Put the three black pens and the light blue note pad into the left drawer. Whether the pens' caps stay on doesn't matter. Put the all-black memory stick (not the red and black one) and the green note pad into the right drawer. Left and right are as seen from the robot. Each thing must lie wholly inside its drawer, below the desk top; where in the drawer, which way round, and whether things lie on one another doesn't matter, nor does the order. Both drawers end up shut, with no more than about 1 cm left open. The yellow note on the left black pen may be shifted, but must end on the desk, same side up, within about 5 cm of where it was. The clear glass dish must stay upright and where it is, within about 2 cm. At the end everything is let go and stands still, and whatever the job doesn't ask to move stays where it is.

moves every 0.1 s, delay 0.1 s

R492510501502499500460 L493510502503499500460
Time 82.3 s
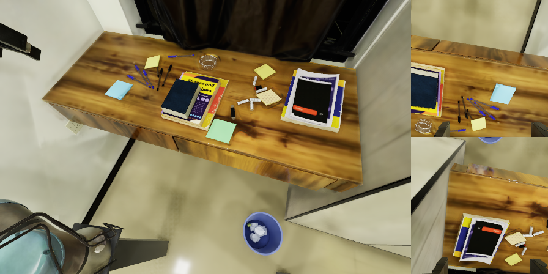C561 R588560295505587549401498514087 L396564340507589545401500516087

R484520502505498500460 L486521504505498500460
R467540504509495501460 L472542509511495501460
R453557505513493501490 L460560513515493501490
R440572506517491502460 L450576516519491502460
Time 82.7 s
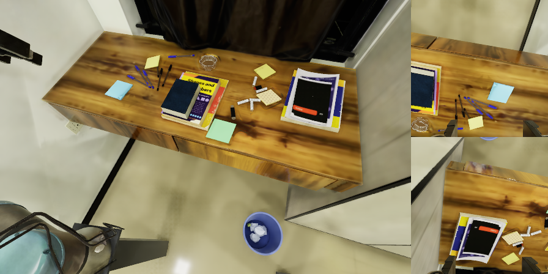C561 R583566296504585553401497512059 L392570342506586550401499513059

R431582506519489502460 L442587518522490502460
R426588506521489502460 L438593518523489502460
R424591505522488503460 L435596518524488502460
R423592504522488503464 L436593516523489502466
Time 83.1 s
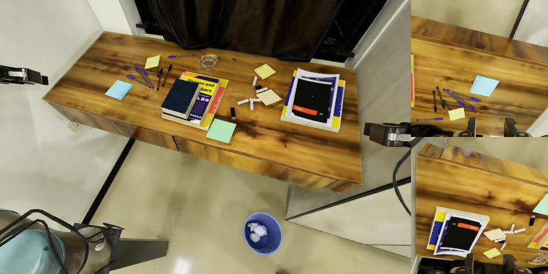C561 R567586299498575566400495502021 L378591348500576565400497504020

R424592503521488503479 L438590514522489502480
R426588501520489503492 L443583511521490502492
R429585500520490502493 L446578510520491502493
R430583500519490502500 L448575509519491502500
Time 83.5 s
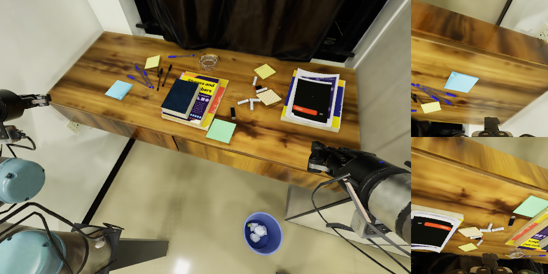C561 R549608301490563577401494492001 L365612353493563577400496495000

R431583500520490502500 L449574509519491502500
R428588501521489503500 L448578510520491502500
R424595502523489503500 L446583511522491502500
R421603503525489504500 L442594514525491503500
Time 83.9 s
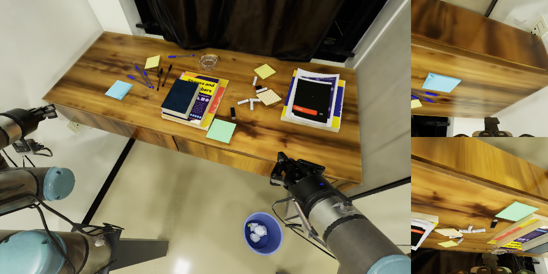C561 R537622303484553583401494485001 L356624356489554583401496489000

R418612505527489504500 L438605516528490504500
R418620507530489505500 L435617518531490504500
R419626507532490506500 L433628518534491505500
R425630507533491507500 L434637517537491506500
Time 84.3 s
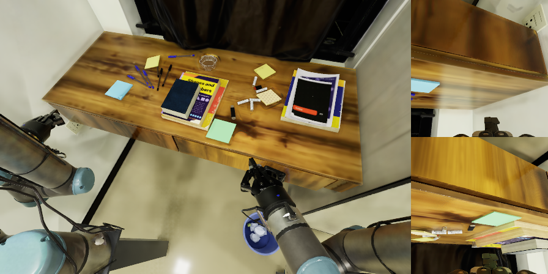C561 R520641307477537590403496476001 L345640362483540590402497483000

R431630508534492508500 L437641515538492507500
R441626510534494509500 L443641513539494508500
R448620513533496509500 L449636513538495509500
R454615518533497510500 L458627515537497509500
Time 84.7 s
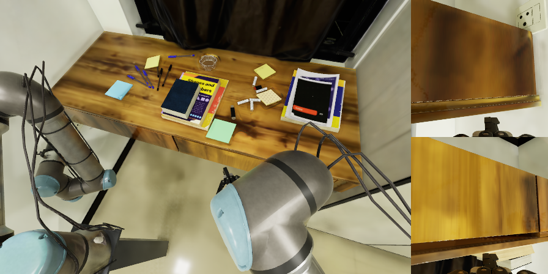C561 R502671311469510594405498469001 L330670369476511596403499476000

R458612522533498511500 L463619519537498509500
R464605525532499511500 L471607522534499509500
R470598527531500511500 L476596525532500508500
R480580533527502509500 L486577531526501507500
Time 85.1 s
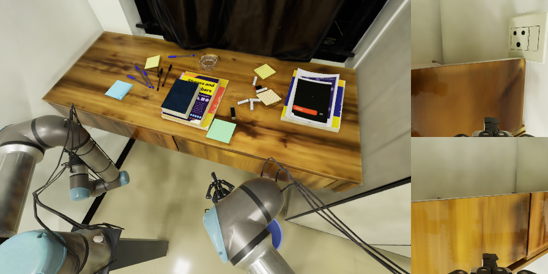C561 R490702318467477592406500467001 L320703376474476593404500473000

R488565538523503507500 L493562538521503506500
R499544547516504505500 L502542547515504504500
R507529554512505504500 L509527554511506503500
R513514558507506502500 L515513558506506501500
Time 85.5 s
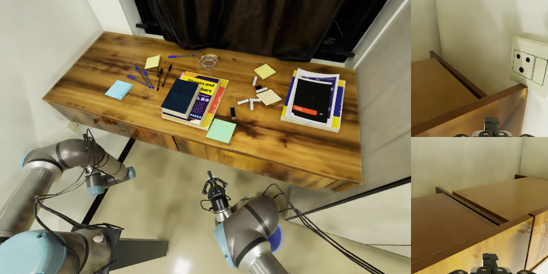C561 R488717328471460587405500469001 L319717386478459588403500476000

R517504559504506501500 L518503558504507501500
R517493554502506500500 L517493553502505500500
R516485548501504500500 L516485547501504500500
R513481539 L513481537
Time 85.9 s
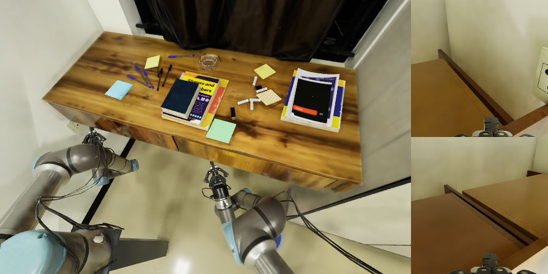C561 R491718341476457587404500473001 L322717398482456588402500480000

R510478531 L510478529
R505480517 L505481515
R501485503 L501486501
R497490490 L497492489
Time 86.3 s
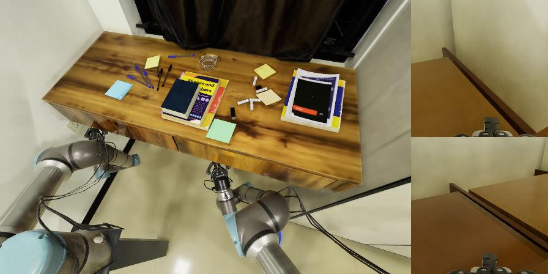C561 R494713348477457587403500475001 L325713405483456588402500482000

R494494481 L494495480
R490496471 L490497471
R488497464 L488497464
R486497458 L486497459
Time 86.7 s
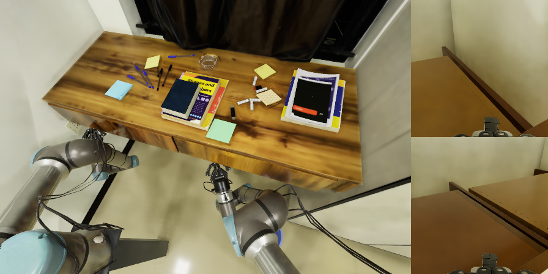C561 R493712344477457587403500475001 L324712401483457589402500482000

R485497455 L485497456
R486497460 L487497460
R488498466 L488498466
R492498477 L492498477
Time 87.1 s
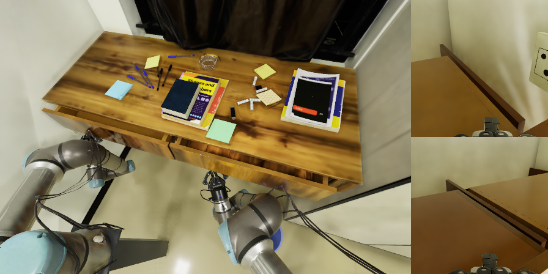C561 R489712333477457587403500475001 L320712390483457589402500482000

R494498486 L495498486
R497498492 L497498492
R498498496 L498498496
R499498498 L499498498
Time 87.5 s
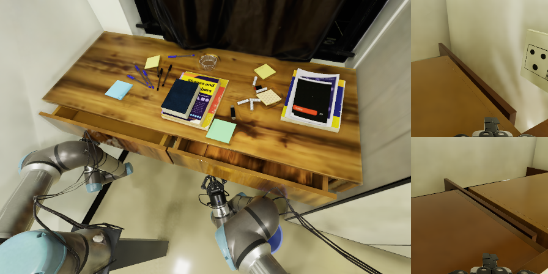C561 R488712330477457587403500475001 L319712387483457589402500482000

R499498499 L499498499
R499498500 L499498500
R499498500 L500498501
R499498500 L500498501
R499498500
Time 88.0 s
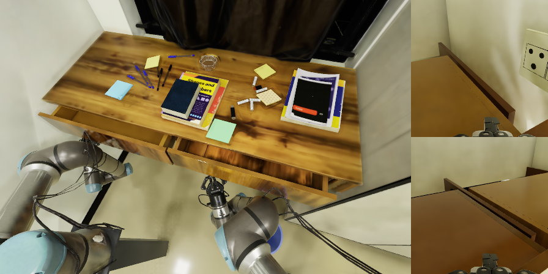C561 R488712329477457587403500475001 L319712386483456588402500482000

hold
hold
hold
R500510500 L500511501
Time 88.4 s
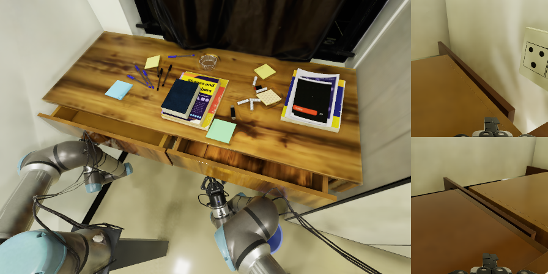C561 R487712329477456587403500475001 L319712386483456588402500482000

R500521500 L500521500
R498525493499499500500 L498525492
R497529486498498499500 L496529484498499500500
R492523469497495499500 L491522466497497499500
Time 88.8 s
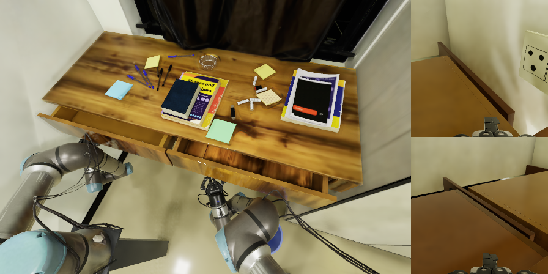C561 R487714329477455586403500474001 L318714386483455588402500481000

R488517454497491499500 L486516451496495499500
R487507446494490498500 L486506444493495498500
R488500443491489497500 L488498442490495497500
R493483452486491494500 L497481452484496496500
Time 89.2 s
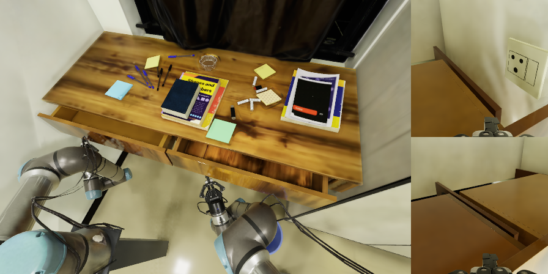C561 R483718319470458586405500467001 L315718375480459589403500478000

R500471461481494492500 L505467461479497494500
R510451471471496488500 L518446471468498492500
R519434479463498485500 L528429477460499489500
R528418484456500482500 L536414481452500487500
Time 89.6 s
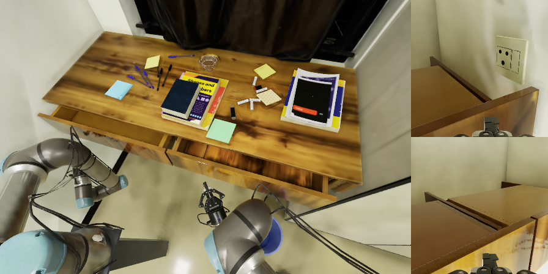C561 R482711311464473589407500462001 L315710367476474594403500475000

R534407485450501479500 L543404482447500486500
R539400485447501478500 L546399480444500485500
R541397483445501477500 L549397478443501485500
R542407485447503479500 L547409480446502487500
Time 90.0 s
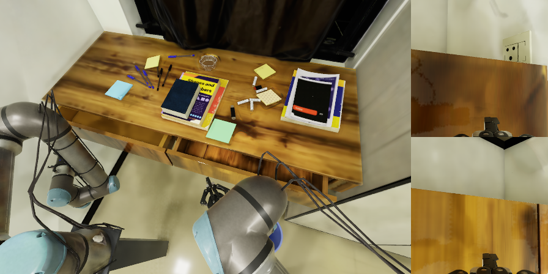C561 R487689310462514592407500462001 L324688365475517595403501475000

R541419486449506482500 L544421482450504489500
R540437492453510485500 L539439487455506492500
R537450499455513488500 L535453493458508494500
R535460508455517490500 L532463502459511495500
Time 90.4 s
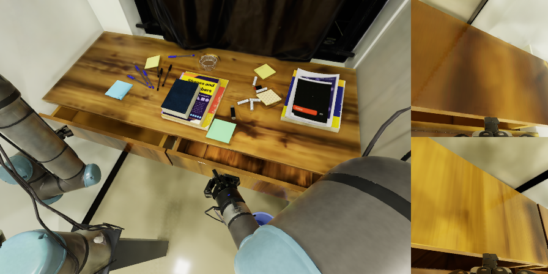C561 R496666309472559576406498467001 L334666363481559579403499477000

R534467516455521491500 L531469510459514496500
R534473525453525492500 L531473519456517496500
R534476533450529492500 L532475527454520496500
R532485535452530492500 L532481531453522495500
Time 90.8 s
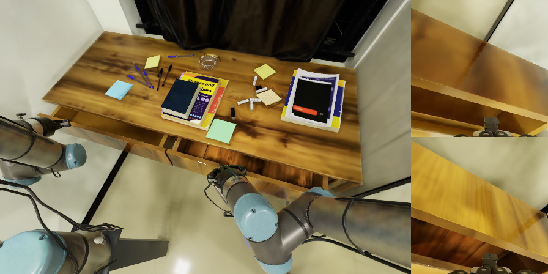C561 R502659313485581557402495481001 L340660366489579560401497487000

R531492535453530493500 L532486534452523495500
R527508529460526494500 L529500530457521496500
R523522522468521495500 L525513526462518496500
R516536513478514496500 L519528517472514497500
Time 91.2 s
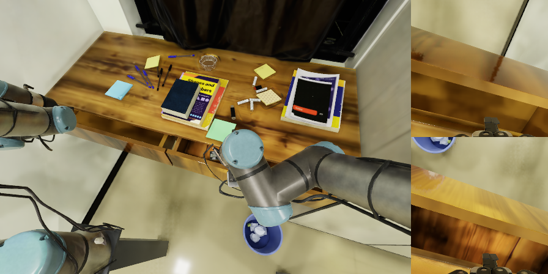C561 R507658320497595532400497501001 L345659373497593537400497501000

R511548506487509497500 L512541509482508498500
R507554502493505498500 L507551503490505499500
R504557500496503499500 L504557500495502499500
R502551497 L502553497497501499500
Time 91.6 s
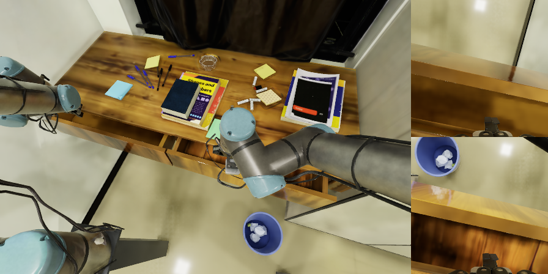C561 R510669323502598519401500511001 L349668377501598519401499511000

R501544493 L501547494
R499532484 L498535486
R497522478 L496524479
R493514468 L492516470
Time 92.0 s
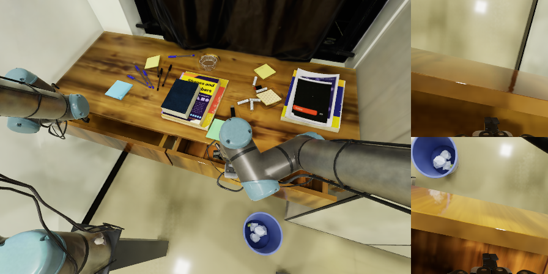C561 R510677322501598518401499512001 L349676376502598518401500511000

R491510461 L490510463
R487507447 L485507448
R482506433 L481505435
R480504425 L477504424
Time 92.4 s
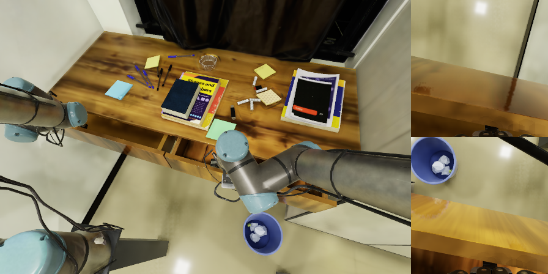C561 R506679312501598518401499512001 L346679367502598518401500511000

R478504418 L475503418
R477504416 L475503414
R477504415 L475503413
R481504426 L478503424
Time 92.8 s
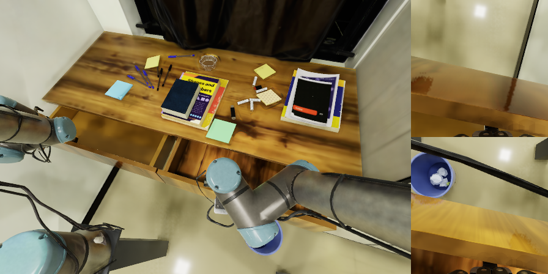C561 R501679296501598518401499512001 L340679350502598518401500511000

R484504437 L482503435
R490503456 L488503454
R495503472 L493502471
R499503484 L497502483
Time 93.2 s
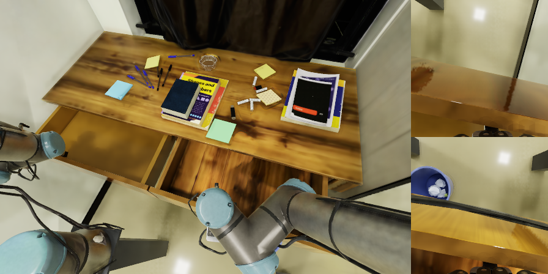C561 R496679281501598518401499512001 L335679335502598518401500511000

R501503491 L499502490
R502503495 L500502494
R503503497 L501502496
R503503498 L501502497
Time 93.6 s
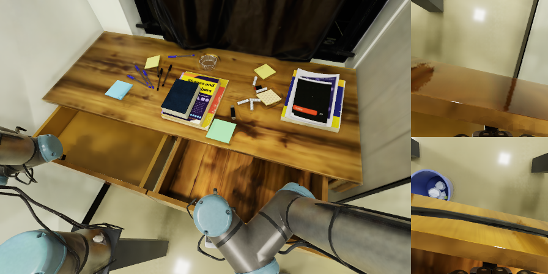C561 R495679278502598518401500512001 L334679332502598518401500511000

R502502499 L501502498
R501502500 L501502499
hold
hold
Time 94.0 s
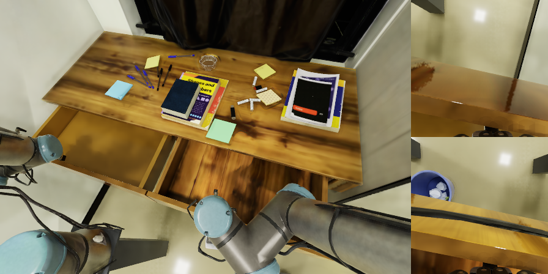C561 R495680277502598517401500512001 L334679331502598517401500511000

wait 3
R499498501
R499498501
hold
hold
R501489503500500500540 L501488504500500500540
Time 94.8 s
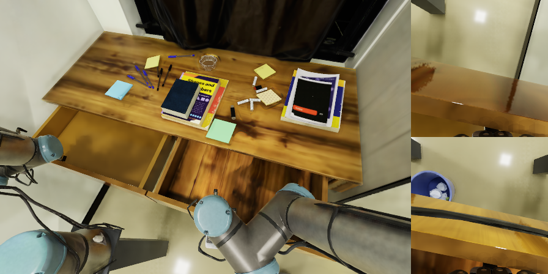C561 R495680277502599517401500512001 L334680331502599517401500511000

R502480505500500500540 L502477506500500500540
R503462510500500500540 L504457512500500500540
R505447514500500500540 L505440517500500500540
R506442522500500500526 L509436525501499500540
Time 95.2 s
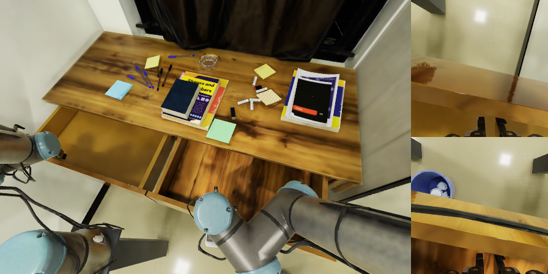C561 R496675279502599517401500512022 L335675333502599517401500511022

R506440528501501500511 L513437532501498500531
R507448538 L519448544501495501520
R507457547501503500500 L524459555501493501519
R508468562502505499500 L531471571502490501506
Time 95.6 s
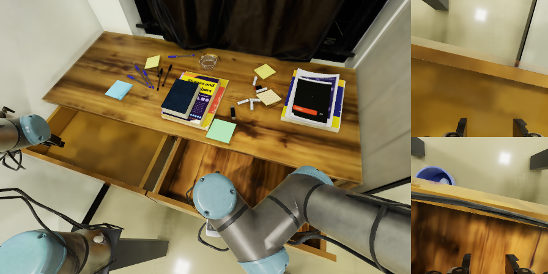C561 R497660287502598518401500512041 L338659342501598518400500508059

R509477574502507499500 L537479583502488500500
R509483586502508499500 L541485593503486500500
R510489594502509499500 L545489599503485500500
R511491599502509499500 L546491602503485500500
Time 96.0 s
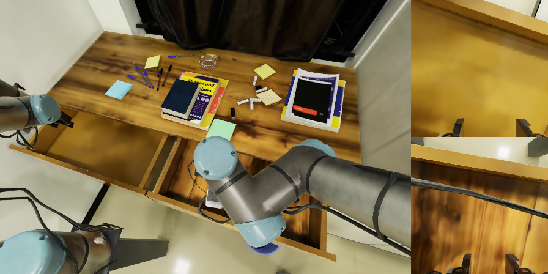C561 R499655302503598519401500517041 L346655359499598519400499500060

R511492602503509499500 L547492604503484500500
R512493604503509499500 L548492605503484500500
R511493604503509499500 L548492605503484500500
R511493604503509499500 L548492605502484500500
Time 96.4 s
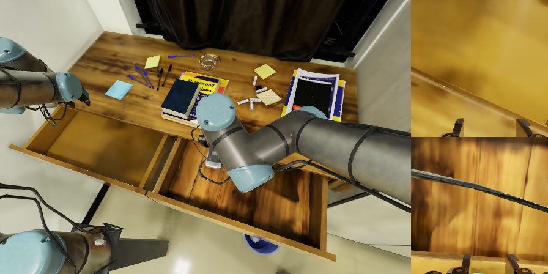C561 R501652326505598521403500525041 L357652384497598522401500487060

R511493604503509499500 L548492605502484501500
R511494598502509499500 L545493600502485501500
R510494591502508499500 L543493594502486501500
R509496574502507499500 L535495577502488500500
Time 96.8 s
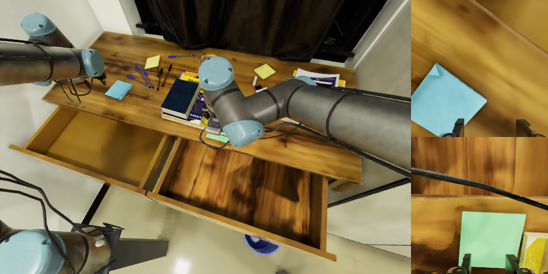C561 R504650354508597523405500532041 L370650413493597523404499472060

R507498559501506499500 L529496562502491500500
R505500539501504499500 L519498541501494500500
R504501523 L512499525501496500500
R502502512 L506500513
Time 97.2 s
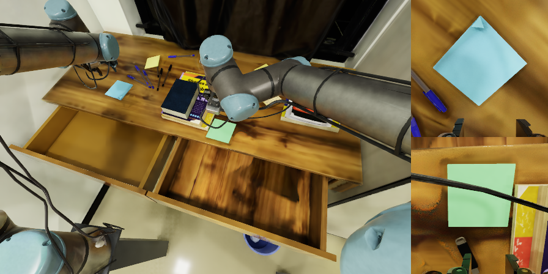C561 R506649367509597524407500537041 L377649426491597524406500465060

R502502506 L503500506
R501502502 L501500502
R501502501
R501502500
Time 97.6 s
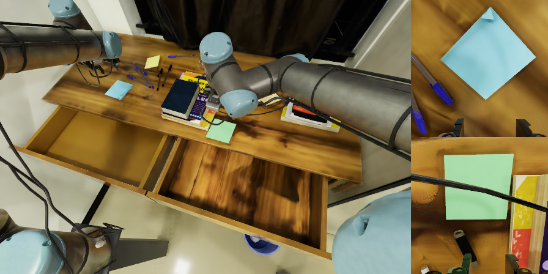C561 R506649369510597524407500537041 L378649428491596525407500464060

R500502500
hold
hold
hold
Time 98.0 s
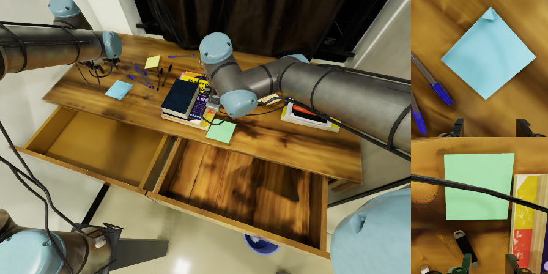C561 R506649369510597524407500537041 L378649428491597524407500464060

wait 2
R499507497505500498493 L501508498504500502500
R499514495511500496493 L502515497509500504500
R498528491518500493493 L504527495517501507500
R498539488525500491490 L506537493524500509500
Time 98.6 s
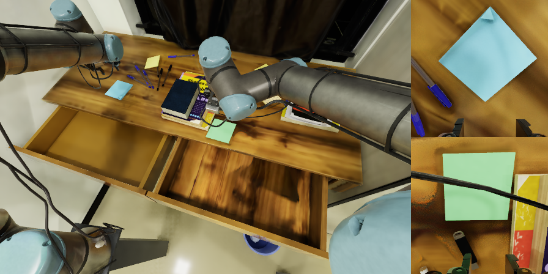C561 R506651369512595527407500537038 L378651428489596527407500464060

R498541489521500492500 L505540493522500508500
R499541491516500494500 L504541494517500506500
R500532493510500497500 L503534495511500504500
R500525496505500498500 L502526497506500502500
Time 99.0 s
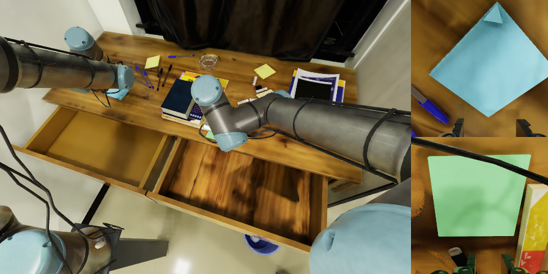C561 R506661366518588544407500537030 L379661426483588544406500465060

R500516498 L501517498503500501500
R500510499 L501510499
R500506499 L501506500
R500503499 L501503500
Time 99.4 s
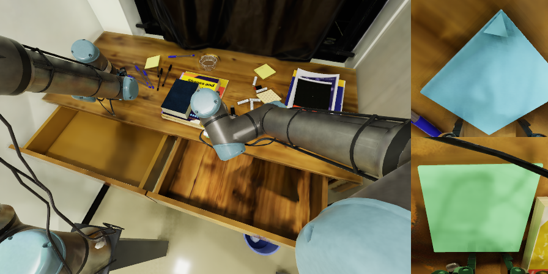C561 R506664366519587546407500537030 L379665426483587547406500465060

R500502499
R501502499
R501502498
R501502498
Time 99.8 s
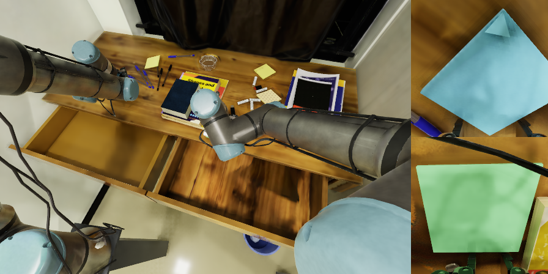C561 R506664366519586547407500537030 L379665426482586547407500465060

R500500497 L500499498
R500499496 L500497497
R498499492 L500497493
R497499488 L501498488
R494499484 L501498481
R493499480 L502498476
R492499478 L502498470
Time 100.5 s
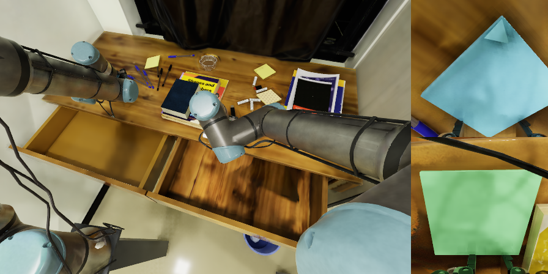C561 R505664364519587546407500537030 L379665423482587547406500465060

R491499476 L502498466
R491499475 L502498463
R490499475 L502498462
R491499475 L502498461
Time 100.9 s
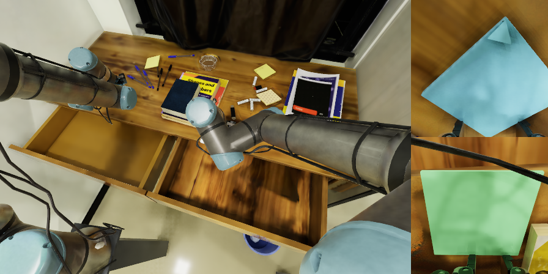C561 R503664359519587546407500537030 L379665415482587547406500465060

R491499476 L502497461
R493499482 L502498461
R496499487 L502497461
R500500500 L500500500
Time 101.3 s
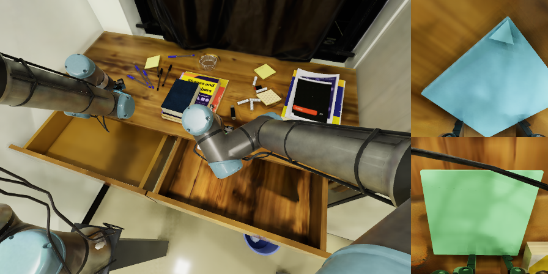C561 R501664353519587546407500537030 L380665408482587546406500465060

R500500500
L500499509
L499498509
L499498505
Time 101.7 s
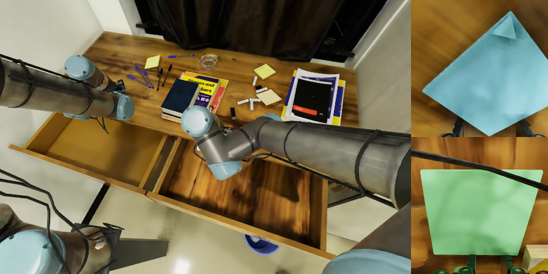C561 R500664353519587546407500537030 L380665408482587547406500465060

L499498503
L499498502
L499498502
L500498501
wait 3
R500499499 L500497498
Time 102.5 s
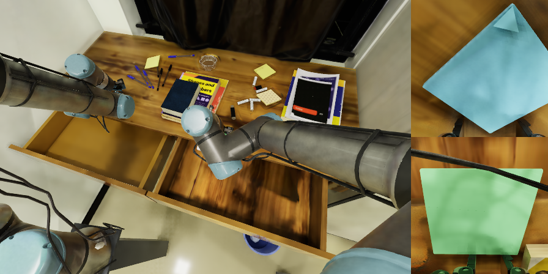C561 R500664353519587546407500537030 L380665408482587546406500465060

R499499498 L500496496
R499499496 L500496490
R499499495 L501498484
R499499495 L501499480
R499499496 L502499478
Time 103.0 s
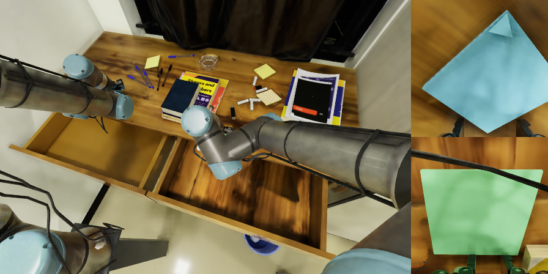C561 R500664353519587546407500537030 L380664406483587546406500465060

R499499497 L502499476
R499499498 L502500476
L502500475
L502500475
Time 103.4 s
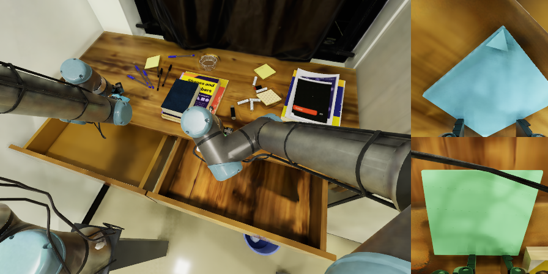C561 R500664352519587546407501537030 L380664401483587546406500465060

L502500475
L502500475
L502500475
L502500475
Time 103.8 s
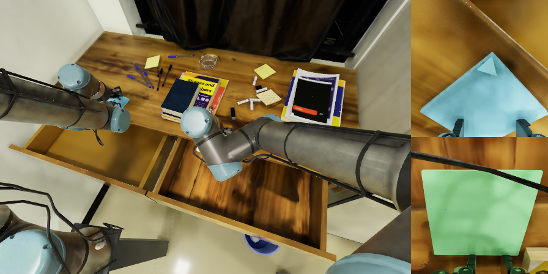C561 R500664352519587546407501537030 L380664395483587546406500465060

L502500476
L502500477
L501500482
L501500488
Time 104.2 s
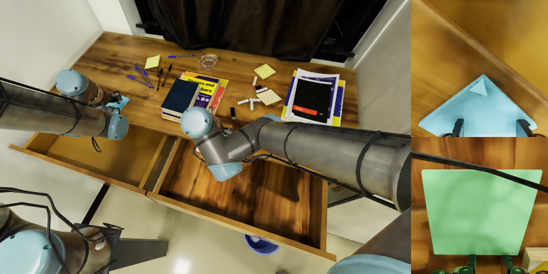C561 R500664352519587546407500537030 L380664389483587546406500465060

L500500493
L500500496
hold
hold
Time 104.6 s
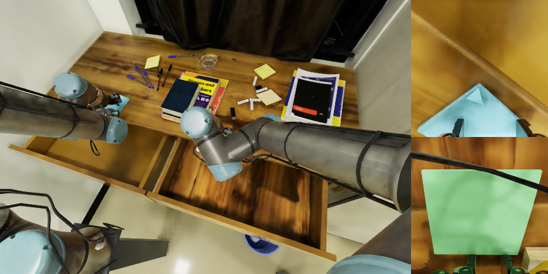C561 R500664352519587546407500537030 L380664387483587546406500465060

hold
hold
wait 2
R501492502500500500530 L501492502500502500500
R502485505500500500530 L502483503500503500500
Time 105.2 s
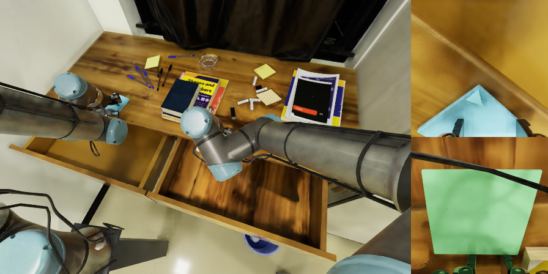C561 R500664352519587546407500537030 L381664387482587547406500465060

R502472501502502502530 L506482510500512500500
R501462498503504505530 L509482517500520500500
R499463485507509511516 L515488527500534500500
R498467474510515517500 L520493536500544500500
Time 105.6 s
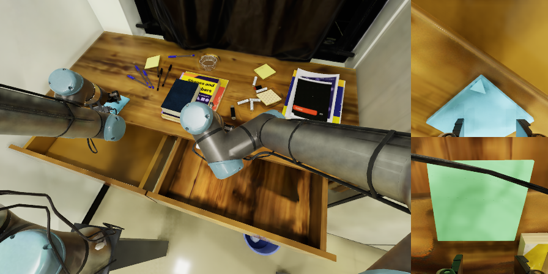C561 R500657352518586548408497539060 L382660389488587548403500475060

R496476460515522526500 L523497542501552500500
R494484449519528532500 L525500544501556500500
R493490441522532537500 L522504540501551500500
R493493436524535540500 L519507535501545500500
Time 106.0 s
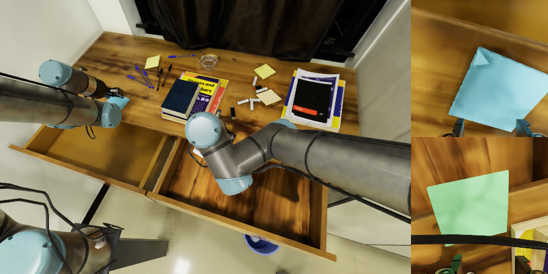C561 R500652344511583555418477552060 L388659398506587549401500512060

R494495434525536542500 L513514525501533500500
R494495433525536543500 L509520517500522500500
R495496435525536542500 L505521509500513500500
R496498437524535541500 L502520505500506500500
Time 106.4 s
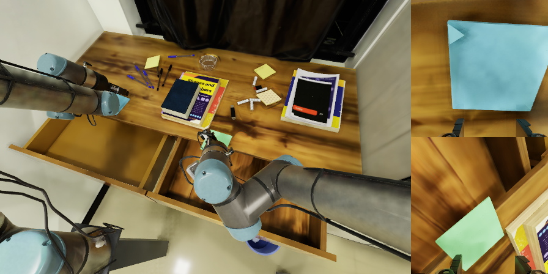C561 R497650329503572570449441563060 L391661405521586546409500542060

R497505449521531536500 L500514502500503500500
R498509462518527531500 L500510501
R499517484513520523500 L499506501
R500524502509514517500 L499504500
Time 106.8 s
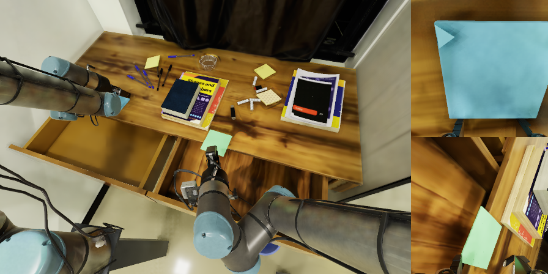C561 R496651317504558581488420558060 L392665405523586545411500545060

R501529517506509511500 L499503500
R501531528503505506500 L499502500
R502533534502503503500
R502533537
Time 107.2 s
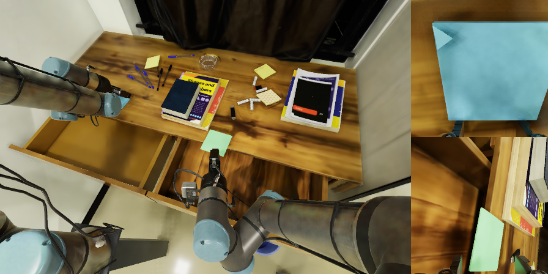C561 R496656319505553584502415553060 L392665406523586545411500546060

R502531535
R502529533
R502521524
R501515515
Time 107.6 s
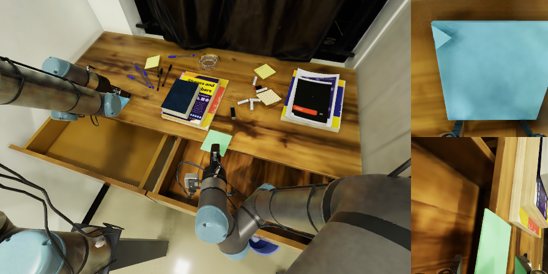C561 R497664328506553585503415553060 L392665406523586545411500546060

R501509508
R500505504
R500503502
R500503501
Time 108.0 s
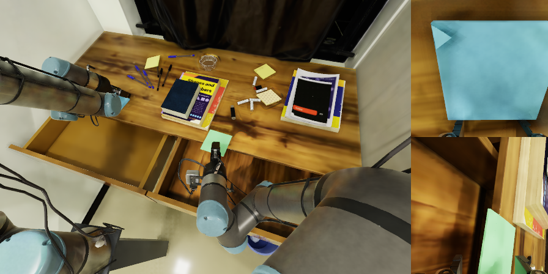C561 R497666330506553585503415553060 L392665406523586545411500546060

R500502500
hold
hold
hold
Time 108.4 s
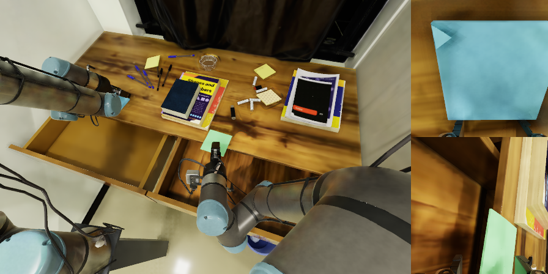C561 R497666330506553585503415553060 L392665406523586545411500546060

hold
R500499500500500500460 L499499499
R500498500500500500460 L499497498
R500497500500500500460 L497497494
R500496500 L496497491
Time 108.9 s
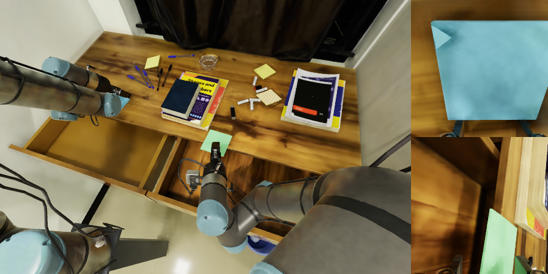C561 R497667330506553585503415553046 L392665406523586545411500546060

R500490499500500500460 L494497488
R499484499500500500469 L493498486
R499470497500500500480 L493498485
R498458495500500500480 L493498485
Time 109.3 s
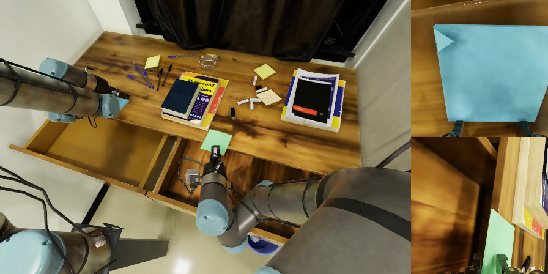C561 R497665330506553585503415553014 L390665403523587544411500546060

R497455489499500500492 L493498485
R495455484497500500500 L493498485
R491466472494500501500 L493498485
R488477461491500501500 L493498485
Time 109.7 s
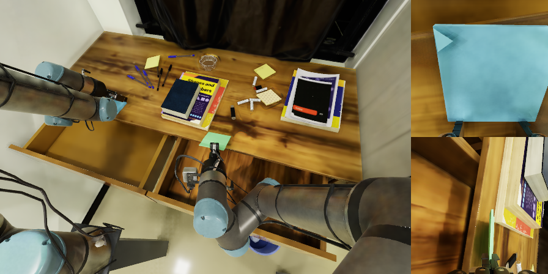C561 R496655328506554584503416554003 L389665400523587544411500546060

R486491453489500501498 L493497485
R485501448487500501498 L492497485
R488513458488500501498 L492497485
R491521469490500501498 L492498485
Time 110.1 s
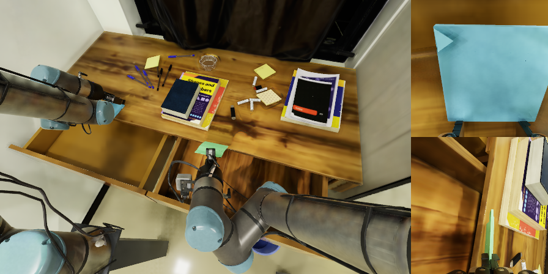C561 R493652318505561579504421561003 L387665396523587544411500546060

R497536490493500500498 L493498485
R503547507495500500498 L493498485
R506555518 L495498489
R508557525 L497498492
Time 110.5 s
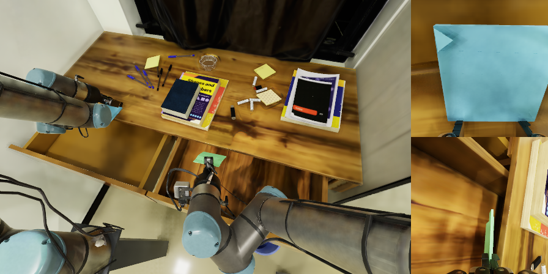C561 R492661315505567574504426567003 L385665392523587544411500546060

R506553518 L498498496
R503550509 L499498498
R500543500 L500498499
R498537493 L500498499
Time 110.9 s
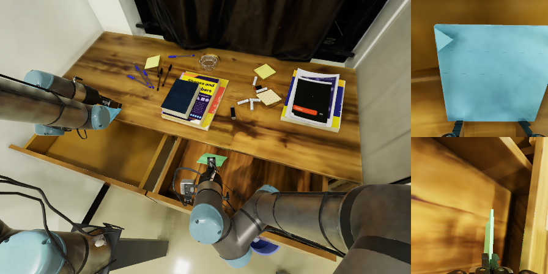C561 R493674318505567574504426567003 L384665391523587544411500546060

R498526493
R498516494
R499508496
R499504498
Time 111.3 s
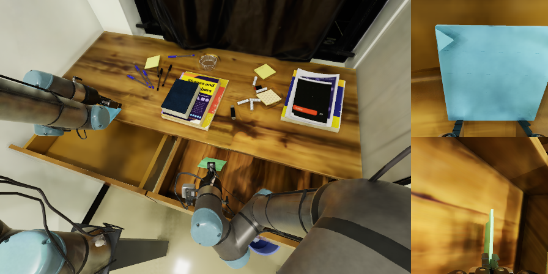C561 R493680317505567574504426567003 L384665391523586545411500546060

hold
hold
hold
hold
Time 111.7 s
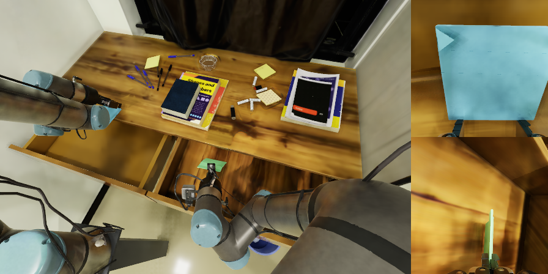C561 R493680316505567574504426567003 L384664391523586545411500546060

hold
R500501499500500500540 L501494503
R499502497500500500540 L501488505
R499503496500500500540 L501476503500501501500
R499504495500500500540 L500466501501502502500
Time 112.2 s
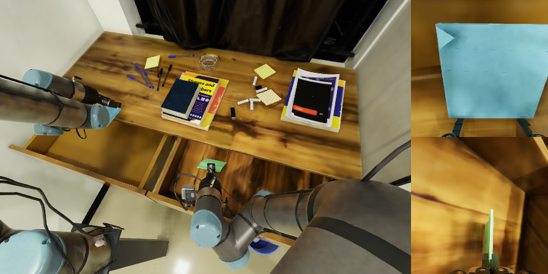C561 R492681316505567574504426567016 L384663391523586545411500546060

R498505494500500500540 L498464493504506506500
R499506494500500500540 L496464487508510509500
R499500493500500500540 L492471475513516516500
R499495493500500500540 L489479466517522521500
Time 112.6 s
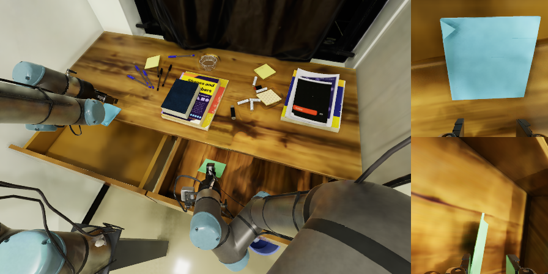C561 R492682315505567574504426567054 L384654390521586547414494550060

R499473494500500500534 L486485458521527526500
R499452496500500500519 L484490453523530529500
R500431498500499500507 L483493449524532531500
R501416500499498499505 L482495447525533532500
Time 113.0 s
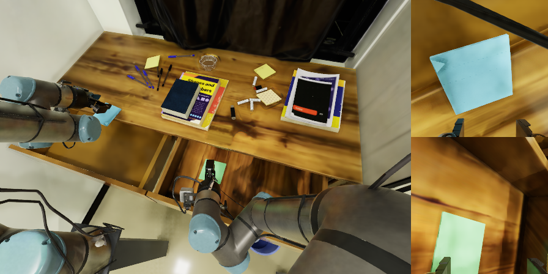C561 R491677314505567574504426567085 L381651381516581556428470563060

R504420508497493497500 L482495446526534533500
R507427515495488495500 L482496445526534533500
R512445530490477490500 L482497446526533533500
R517460543486468486500 L483497446526533533500
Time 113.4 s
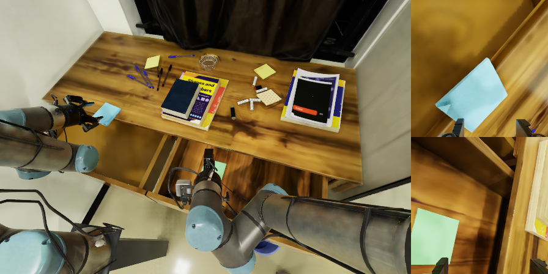C561 R492658316503569573499427569087 L376650369514571569459440569060

R522475556482458482500 L485500454523530530500
R525484566480451480500 L488503462521527527500
R528490572478447479500 L492510478517522522500
R530494575477444478500 L496516491514518518500
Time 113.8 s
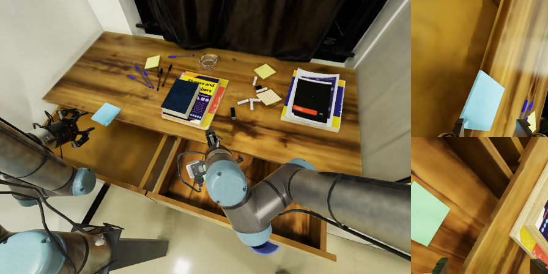C561 R497651328492579561467440573087 L372650358517559579494421561060

R531495577477443478500 L500521506509512512500
R532496577476443478500 L503525517506508508500
R533497577476443478500 L505527524503504504500
R533498577475443477500 L506528529502502502500
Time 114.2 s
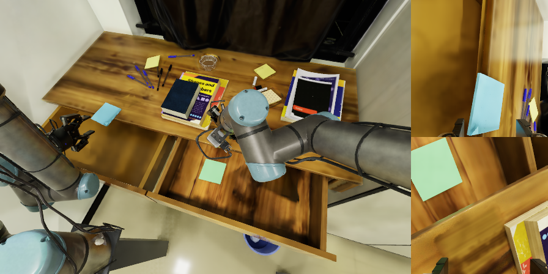C561 R504651347485591538426464557087 L372654358520554582510416553060

R532498574476445478500 L507528531
R531498570477447479500 L508529532
R526498558481456483500 L507526530
R522498546484464486500 L507524527
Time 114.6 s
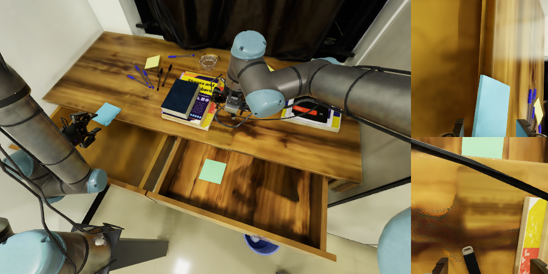C561 R511650365492599513403489522087 L374661365520553583512415551060

R516499530489476491500 L505518520
R510499518493485494500 L503512513
R506500509496492497500 L502508507
R503500504498496498500 L501504503
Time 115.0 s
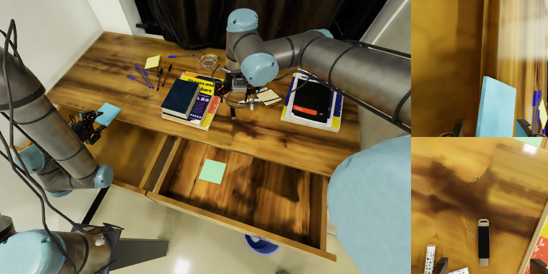C561 R515650374499600501400499498087 L375665371520552583512415551060

R502500502 L500503501
L500502500
hold
hold
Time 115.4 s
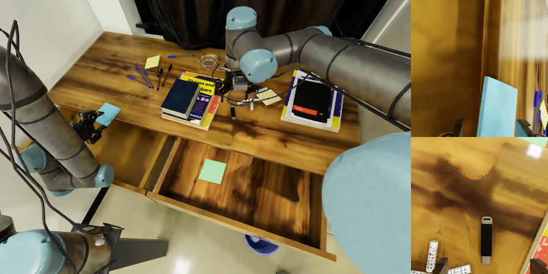C561 R516650375500600500400500496087 L375666371520553583512415551060

hold
hold
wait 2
R500507497500501501460 L500499500500500500460
R500514494500501501460 L500498500500500500460
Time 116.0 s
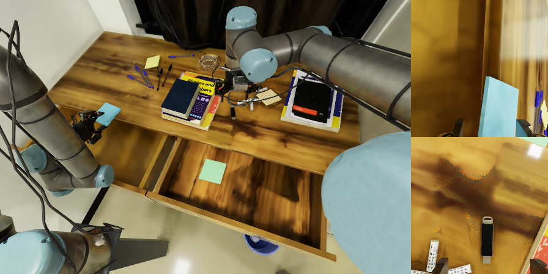C561 R516650375501600500400501496087 L375666371520553583512415551060

R499522492500501501460 L500497500500500500460
R499528491 L500496500
R499532492500500500461 L500488500500500500460
R499536494500500500476 L499482499500500500469
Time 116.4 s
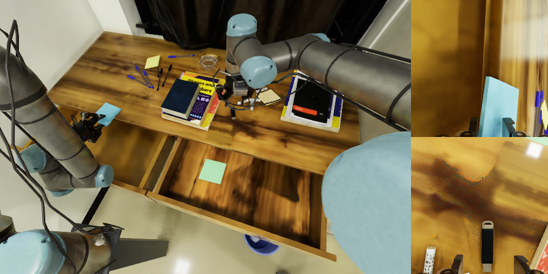C561 R516655373500600500400500497053 L375666371520553582512415552025

R499534495500500500487 L499468497500500500480
R499530497500500500487 L498456495500500500480
R499521498 L493454491499500501493
R499513499 L488455487498500501495
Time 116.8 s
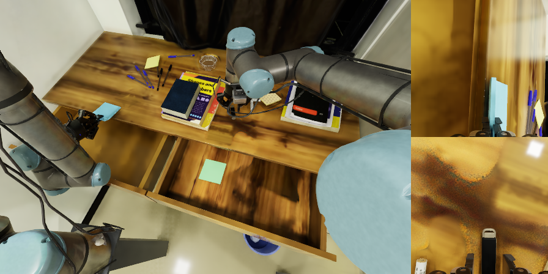C561 R516663372500600500400500497034 L375658370520553582512415552005

R499508499 L476468478495500502495
R499504499 L465480471492500502495
R499502499 L456493465489500502495
L450502462488500503495
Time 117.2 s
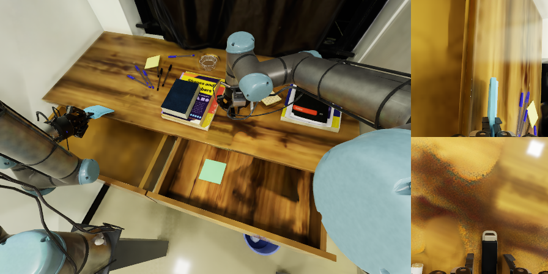C561 R516665372500600500400500497034 L370651366519557580513418555005

L456512469489500502495
L463520478490500502495
L478534495493500501495
L489546510496500501495
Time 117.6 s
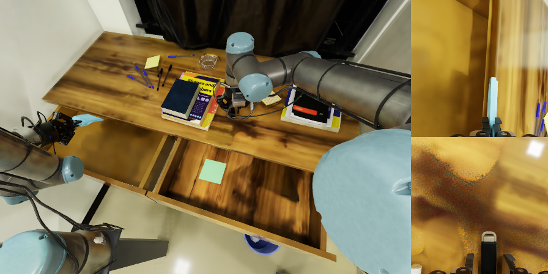C561 R516665372500600500400500497034 L359654359518565574515424563005

L498555520
L504560525
L504557518
L503554509
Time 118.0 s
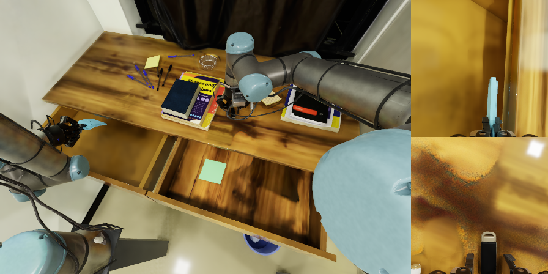C561 R516665372500600500400500497034 L358668363517567572515426565005

L500546499
L498539493
L498527492
L498517494
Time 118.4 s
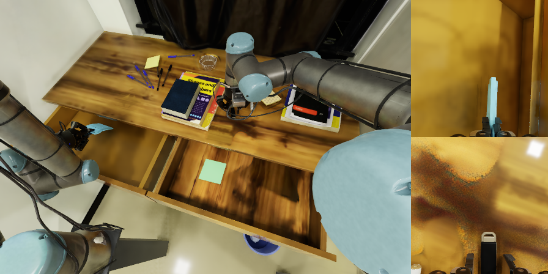C561 R516665372500600500400500497034 L358678363517567572515426565005

L498509496
L499504498
hold
hold
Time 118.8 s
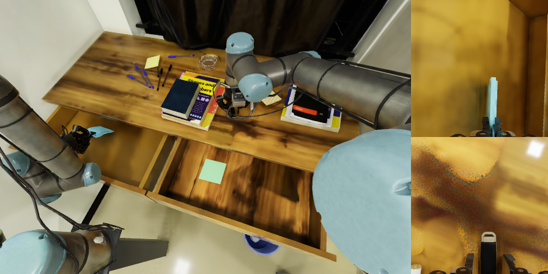C561 R516665372500600500400500497034 L358681362517567572515426565005

hold
hold
hold
R500500500500500500466 L500500499500500500540
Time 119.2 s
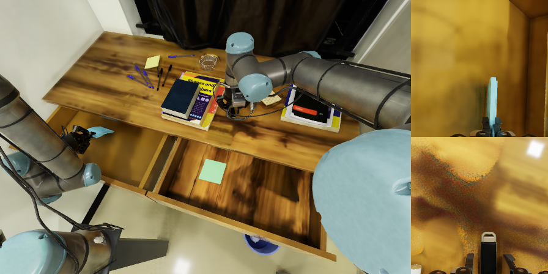C561 R516665372500600500400500497034 L357681362517567572515426565005

R500500500500500500466 L499502498500500500540
R500499500500500500466 L499503496500500500540
L498504495500500500540
R500494500500500500480 L498505494499500500540
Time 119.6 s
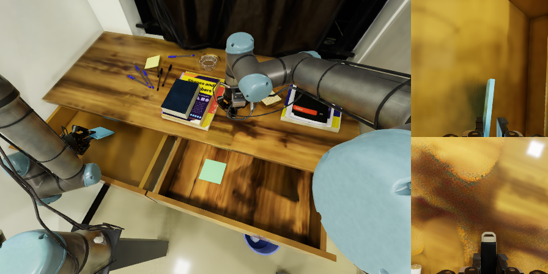C561 R516665372500600500400500497019 L357681361517567573515425565025

R500489500500500500484 L498506494499500500540
R500476497500500500484 L498501493499500500540
R500463495500500500484 L498496493500500500540
R499458487 L499476494500500500530
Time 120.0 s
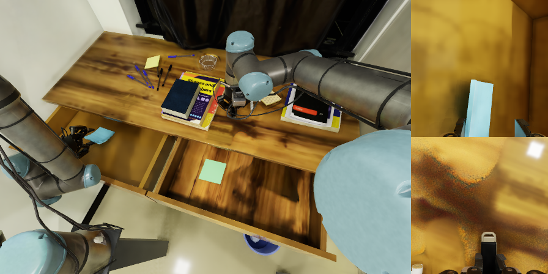C561 R516662371500600499400500497016 L357682360517567572515426565071

R498458479 L499457496500500500516
R497465465 L500434498
R496474451 L500418499
R495483433 L505418503499498499500
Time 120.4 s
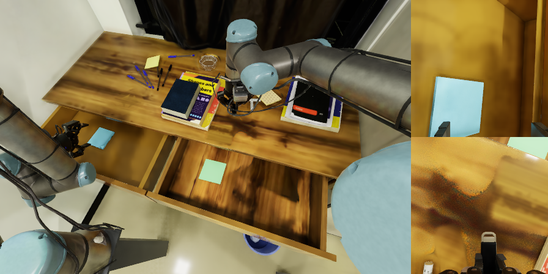C561 R515654367500600499400500497016 L356673359517567572515426565087

R493490420 L510424507497495498500
R493495408 L522441518494489496500
R492498401 L531455527492484494500
R493499397 L547471543488476492500
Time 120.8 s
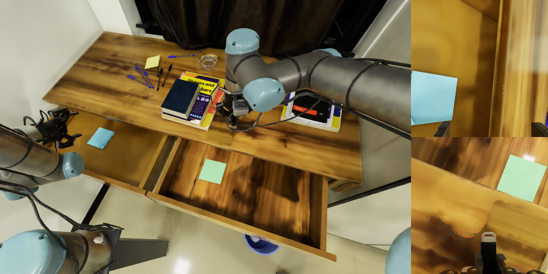C561 R513650346500600499400500497016 L359654362515569571510428568087

R492500395 L560482556484469490500
R493503398 L571490567482463488500
R493506403 L580494574480459487500
R494514415 L585495578479457486500
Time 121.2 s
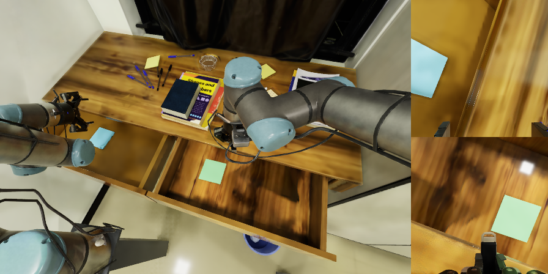C561 R511651321500600499400500497016 L374651376504578562485439578087

R495522426 L588496580478456486500
R496534442 L589496581478455486500
R497545453 L589497581477455486500
R498561468 L589498581477455486500
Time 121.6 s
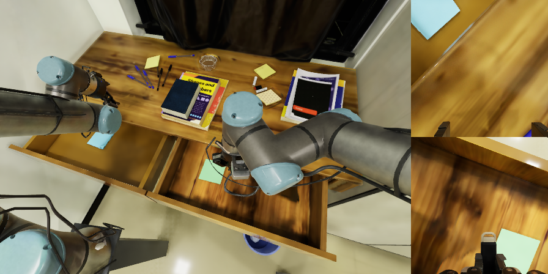C561 R510656306500600500400500497016 L392650393495587548454455576087

R499575478 L590498580477455486500
R499583487 L590498580476455486500
R500586492 L590499580476455486500
R500576495 L586499577477457486500
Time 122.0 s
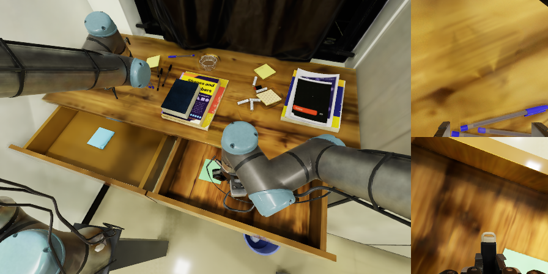C561 R509674300500600500400500497016 L417650416492597525420479557087

R500566497 L582499573478458487500
R500552498 L568500560482465489500
R500542498 L555500548485472491500
R500529498 L537500531490481494500
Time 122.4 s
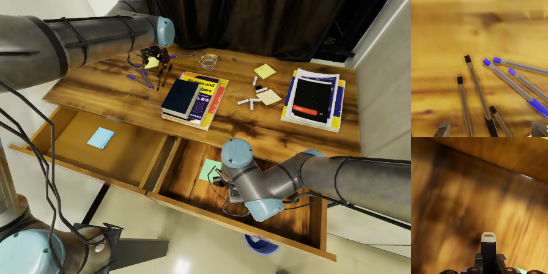C561 R509688299500600500400500497016 L434650431497600507406495533087

R500518498 L523501518494489497500
R500510499 L512501509496494499500
R500506499 L506501504498497500500
R500503499 L504501501
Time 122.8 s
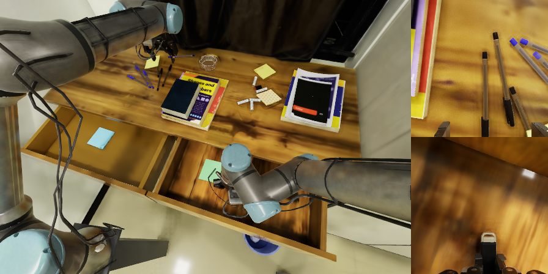C561 R509693299500600500400500497016 L440650437500600501402500521087

R500502499 L502501500
hold
hold
hold
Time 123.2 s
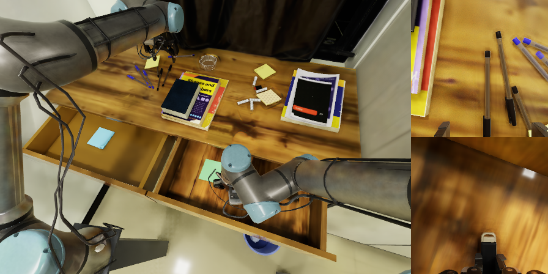C561 R509694299500600500400500497016 L441650437500600500402500520087

hold
hold
R500499500501500500518 L499506497500500500460
R500498500501500500518 L498513494500501500460
R500494501501500500518 L498521491500501500460
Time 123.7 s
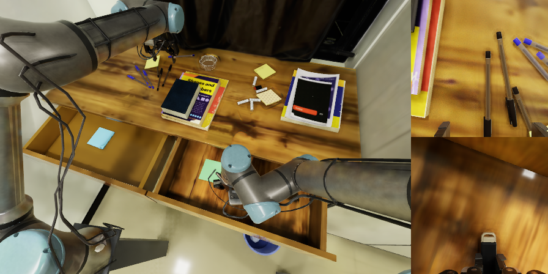C561 R509694299500600500400500497016 L441651437500600500402500520087

R500490501500500500518 L498526489
R500473501500500500510 L498530491501501499460
R500457501 L499533493501500499465
R500434501 L499530496501500499477
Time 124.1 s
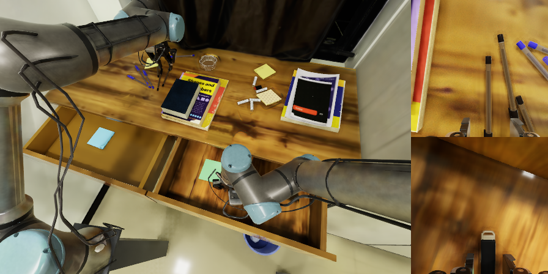C561 R509692299500600500400500497034 L441657434500600500402500521047

R500415502 L500527498500500500477
R498410497501501500500 L500521498500500500490
R497411492502501500500 L500513499
R494425481505503500500 L500507499
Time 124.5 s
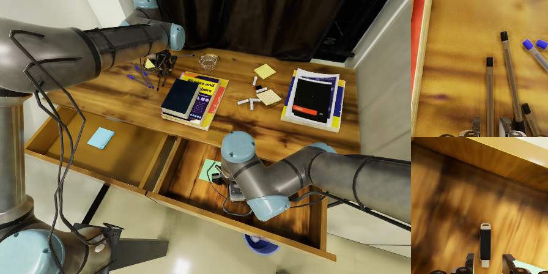C561 R509672298500600500400500497034 L441664433500600500402500521024

R491438472507504500500 L500504500
R486458457510507499500
R483474443513509499500
R477490427516511499500
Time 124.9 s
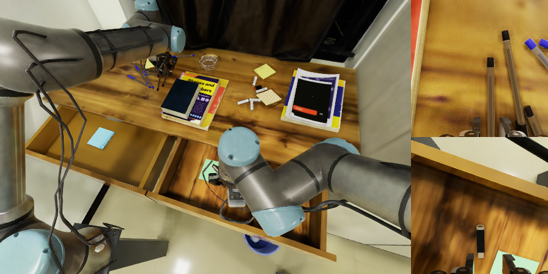C561 R506658291501600506400501501034 L441665433500600500402500521024

R474501416519513499500
R474511417519512499500
R476516422518511499500
R481526438514509500500
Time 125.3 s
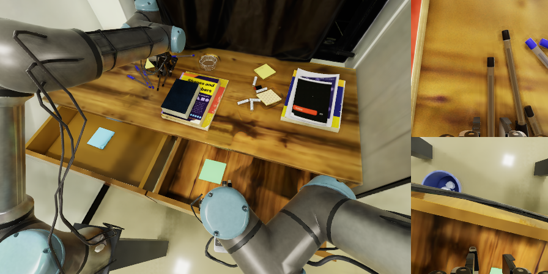C561 R501658274503598519401502510034 L441665433500600500402500521024

R486535452511507500500
R491550469507505500500
R495561482505503500500
R498560491503502500500
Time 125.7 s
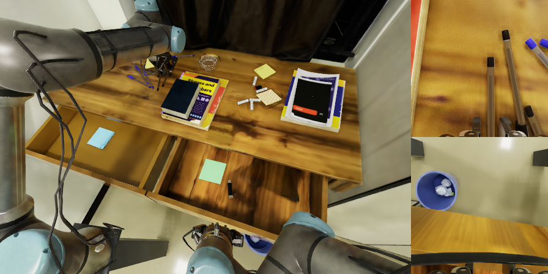C561 R496666261505596529401500517034 L441665433500600500402500521024

R500555497
R501539499
R501525500
R501514500
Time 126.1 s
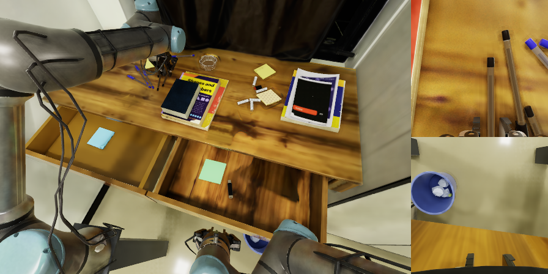C561 R496679260506595531402500518034 L441665433500600500402500521024

R501507500
R501503500
hold
R500498501
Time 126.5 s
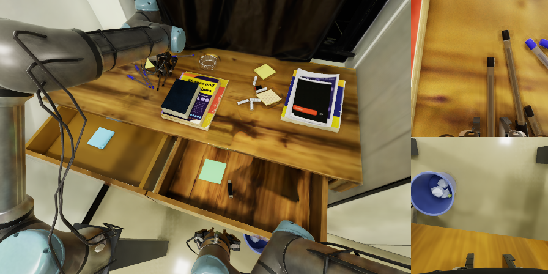C561 R496682260506595531402500518034 L441665433500600500402500521024

R500497501
R500497501
R499497501
R499497501
R499498501
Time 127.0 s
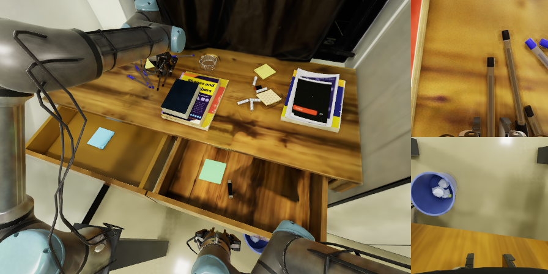C561 R496682260506595531402500518034 L441665433500600500402500521024

hold
hold
hold
hold
R502501508 L500499500500500500476
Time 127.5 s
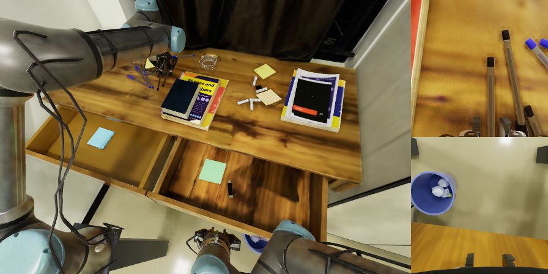C561 R496681260506595531402500518034 L441665433500600500402500521024

R505501516 L500499500500500500476
R508501524 L500499500500500500476
R510501530 L500498500
R514501542501502499500 L500487499500500500490
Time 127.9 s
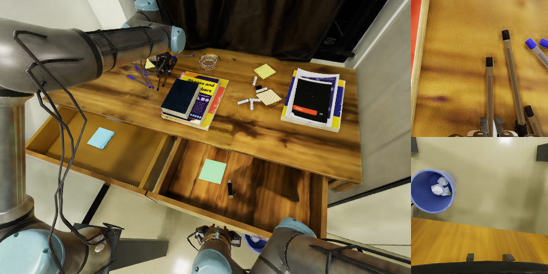C561 R497681263505595531402500518034 L441665433500600500402500521009

R518501553502503499500 L499477499500500500492
R521501565504505499500 L497464493500500500492
R524501573505505499500 L496454486500500500492
R526501578505506499500 L491457472
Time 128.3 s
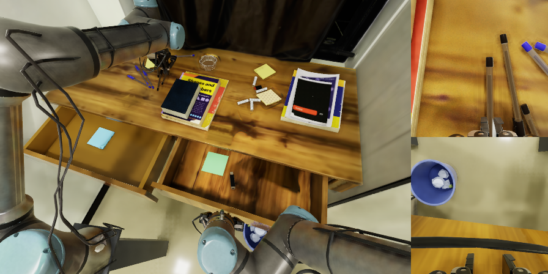C561 R502681277507594532402500521034 L440659433500600500402500521008

R527501580505506498500 L487463459
R528500581505507498500 L481475437
R528500582506507498500 L475485420
R528500580506507498500 L470492404
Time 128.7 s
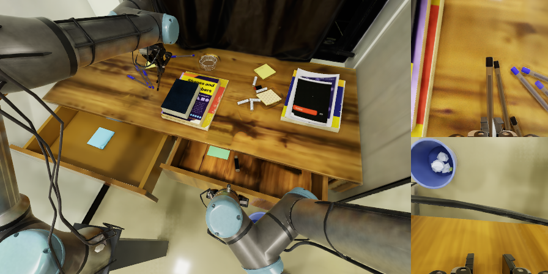C561 R507681294509593536403500525034 L437651424500600500402500521008

R527501578506507498500 L467497394
R523501566504505499500 L465499388
R519501555503504499500 L464501384
R515501542 L464501383
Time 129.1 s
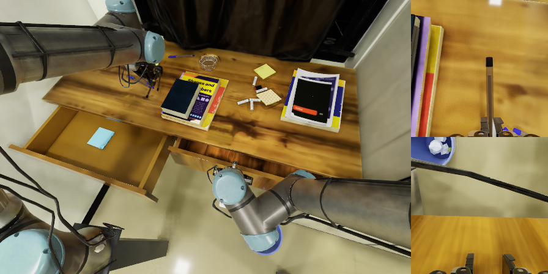C561 R514681314513591539405500531034 L428650396500600500402500521008

R512501533 L463502382
R510501527 L463502382
R508502523 L463502382
R506502517 L465506389
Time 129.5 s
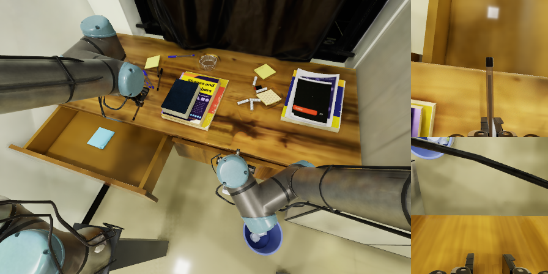C561 R517681322513591540405500532034 L419650368500600500402500521008

R504502511 L467510396
R503502506 L472522412
R502502502 L477533427
L483551445
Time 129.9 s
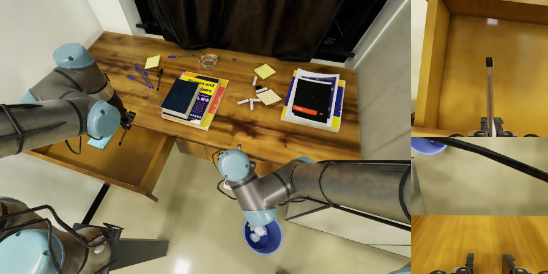C561 R518681325513591540405500532034 L411653345500600500402500521008

L487566460
L492583474
L495596484
L497590490
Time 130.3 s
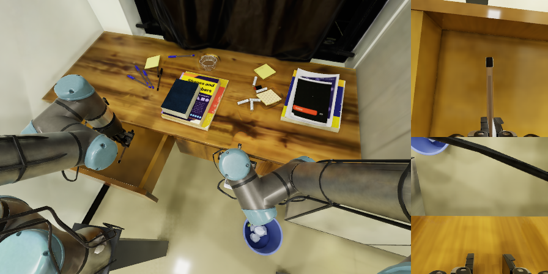C561 R518682325514591540405500532034 L409669336500600500402500521008

L498582494
L498566495
L498553497
L499536497
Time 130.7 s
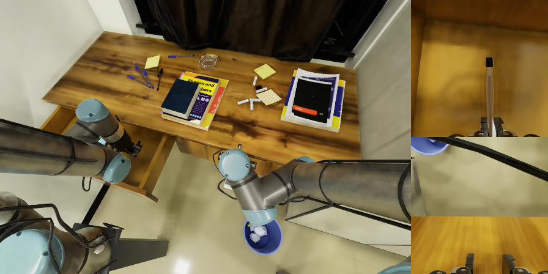C561 R518682324514591540405500532034 L408688335500600500402500521008

L499522498
L499512498
L499506499
L499503499
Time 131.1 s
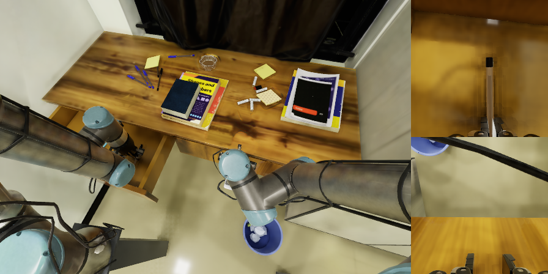C561 R518682324514591540405500532034 L408693335500600500402500521008

L500502499
hold
hold
hold
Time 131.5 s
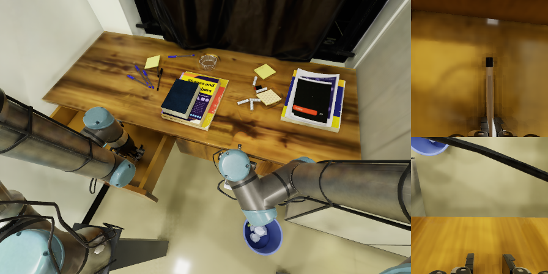C561 R518682324514591540405500532034 L408694335500600500402500521008

hold
hold
R496498491500500500540 L500499500500500500516
R493496481500500500540 L500498500500500500516
R489489467500500500540 L500494500500500500516
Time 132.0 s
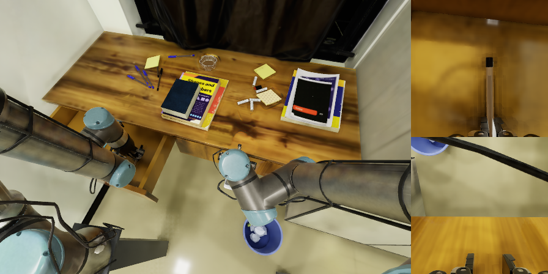C561 R518681324514591540405500532034 L408694335500600500402500521008

R487484456500500500540 L500489500500500500516
R487472456500500500540 L500471501500500500506
R488463458500500500525 L500454501
R491446466500500500514 L500431501
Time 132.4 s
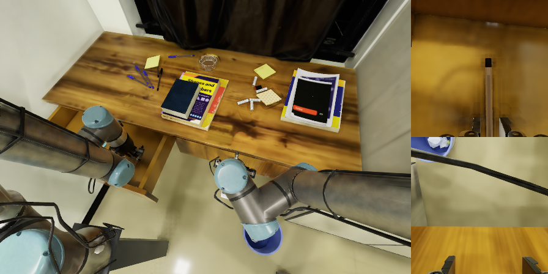C561 R514676314513591540405500532074 L408690334500600500402500521024

R493432473500500500514 L500412501
R495423479 L501408507
R496418482 L502409512
R497429486 L505421524501499500500
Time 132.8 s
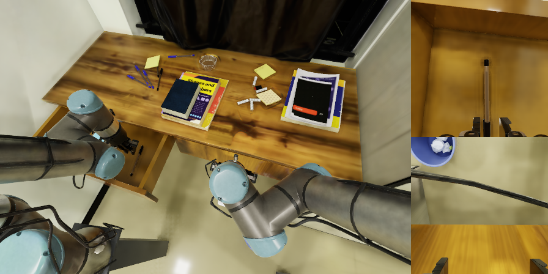C561 R512662309513591540405500532087 L408673335500600500402500521024

R497441490 L508433535501498500500
R498460493 L512451554501497500500
R499476495 L516464570500496500500
R500487497 L520477587500495500500
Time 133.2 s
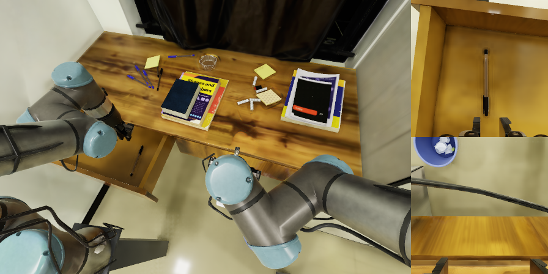C561 R512647306513591540405500532087 L410656343500600500402500519024

R500494498 L523486599500495500500
R500497499 L525491608500494500500
L526494613500494500500
L526496615500494500500
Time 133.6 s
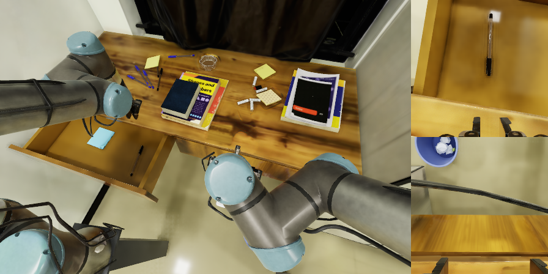C561 R512645306513591540405500532087 L416652365500600500401500515024

L526497616500494500500
L526498617500494500500
L526498617500494500500
L525498612500494500500
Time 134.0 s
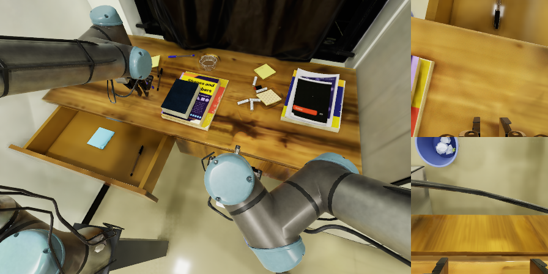C561 R512645306513591540405500532087 L423651393500600500401500510024

L524498607500494500500
L520498588500495500500
L516499571500496500500
L510499547
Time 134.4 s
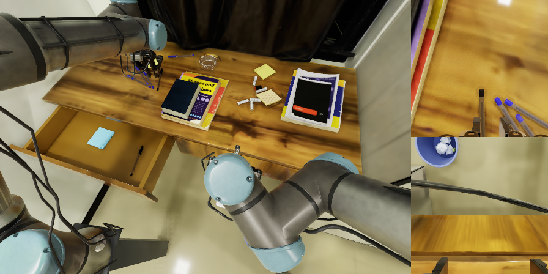C561 R512645306513591540405500532087 L430650419500600500400500506024

L505500529
L502500515
L500500508
L499500504
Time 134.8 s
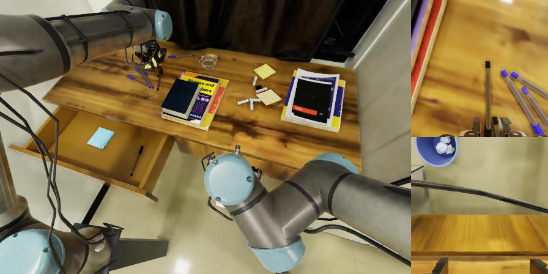C561 R512645306513590541405500532087 L432650427500600500400500504024

L499501502
hold
hold
hold
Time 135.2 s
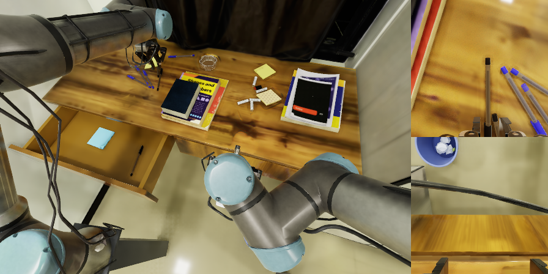C561 R512645306513590540405500532087 L432650428500600500400500504024

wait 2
L500512493
L500523488
L500534488
L501541489
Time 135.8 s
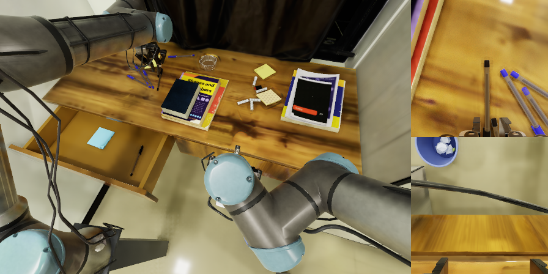C561 R512645306513590540405500532087 L431653427500600500400500504024

L501538493
L501535495
L501524497
L501515498
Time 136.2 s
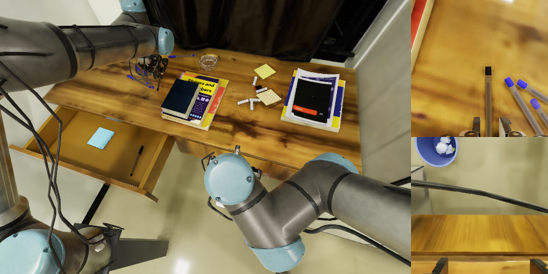C561 R512645306513590540405500532087 L431662425500600500400500504024

L501508499
L502505500
L502503500
L502502500
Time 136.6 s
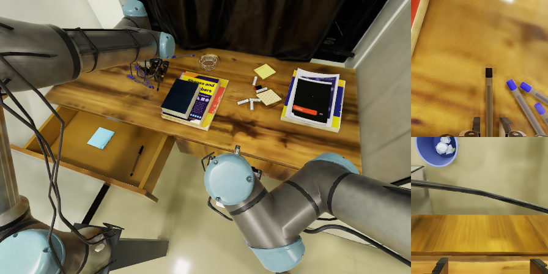C561 R512645306513591540405500532087 L431664425500600500400500504024

hold
hold
hold
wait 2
L499499500500500500476
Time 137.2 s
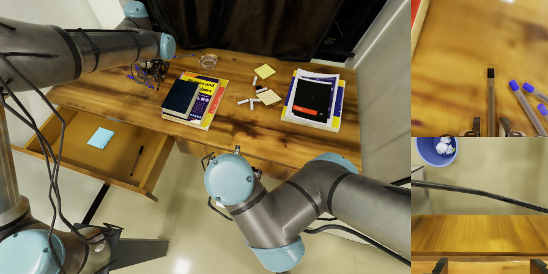C561 R512645306513591540405500532087 L432665424500600500400500504024

L499499500500500500476
L499498500500500500476
L499498500
L499489500500500500490
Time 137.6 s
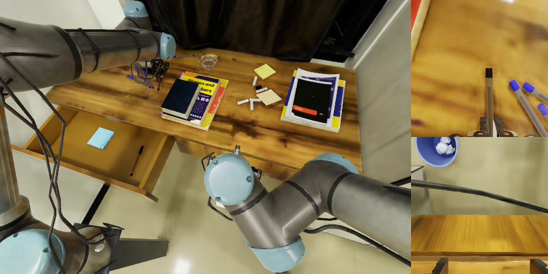C561 R512645306513591540405500532087 L432665424500600500400500504008

L499480500500500500492
L497466495500500500492
L495455490501500500492
L490456477
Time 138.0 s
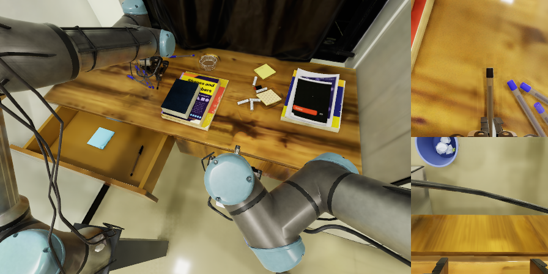C561 R512645306513591540405500532087 L432660424500600499400500504008

L486460466
L479471446
L473481430
L467489414
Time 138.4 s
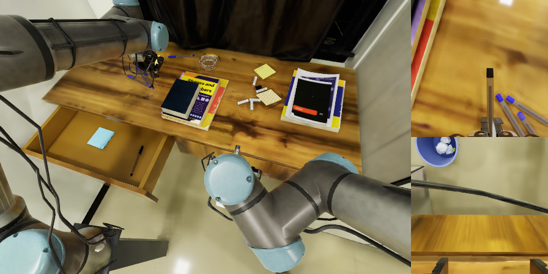C561 R512645306513591540405500532087 L429652416500600500400500504008

L463494403
L460497396
L459499392
L458500390
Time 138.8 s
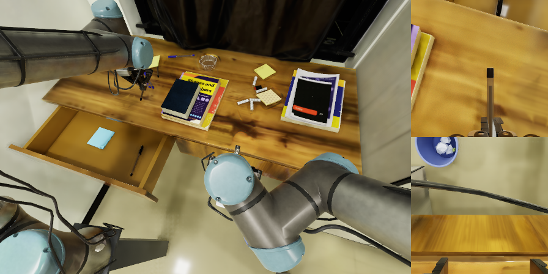C561 R512645306513591540405500532087 L419650391500600500400500504008

L457500389
L457501389
L458501390
L461507398
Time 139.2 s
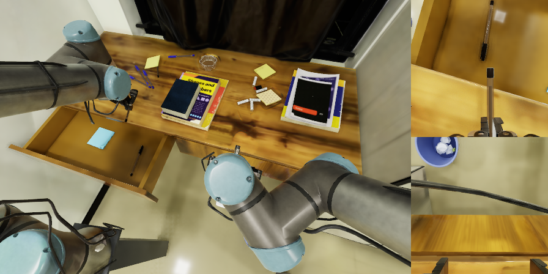C561 R512645306513591540405500532087 L410650368500600500400500504008

L464512407
L470525423
L475535436
L482554453
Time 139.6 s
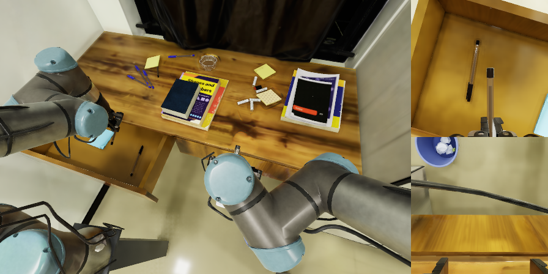C561 R512645306513591540405500532087 L401653346500600500400500504008

L487568466
L491583479
L494593487
L496586492
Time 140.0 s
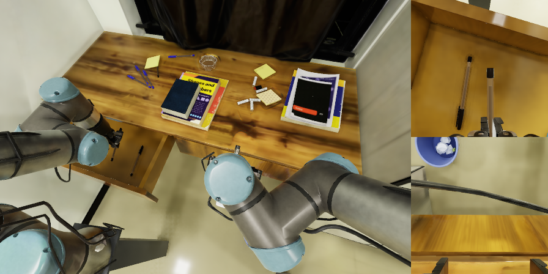C561 R512645306513591540405500532087 L397671337500600500400500504008

L497577495
L498561496
L499549497
L499533498
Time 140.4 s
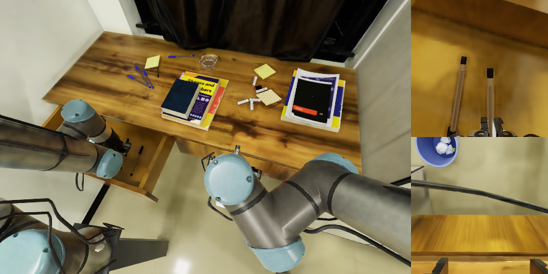C561 R512645306513591540405500532087 L397687336500600500400500504008

L499521498
L499511499
L499506499
L499503499
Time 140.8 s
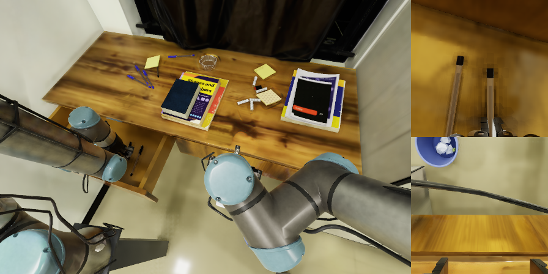C561 R512645306513591540405500532087 L396693336500600500400500504008

hold
hold
hold
hold
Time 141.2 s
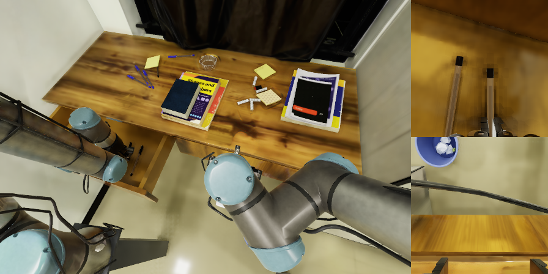C561 R512645306513591540405500532087 L396694335500600500400500504008

hold
hold
L501498500500500500516
L501497500500500499516
L501493500500500499516
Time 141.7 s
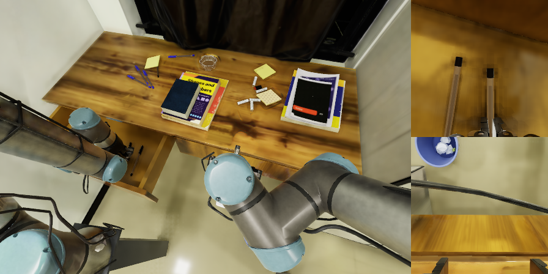C561 R512645306513591540405500532087 L396694335500600500400500504008

L501488501500500499516
L501470501500500500506
L500453501
L501429501
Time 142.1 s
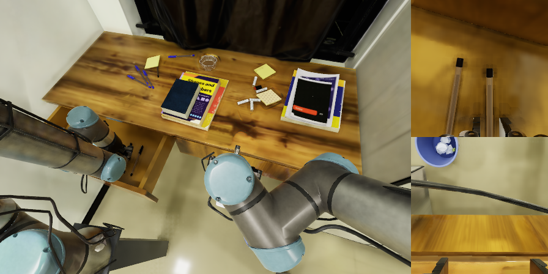C561 R512645306513591540405500532087 L396691335500600500400500504024

L501411501
L503407507
L504409512
L507422525500499500500
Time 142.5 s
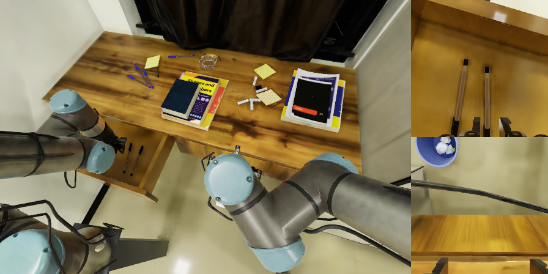C561 R512645306513591540405500532087 L396672336500600500400500504024

L510435536500498500500
L515452555500496500500
L519466572500495500500
L523478589500494500500
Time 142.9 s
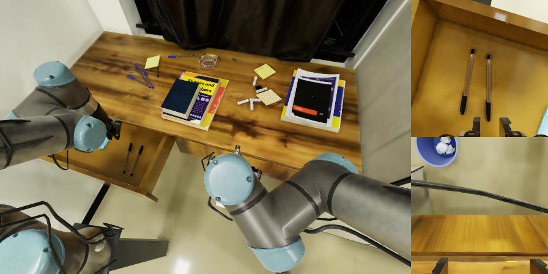C561 R512645306513591540405500532087 L399655346500600500400500502024

L527487601500493500500
L529492609500493500500
L530495613500493500500
L531497616500493500500
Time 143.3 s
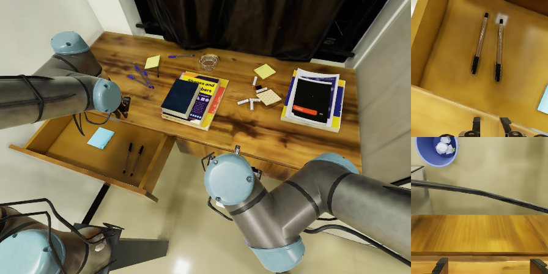C561 R512645306513591540405500532087 L405652367500600500400500497024

L531497616500493500500
L531498617500493500500
L531498617500492500500
L531498617500492500500
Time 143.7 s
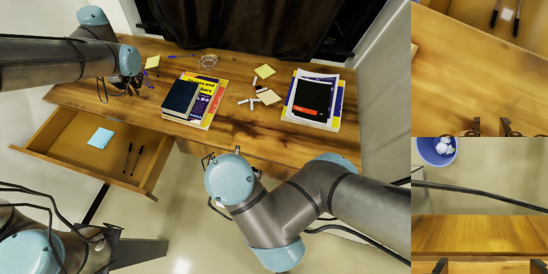C561 R512645306513591540405500532087 L414651398500600500400500491024

L531498616500492500500
L529498611500493500500
L528498606500493500500
L523499587500494500500
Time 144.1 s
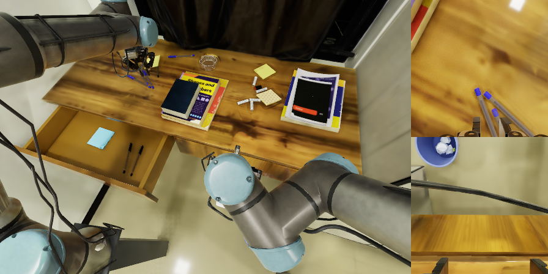C561 R512645306513591540405500532087 L421650423500600500401500485024

L519499570500495500500
L512500546500497500500
L507500528
L504501515
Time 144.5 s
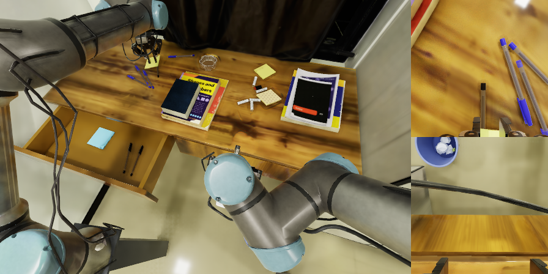C561 R512645306513591540405500532087 L426650441500600500402500481024

L502501507
L501501504
hold
hold
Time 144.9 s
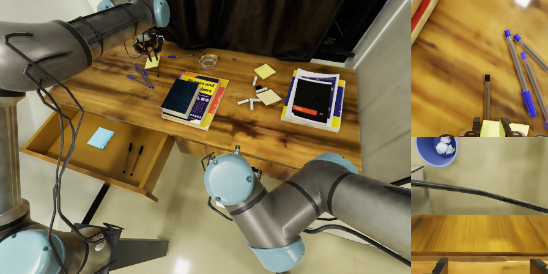C561 R512645306513591540405500532087 L427650444500600500402500481024

hold
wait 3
L501512497500501500500
L501525495500502500500
L501537495
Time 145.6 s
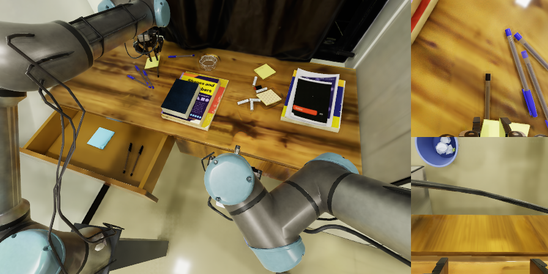C561 R512645306513591540405500532087 L427651444500600500402500481024

L502544495500503500500
L502541496
L502535498
L501524498
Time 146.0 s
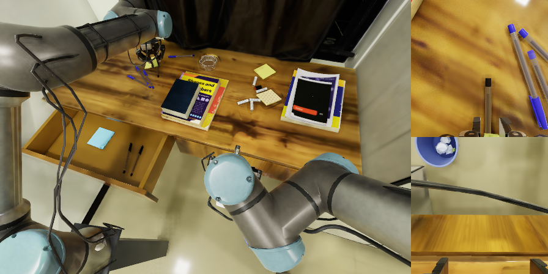C561 R512645306513591540405500532087 L427660443500600500402500482024

L501515499
L501508499
L501504500
L501502500
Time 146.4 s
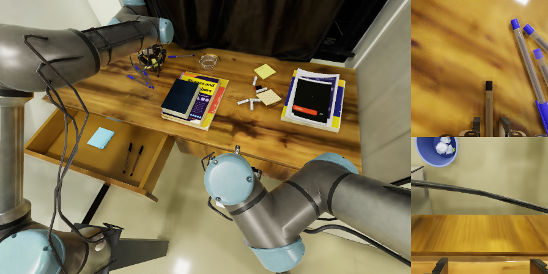C561 R512645306513591540405500532087 L427664443500600500401500483024

hold
hold
hold
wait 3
L500500500500500500476
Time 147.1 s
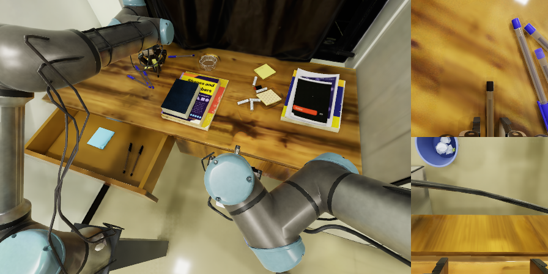C561 R512645306513591540405500532087 L427665443500600500401500483024

L500499500500500500476
L500499500500500500476
L500498500
L503492499500500500490
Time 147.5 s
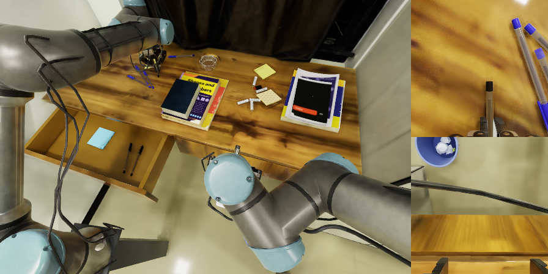C561 R512645306513591540405500532087 L427665443500600500401500483009

L505485498500500500492
L508477497500500500492
L510470497501500499492
L512465495
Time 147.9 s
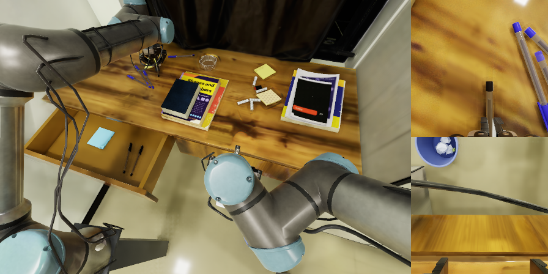C561 R512645306513591540405500532087 L428663442499600500401499484008

L513462494
L514461484
L514462474
L508466459
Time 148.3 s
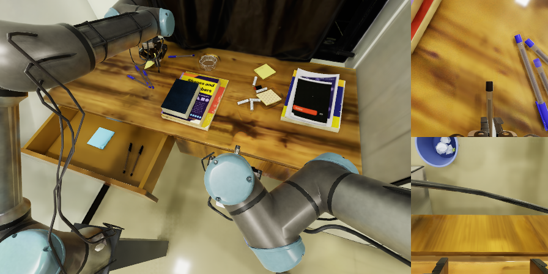C561 R512645306513591540405500532087 L431655440500600500401500484008

L502471448
L489479435
L477487425
L466494414
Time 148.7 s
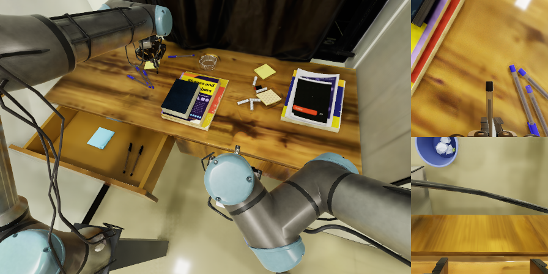C561 R512645306513591540405500532087 L431648426500600500401500484008

L457498405
L452501399
L449502395
L448503393
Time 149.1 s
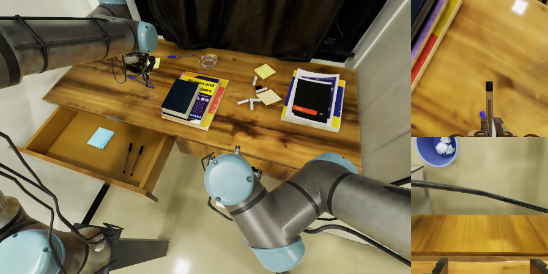C561 R512645306513591540405500532087 L422647407500600500401500484008

L447504392
L447504392
L447504392
L447504392
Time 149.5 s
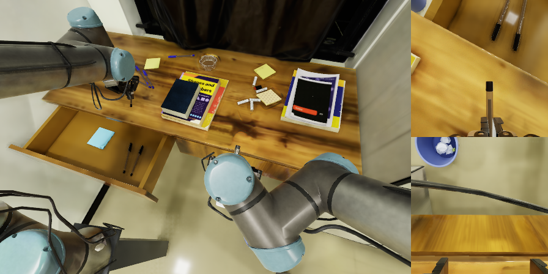C561 R512645306513591540405500532087 L409648381500600500401500484008

L447504392
L451509400
L455514407
L462526422
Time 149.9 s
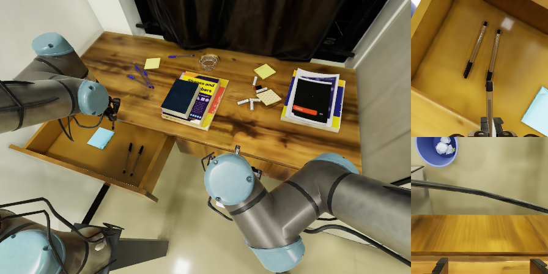C561 R512645306513591540405500532087 L396650356500600500401500484008

L469536435
L477554452
L483568465
L490583478
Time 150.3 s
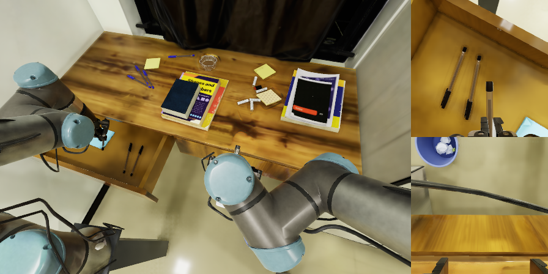C561 R512645306513591540405500532087 L388658340500600500401500484008

L494594486
L496587492
L498578495
L498562496
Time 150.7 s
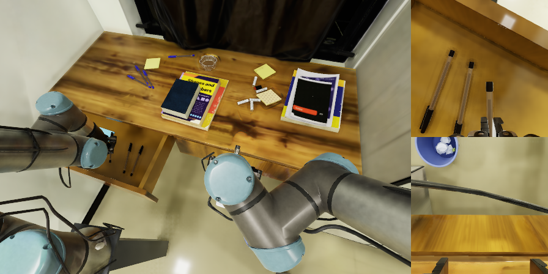C561 R512645306513591540405500532087 L386681336500600501401500484008

L499550497
L499534498
L499521499
L500511499
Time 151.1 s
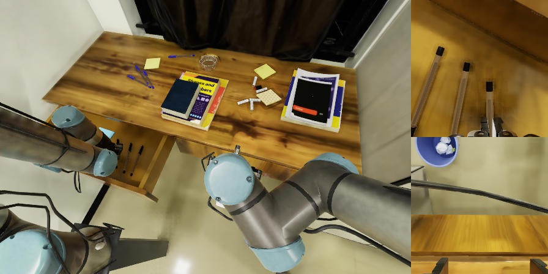C561 R512645306513591540405500532087 L386692335500600501401500484008

L500505500
L500502500
hold
hold
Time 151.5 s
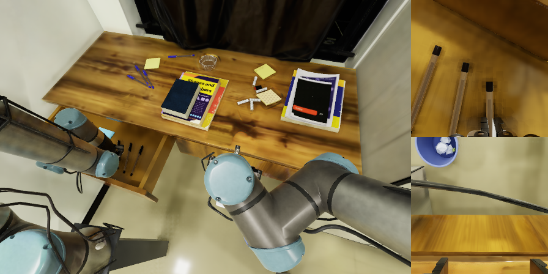C561 R512645306513591540405500532087 L386694335500600501401500484008

hold
hold
L500499500500499500526
L500498500500499500526
L500493500500499500526
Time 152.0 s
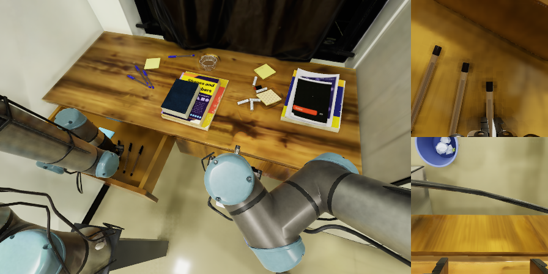C561 R512645306513591540405500532087 L386694335500600501401500483008

L500488500500500500526
L500469500500500500514
L500451500
L500428500
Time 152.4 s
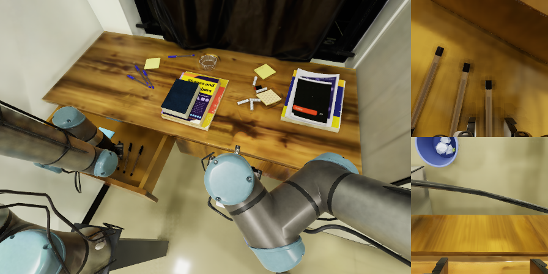C561 R512645306513591540405500532087 L386691335500600500401500483034

L499409500
L493408496501502500500
L488412492502503500500
L476429485505506500500
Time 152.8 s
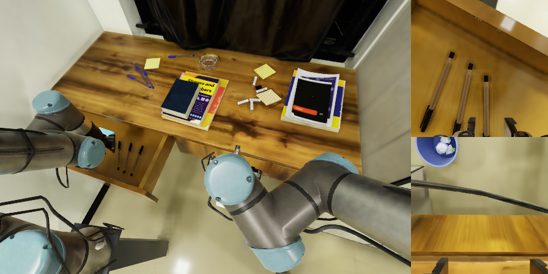C561 R512645306513591540405500532087 L385672335500600500401500483034

L466445480507508501500
L448466470511512501500
L434483462513515501500
L419497453516518501500
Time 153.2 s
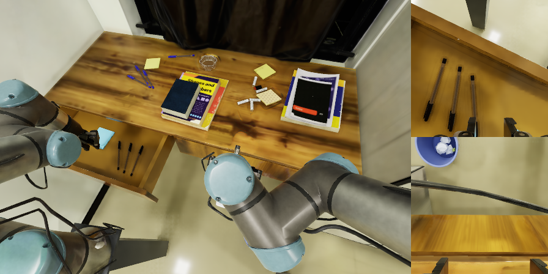C561 R512645306513591540405500532087 L376657330501600507400501491034

L410506448518520500500
L413512449518520500500
L418516451517519501500
L434525460514515501500
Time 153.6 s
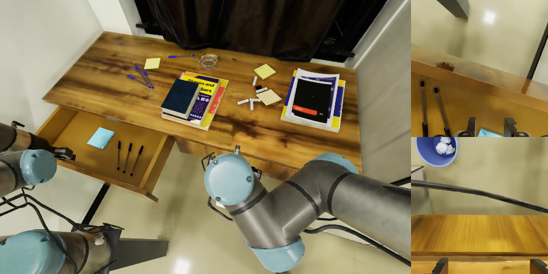C561 R512645306513591540405500532087 L354658319504598521400502507034

L447534469511512501500
L465548480508508501500
L478560488505506501500
L490559498503504500500
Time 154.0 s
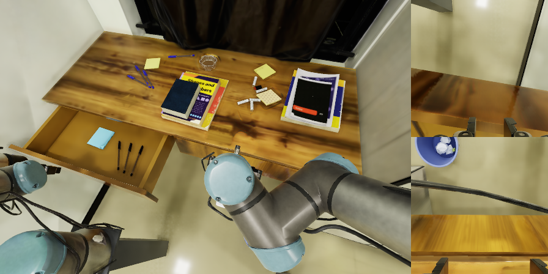C561 R512645306513591540405500532087 L343665313505596529401501516034

L497555505
L504540516
L508528525
L512517537
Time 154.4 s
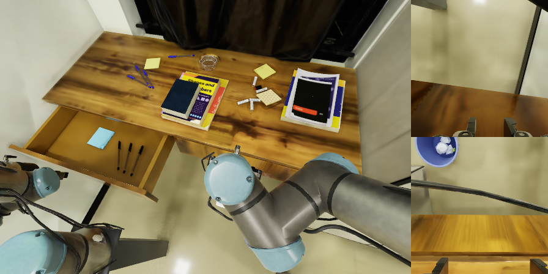C561 R512645306513591540405500532087 L342679314506595530402501518034

L515509546502502500500
L519504559503503500500
L522502570504505500500
L525501578505506499500
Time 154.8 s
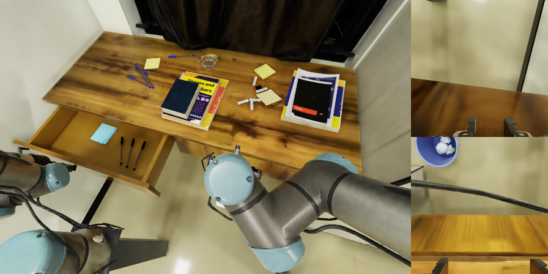C561 R512645306513591540405500532087 L345681326507595532402500520034

L527500583506507499500
L528500585506507499500
L529500586506507499500
L529500586506507498500
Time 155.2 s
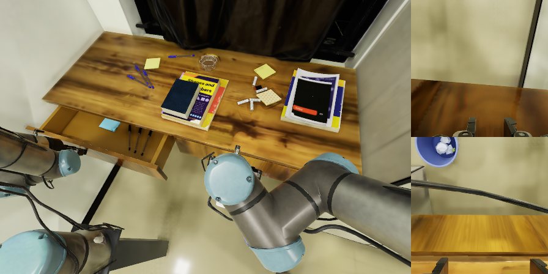C561 R512645306513591540405500532087 L351681343509593535403500524034

L529500585506507498500
L525500573505506499500
L522500562504505499500
L517501548503503499500
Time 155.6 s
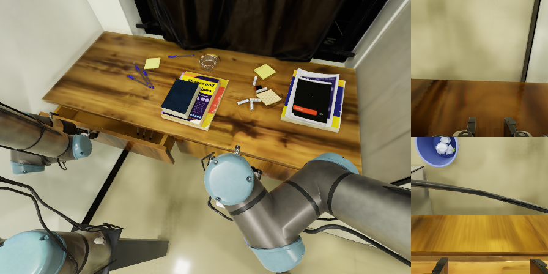C561 R512645306513591540405500532087 L358681365512591539405500530034

L514501537
L511501530
L510501526
L507501519
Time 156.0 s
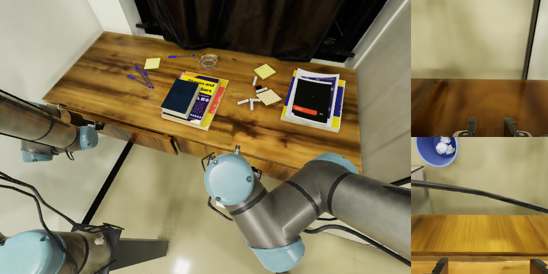C561 R512645306513591540405500532087 L361681373514590541405500531034

L505501513
L503501507
L502501504
hold
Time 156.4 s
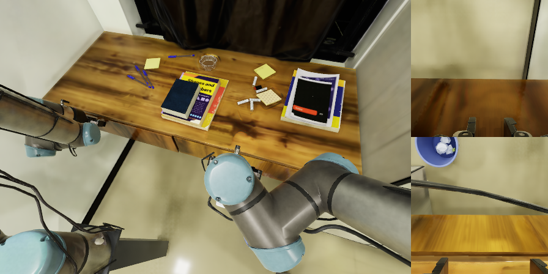C561 R512645306513591540405500532087 L362681376514590541405500531034

hold
hold
hold
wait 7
L496497489500500500540
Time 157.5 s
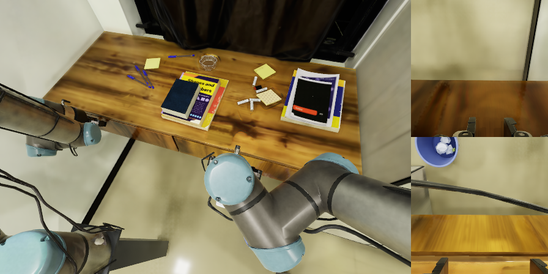C561 R512645306513591540405500532087 L363682376514590540405500531034

L493495479500500500540
L490487468501501500540
L487481460502501500540
L489471463504503498539
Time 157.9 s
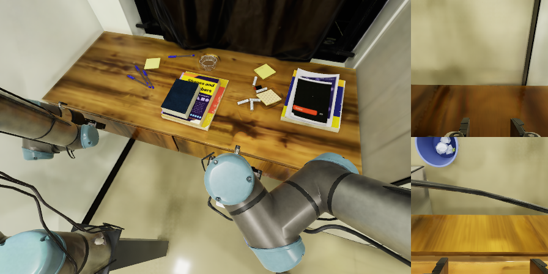C561 R512645306513591540405500532087 L361681372514590541405500532055

L490462469507504497525
L495444482511506495514
L498429492515508494513
L501413501519510492500
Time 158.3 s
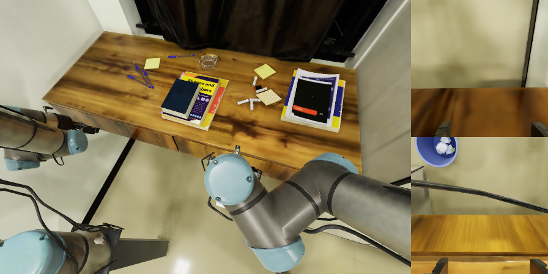C561 R512645306513591540405500532087 L359672365517588545406501535087

L503401506522512491500
L504399508523512490500
L504399510523512490500
L504415508519510492500
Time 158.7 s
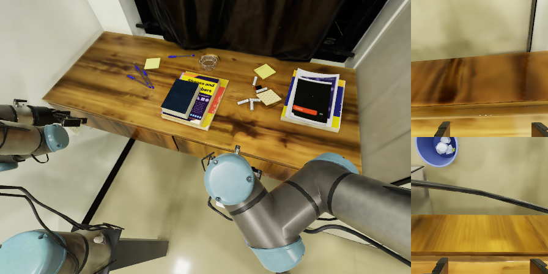C561 R512645306513591540405500532087 L359647366530576558410501544087

L503431507515508494500
L502454504510505496500
L501472503506503498500
L500484502503502499500
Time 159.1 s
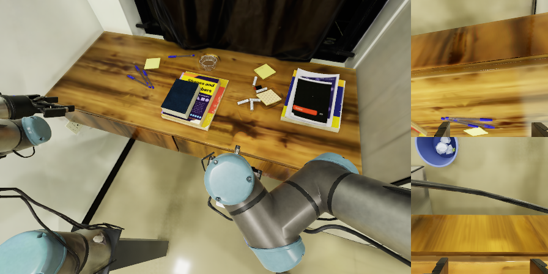C561 R512645306513591540405500532087 L360631367537567564413500550087

L500492501
L500496501
L500498501
hold
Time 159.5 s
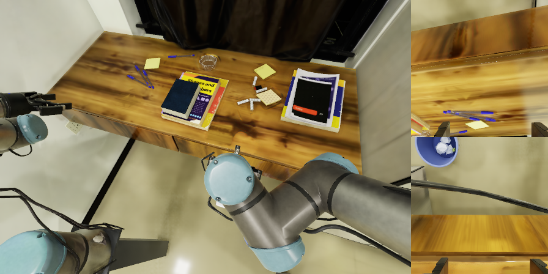C561 R512645306513591540405500532087 L360630367538566565414500551087

hold
hold
hold
hold
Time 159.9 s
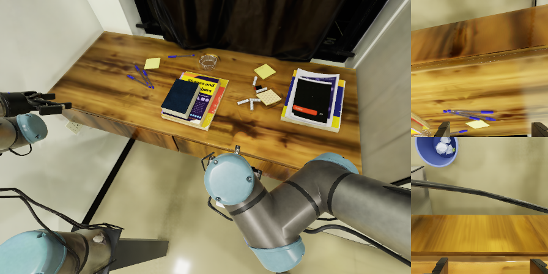C561 R512645306513591540405500532087 L360629368538566565414500551087

hold
hold
hold
hold
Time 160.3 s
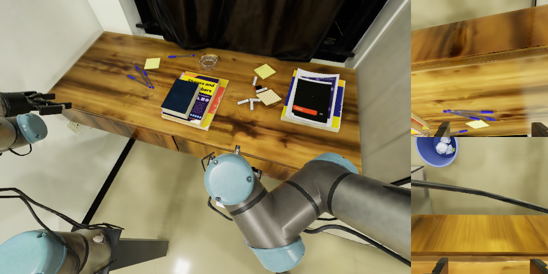C561 R512645306513591540405500532087 L360629368538566565414500551087

hold
hold
hold
hold
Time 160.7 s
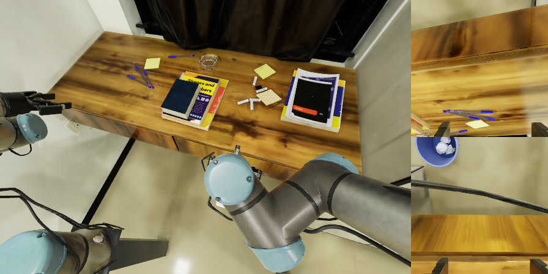C561 R512645306513591540405500532087 L360629368538566565414500551087

done
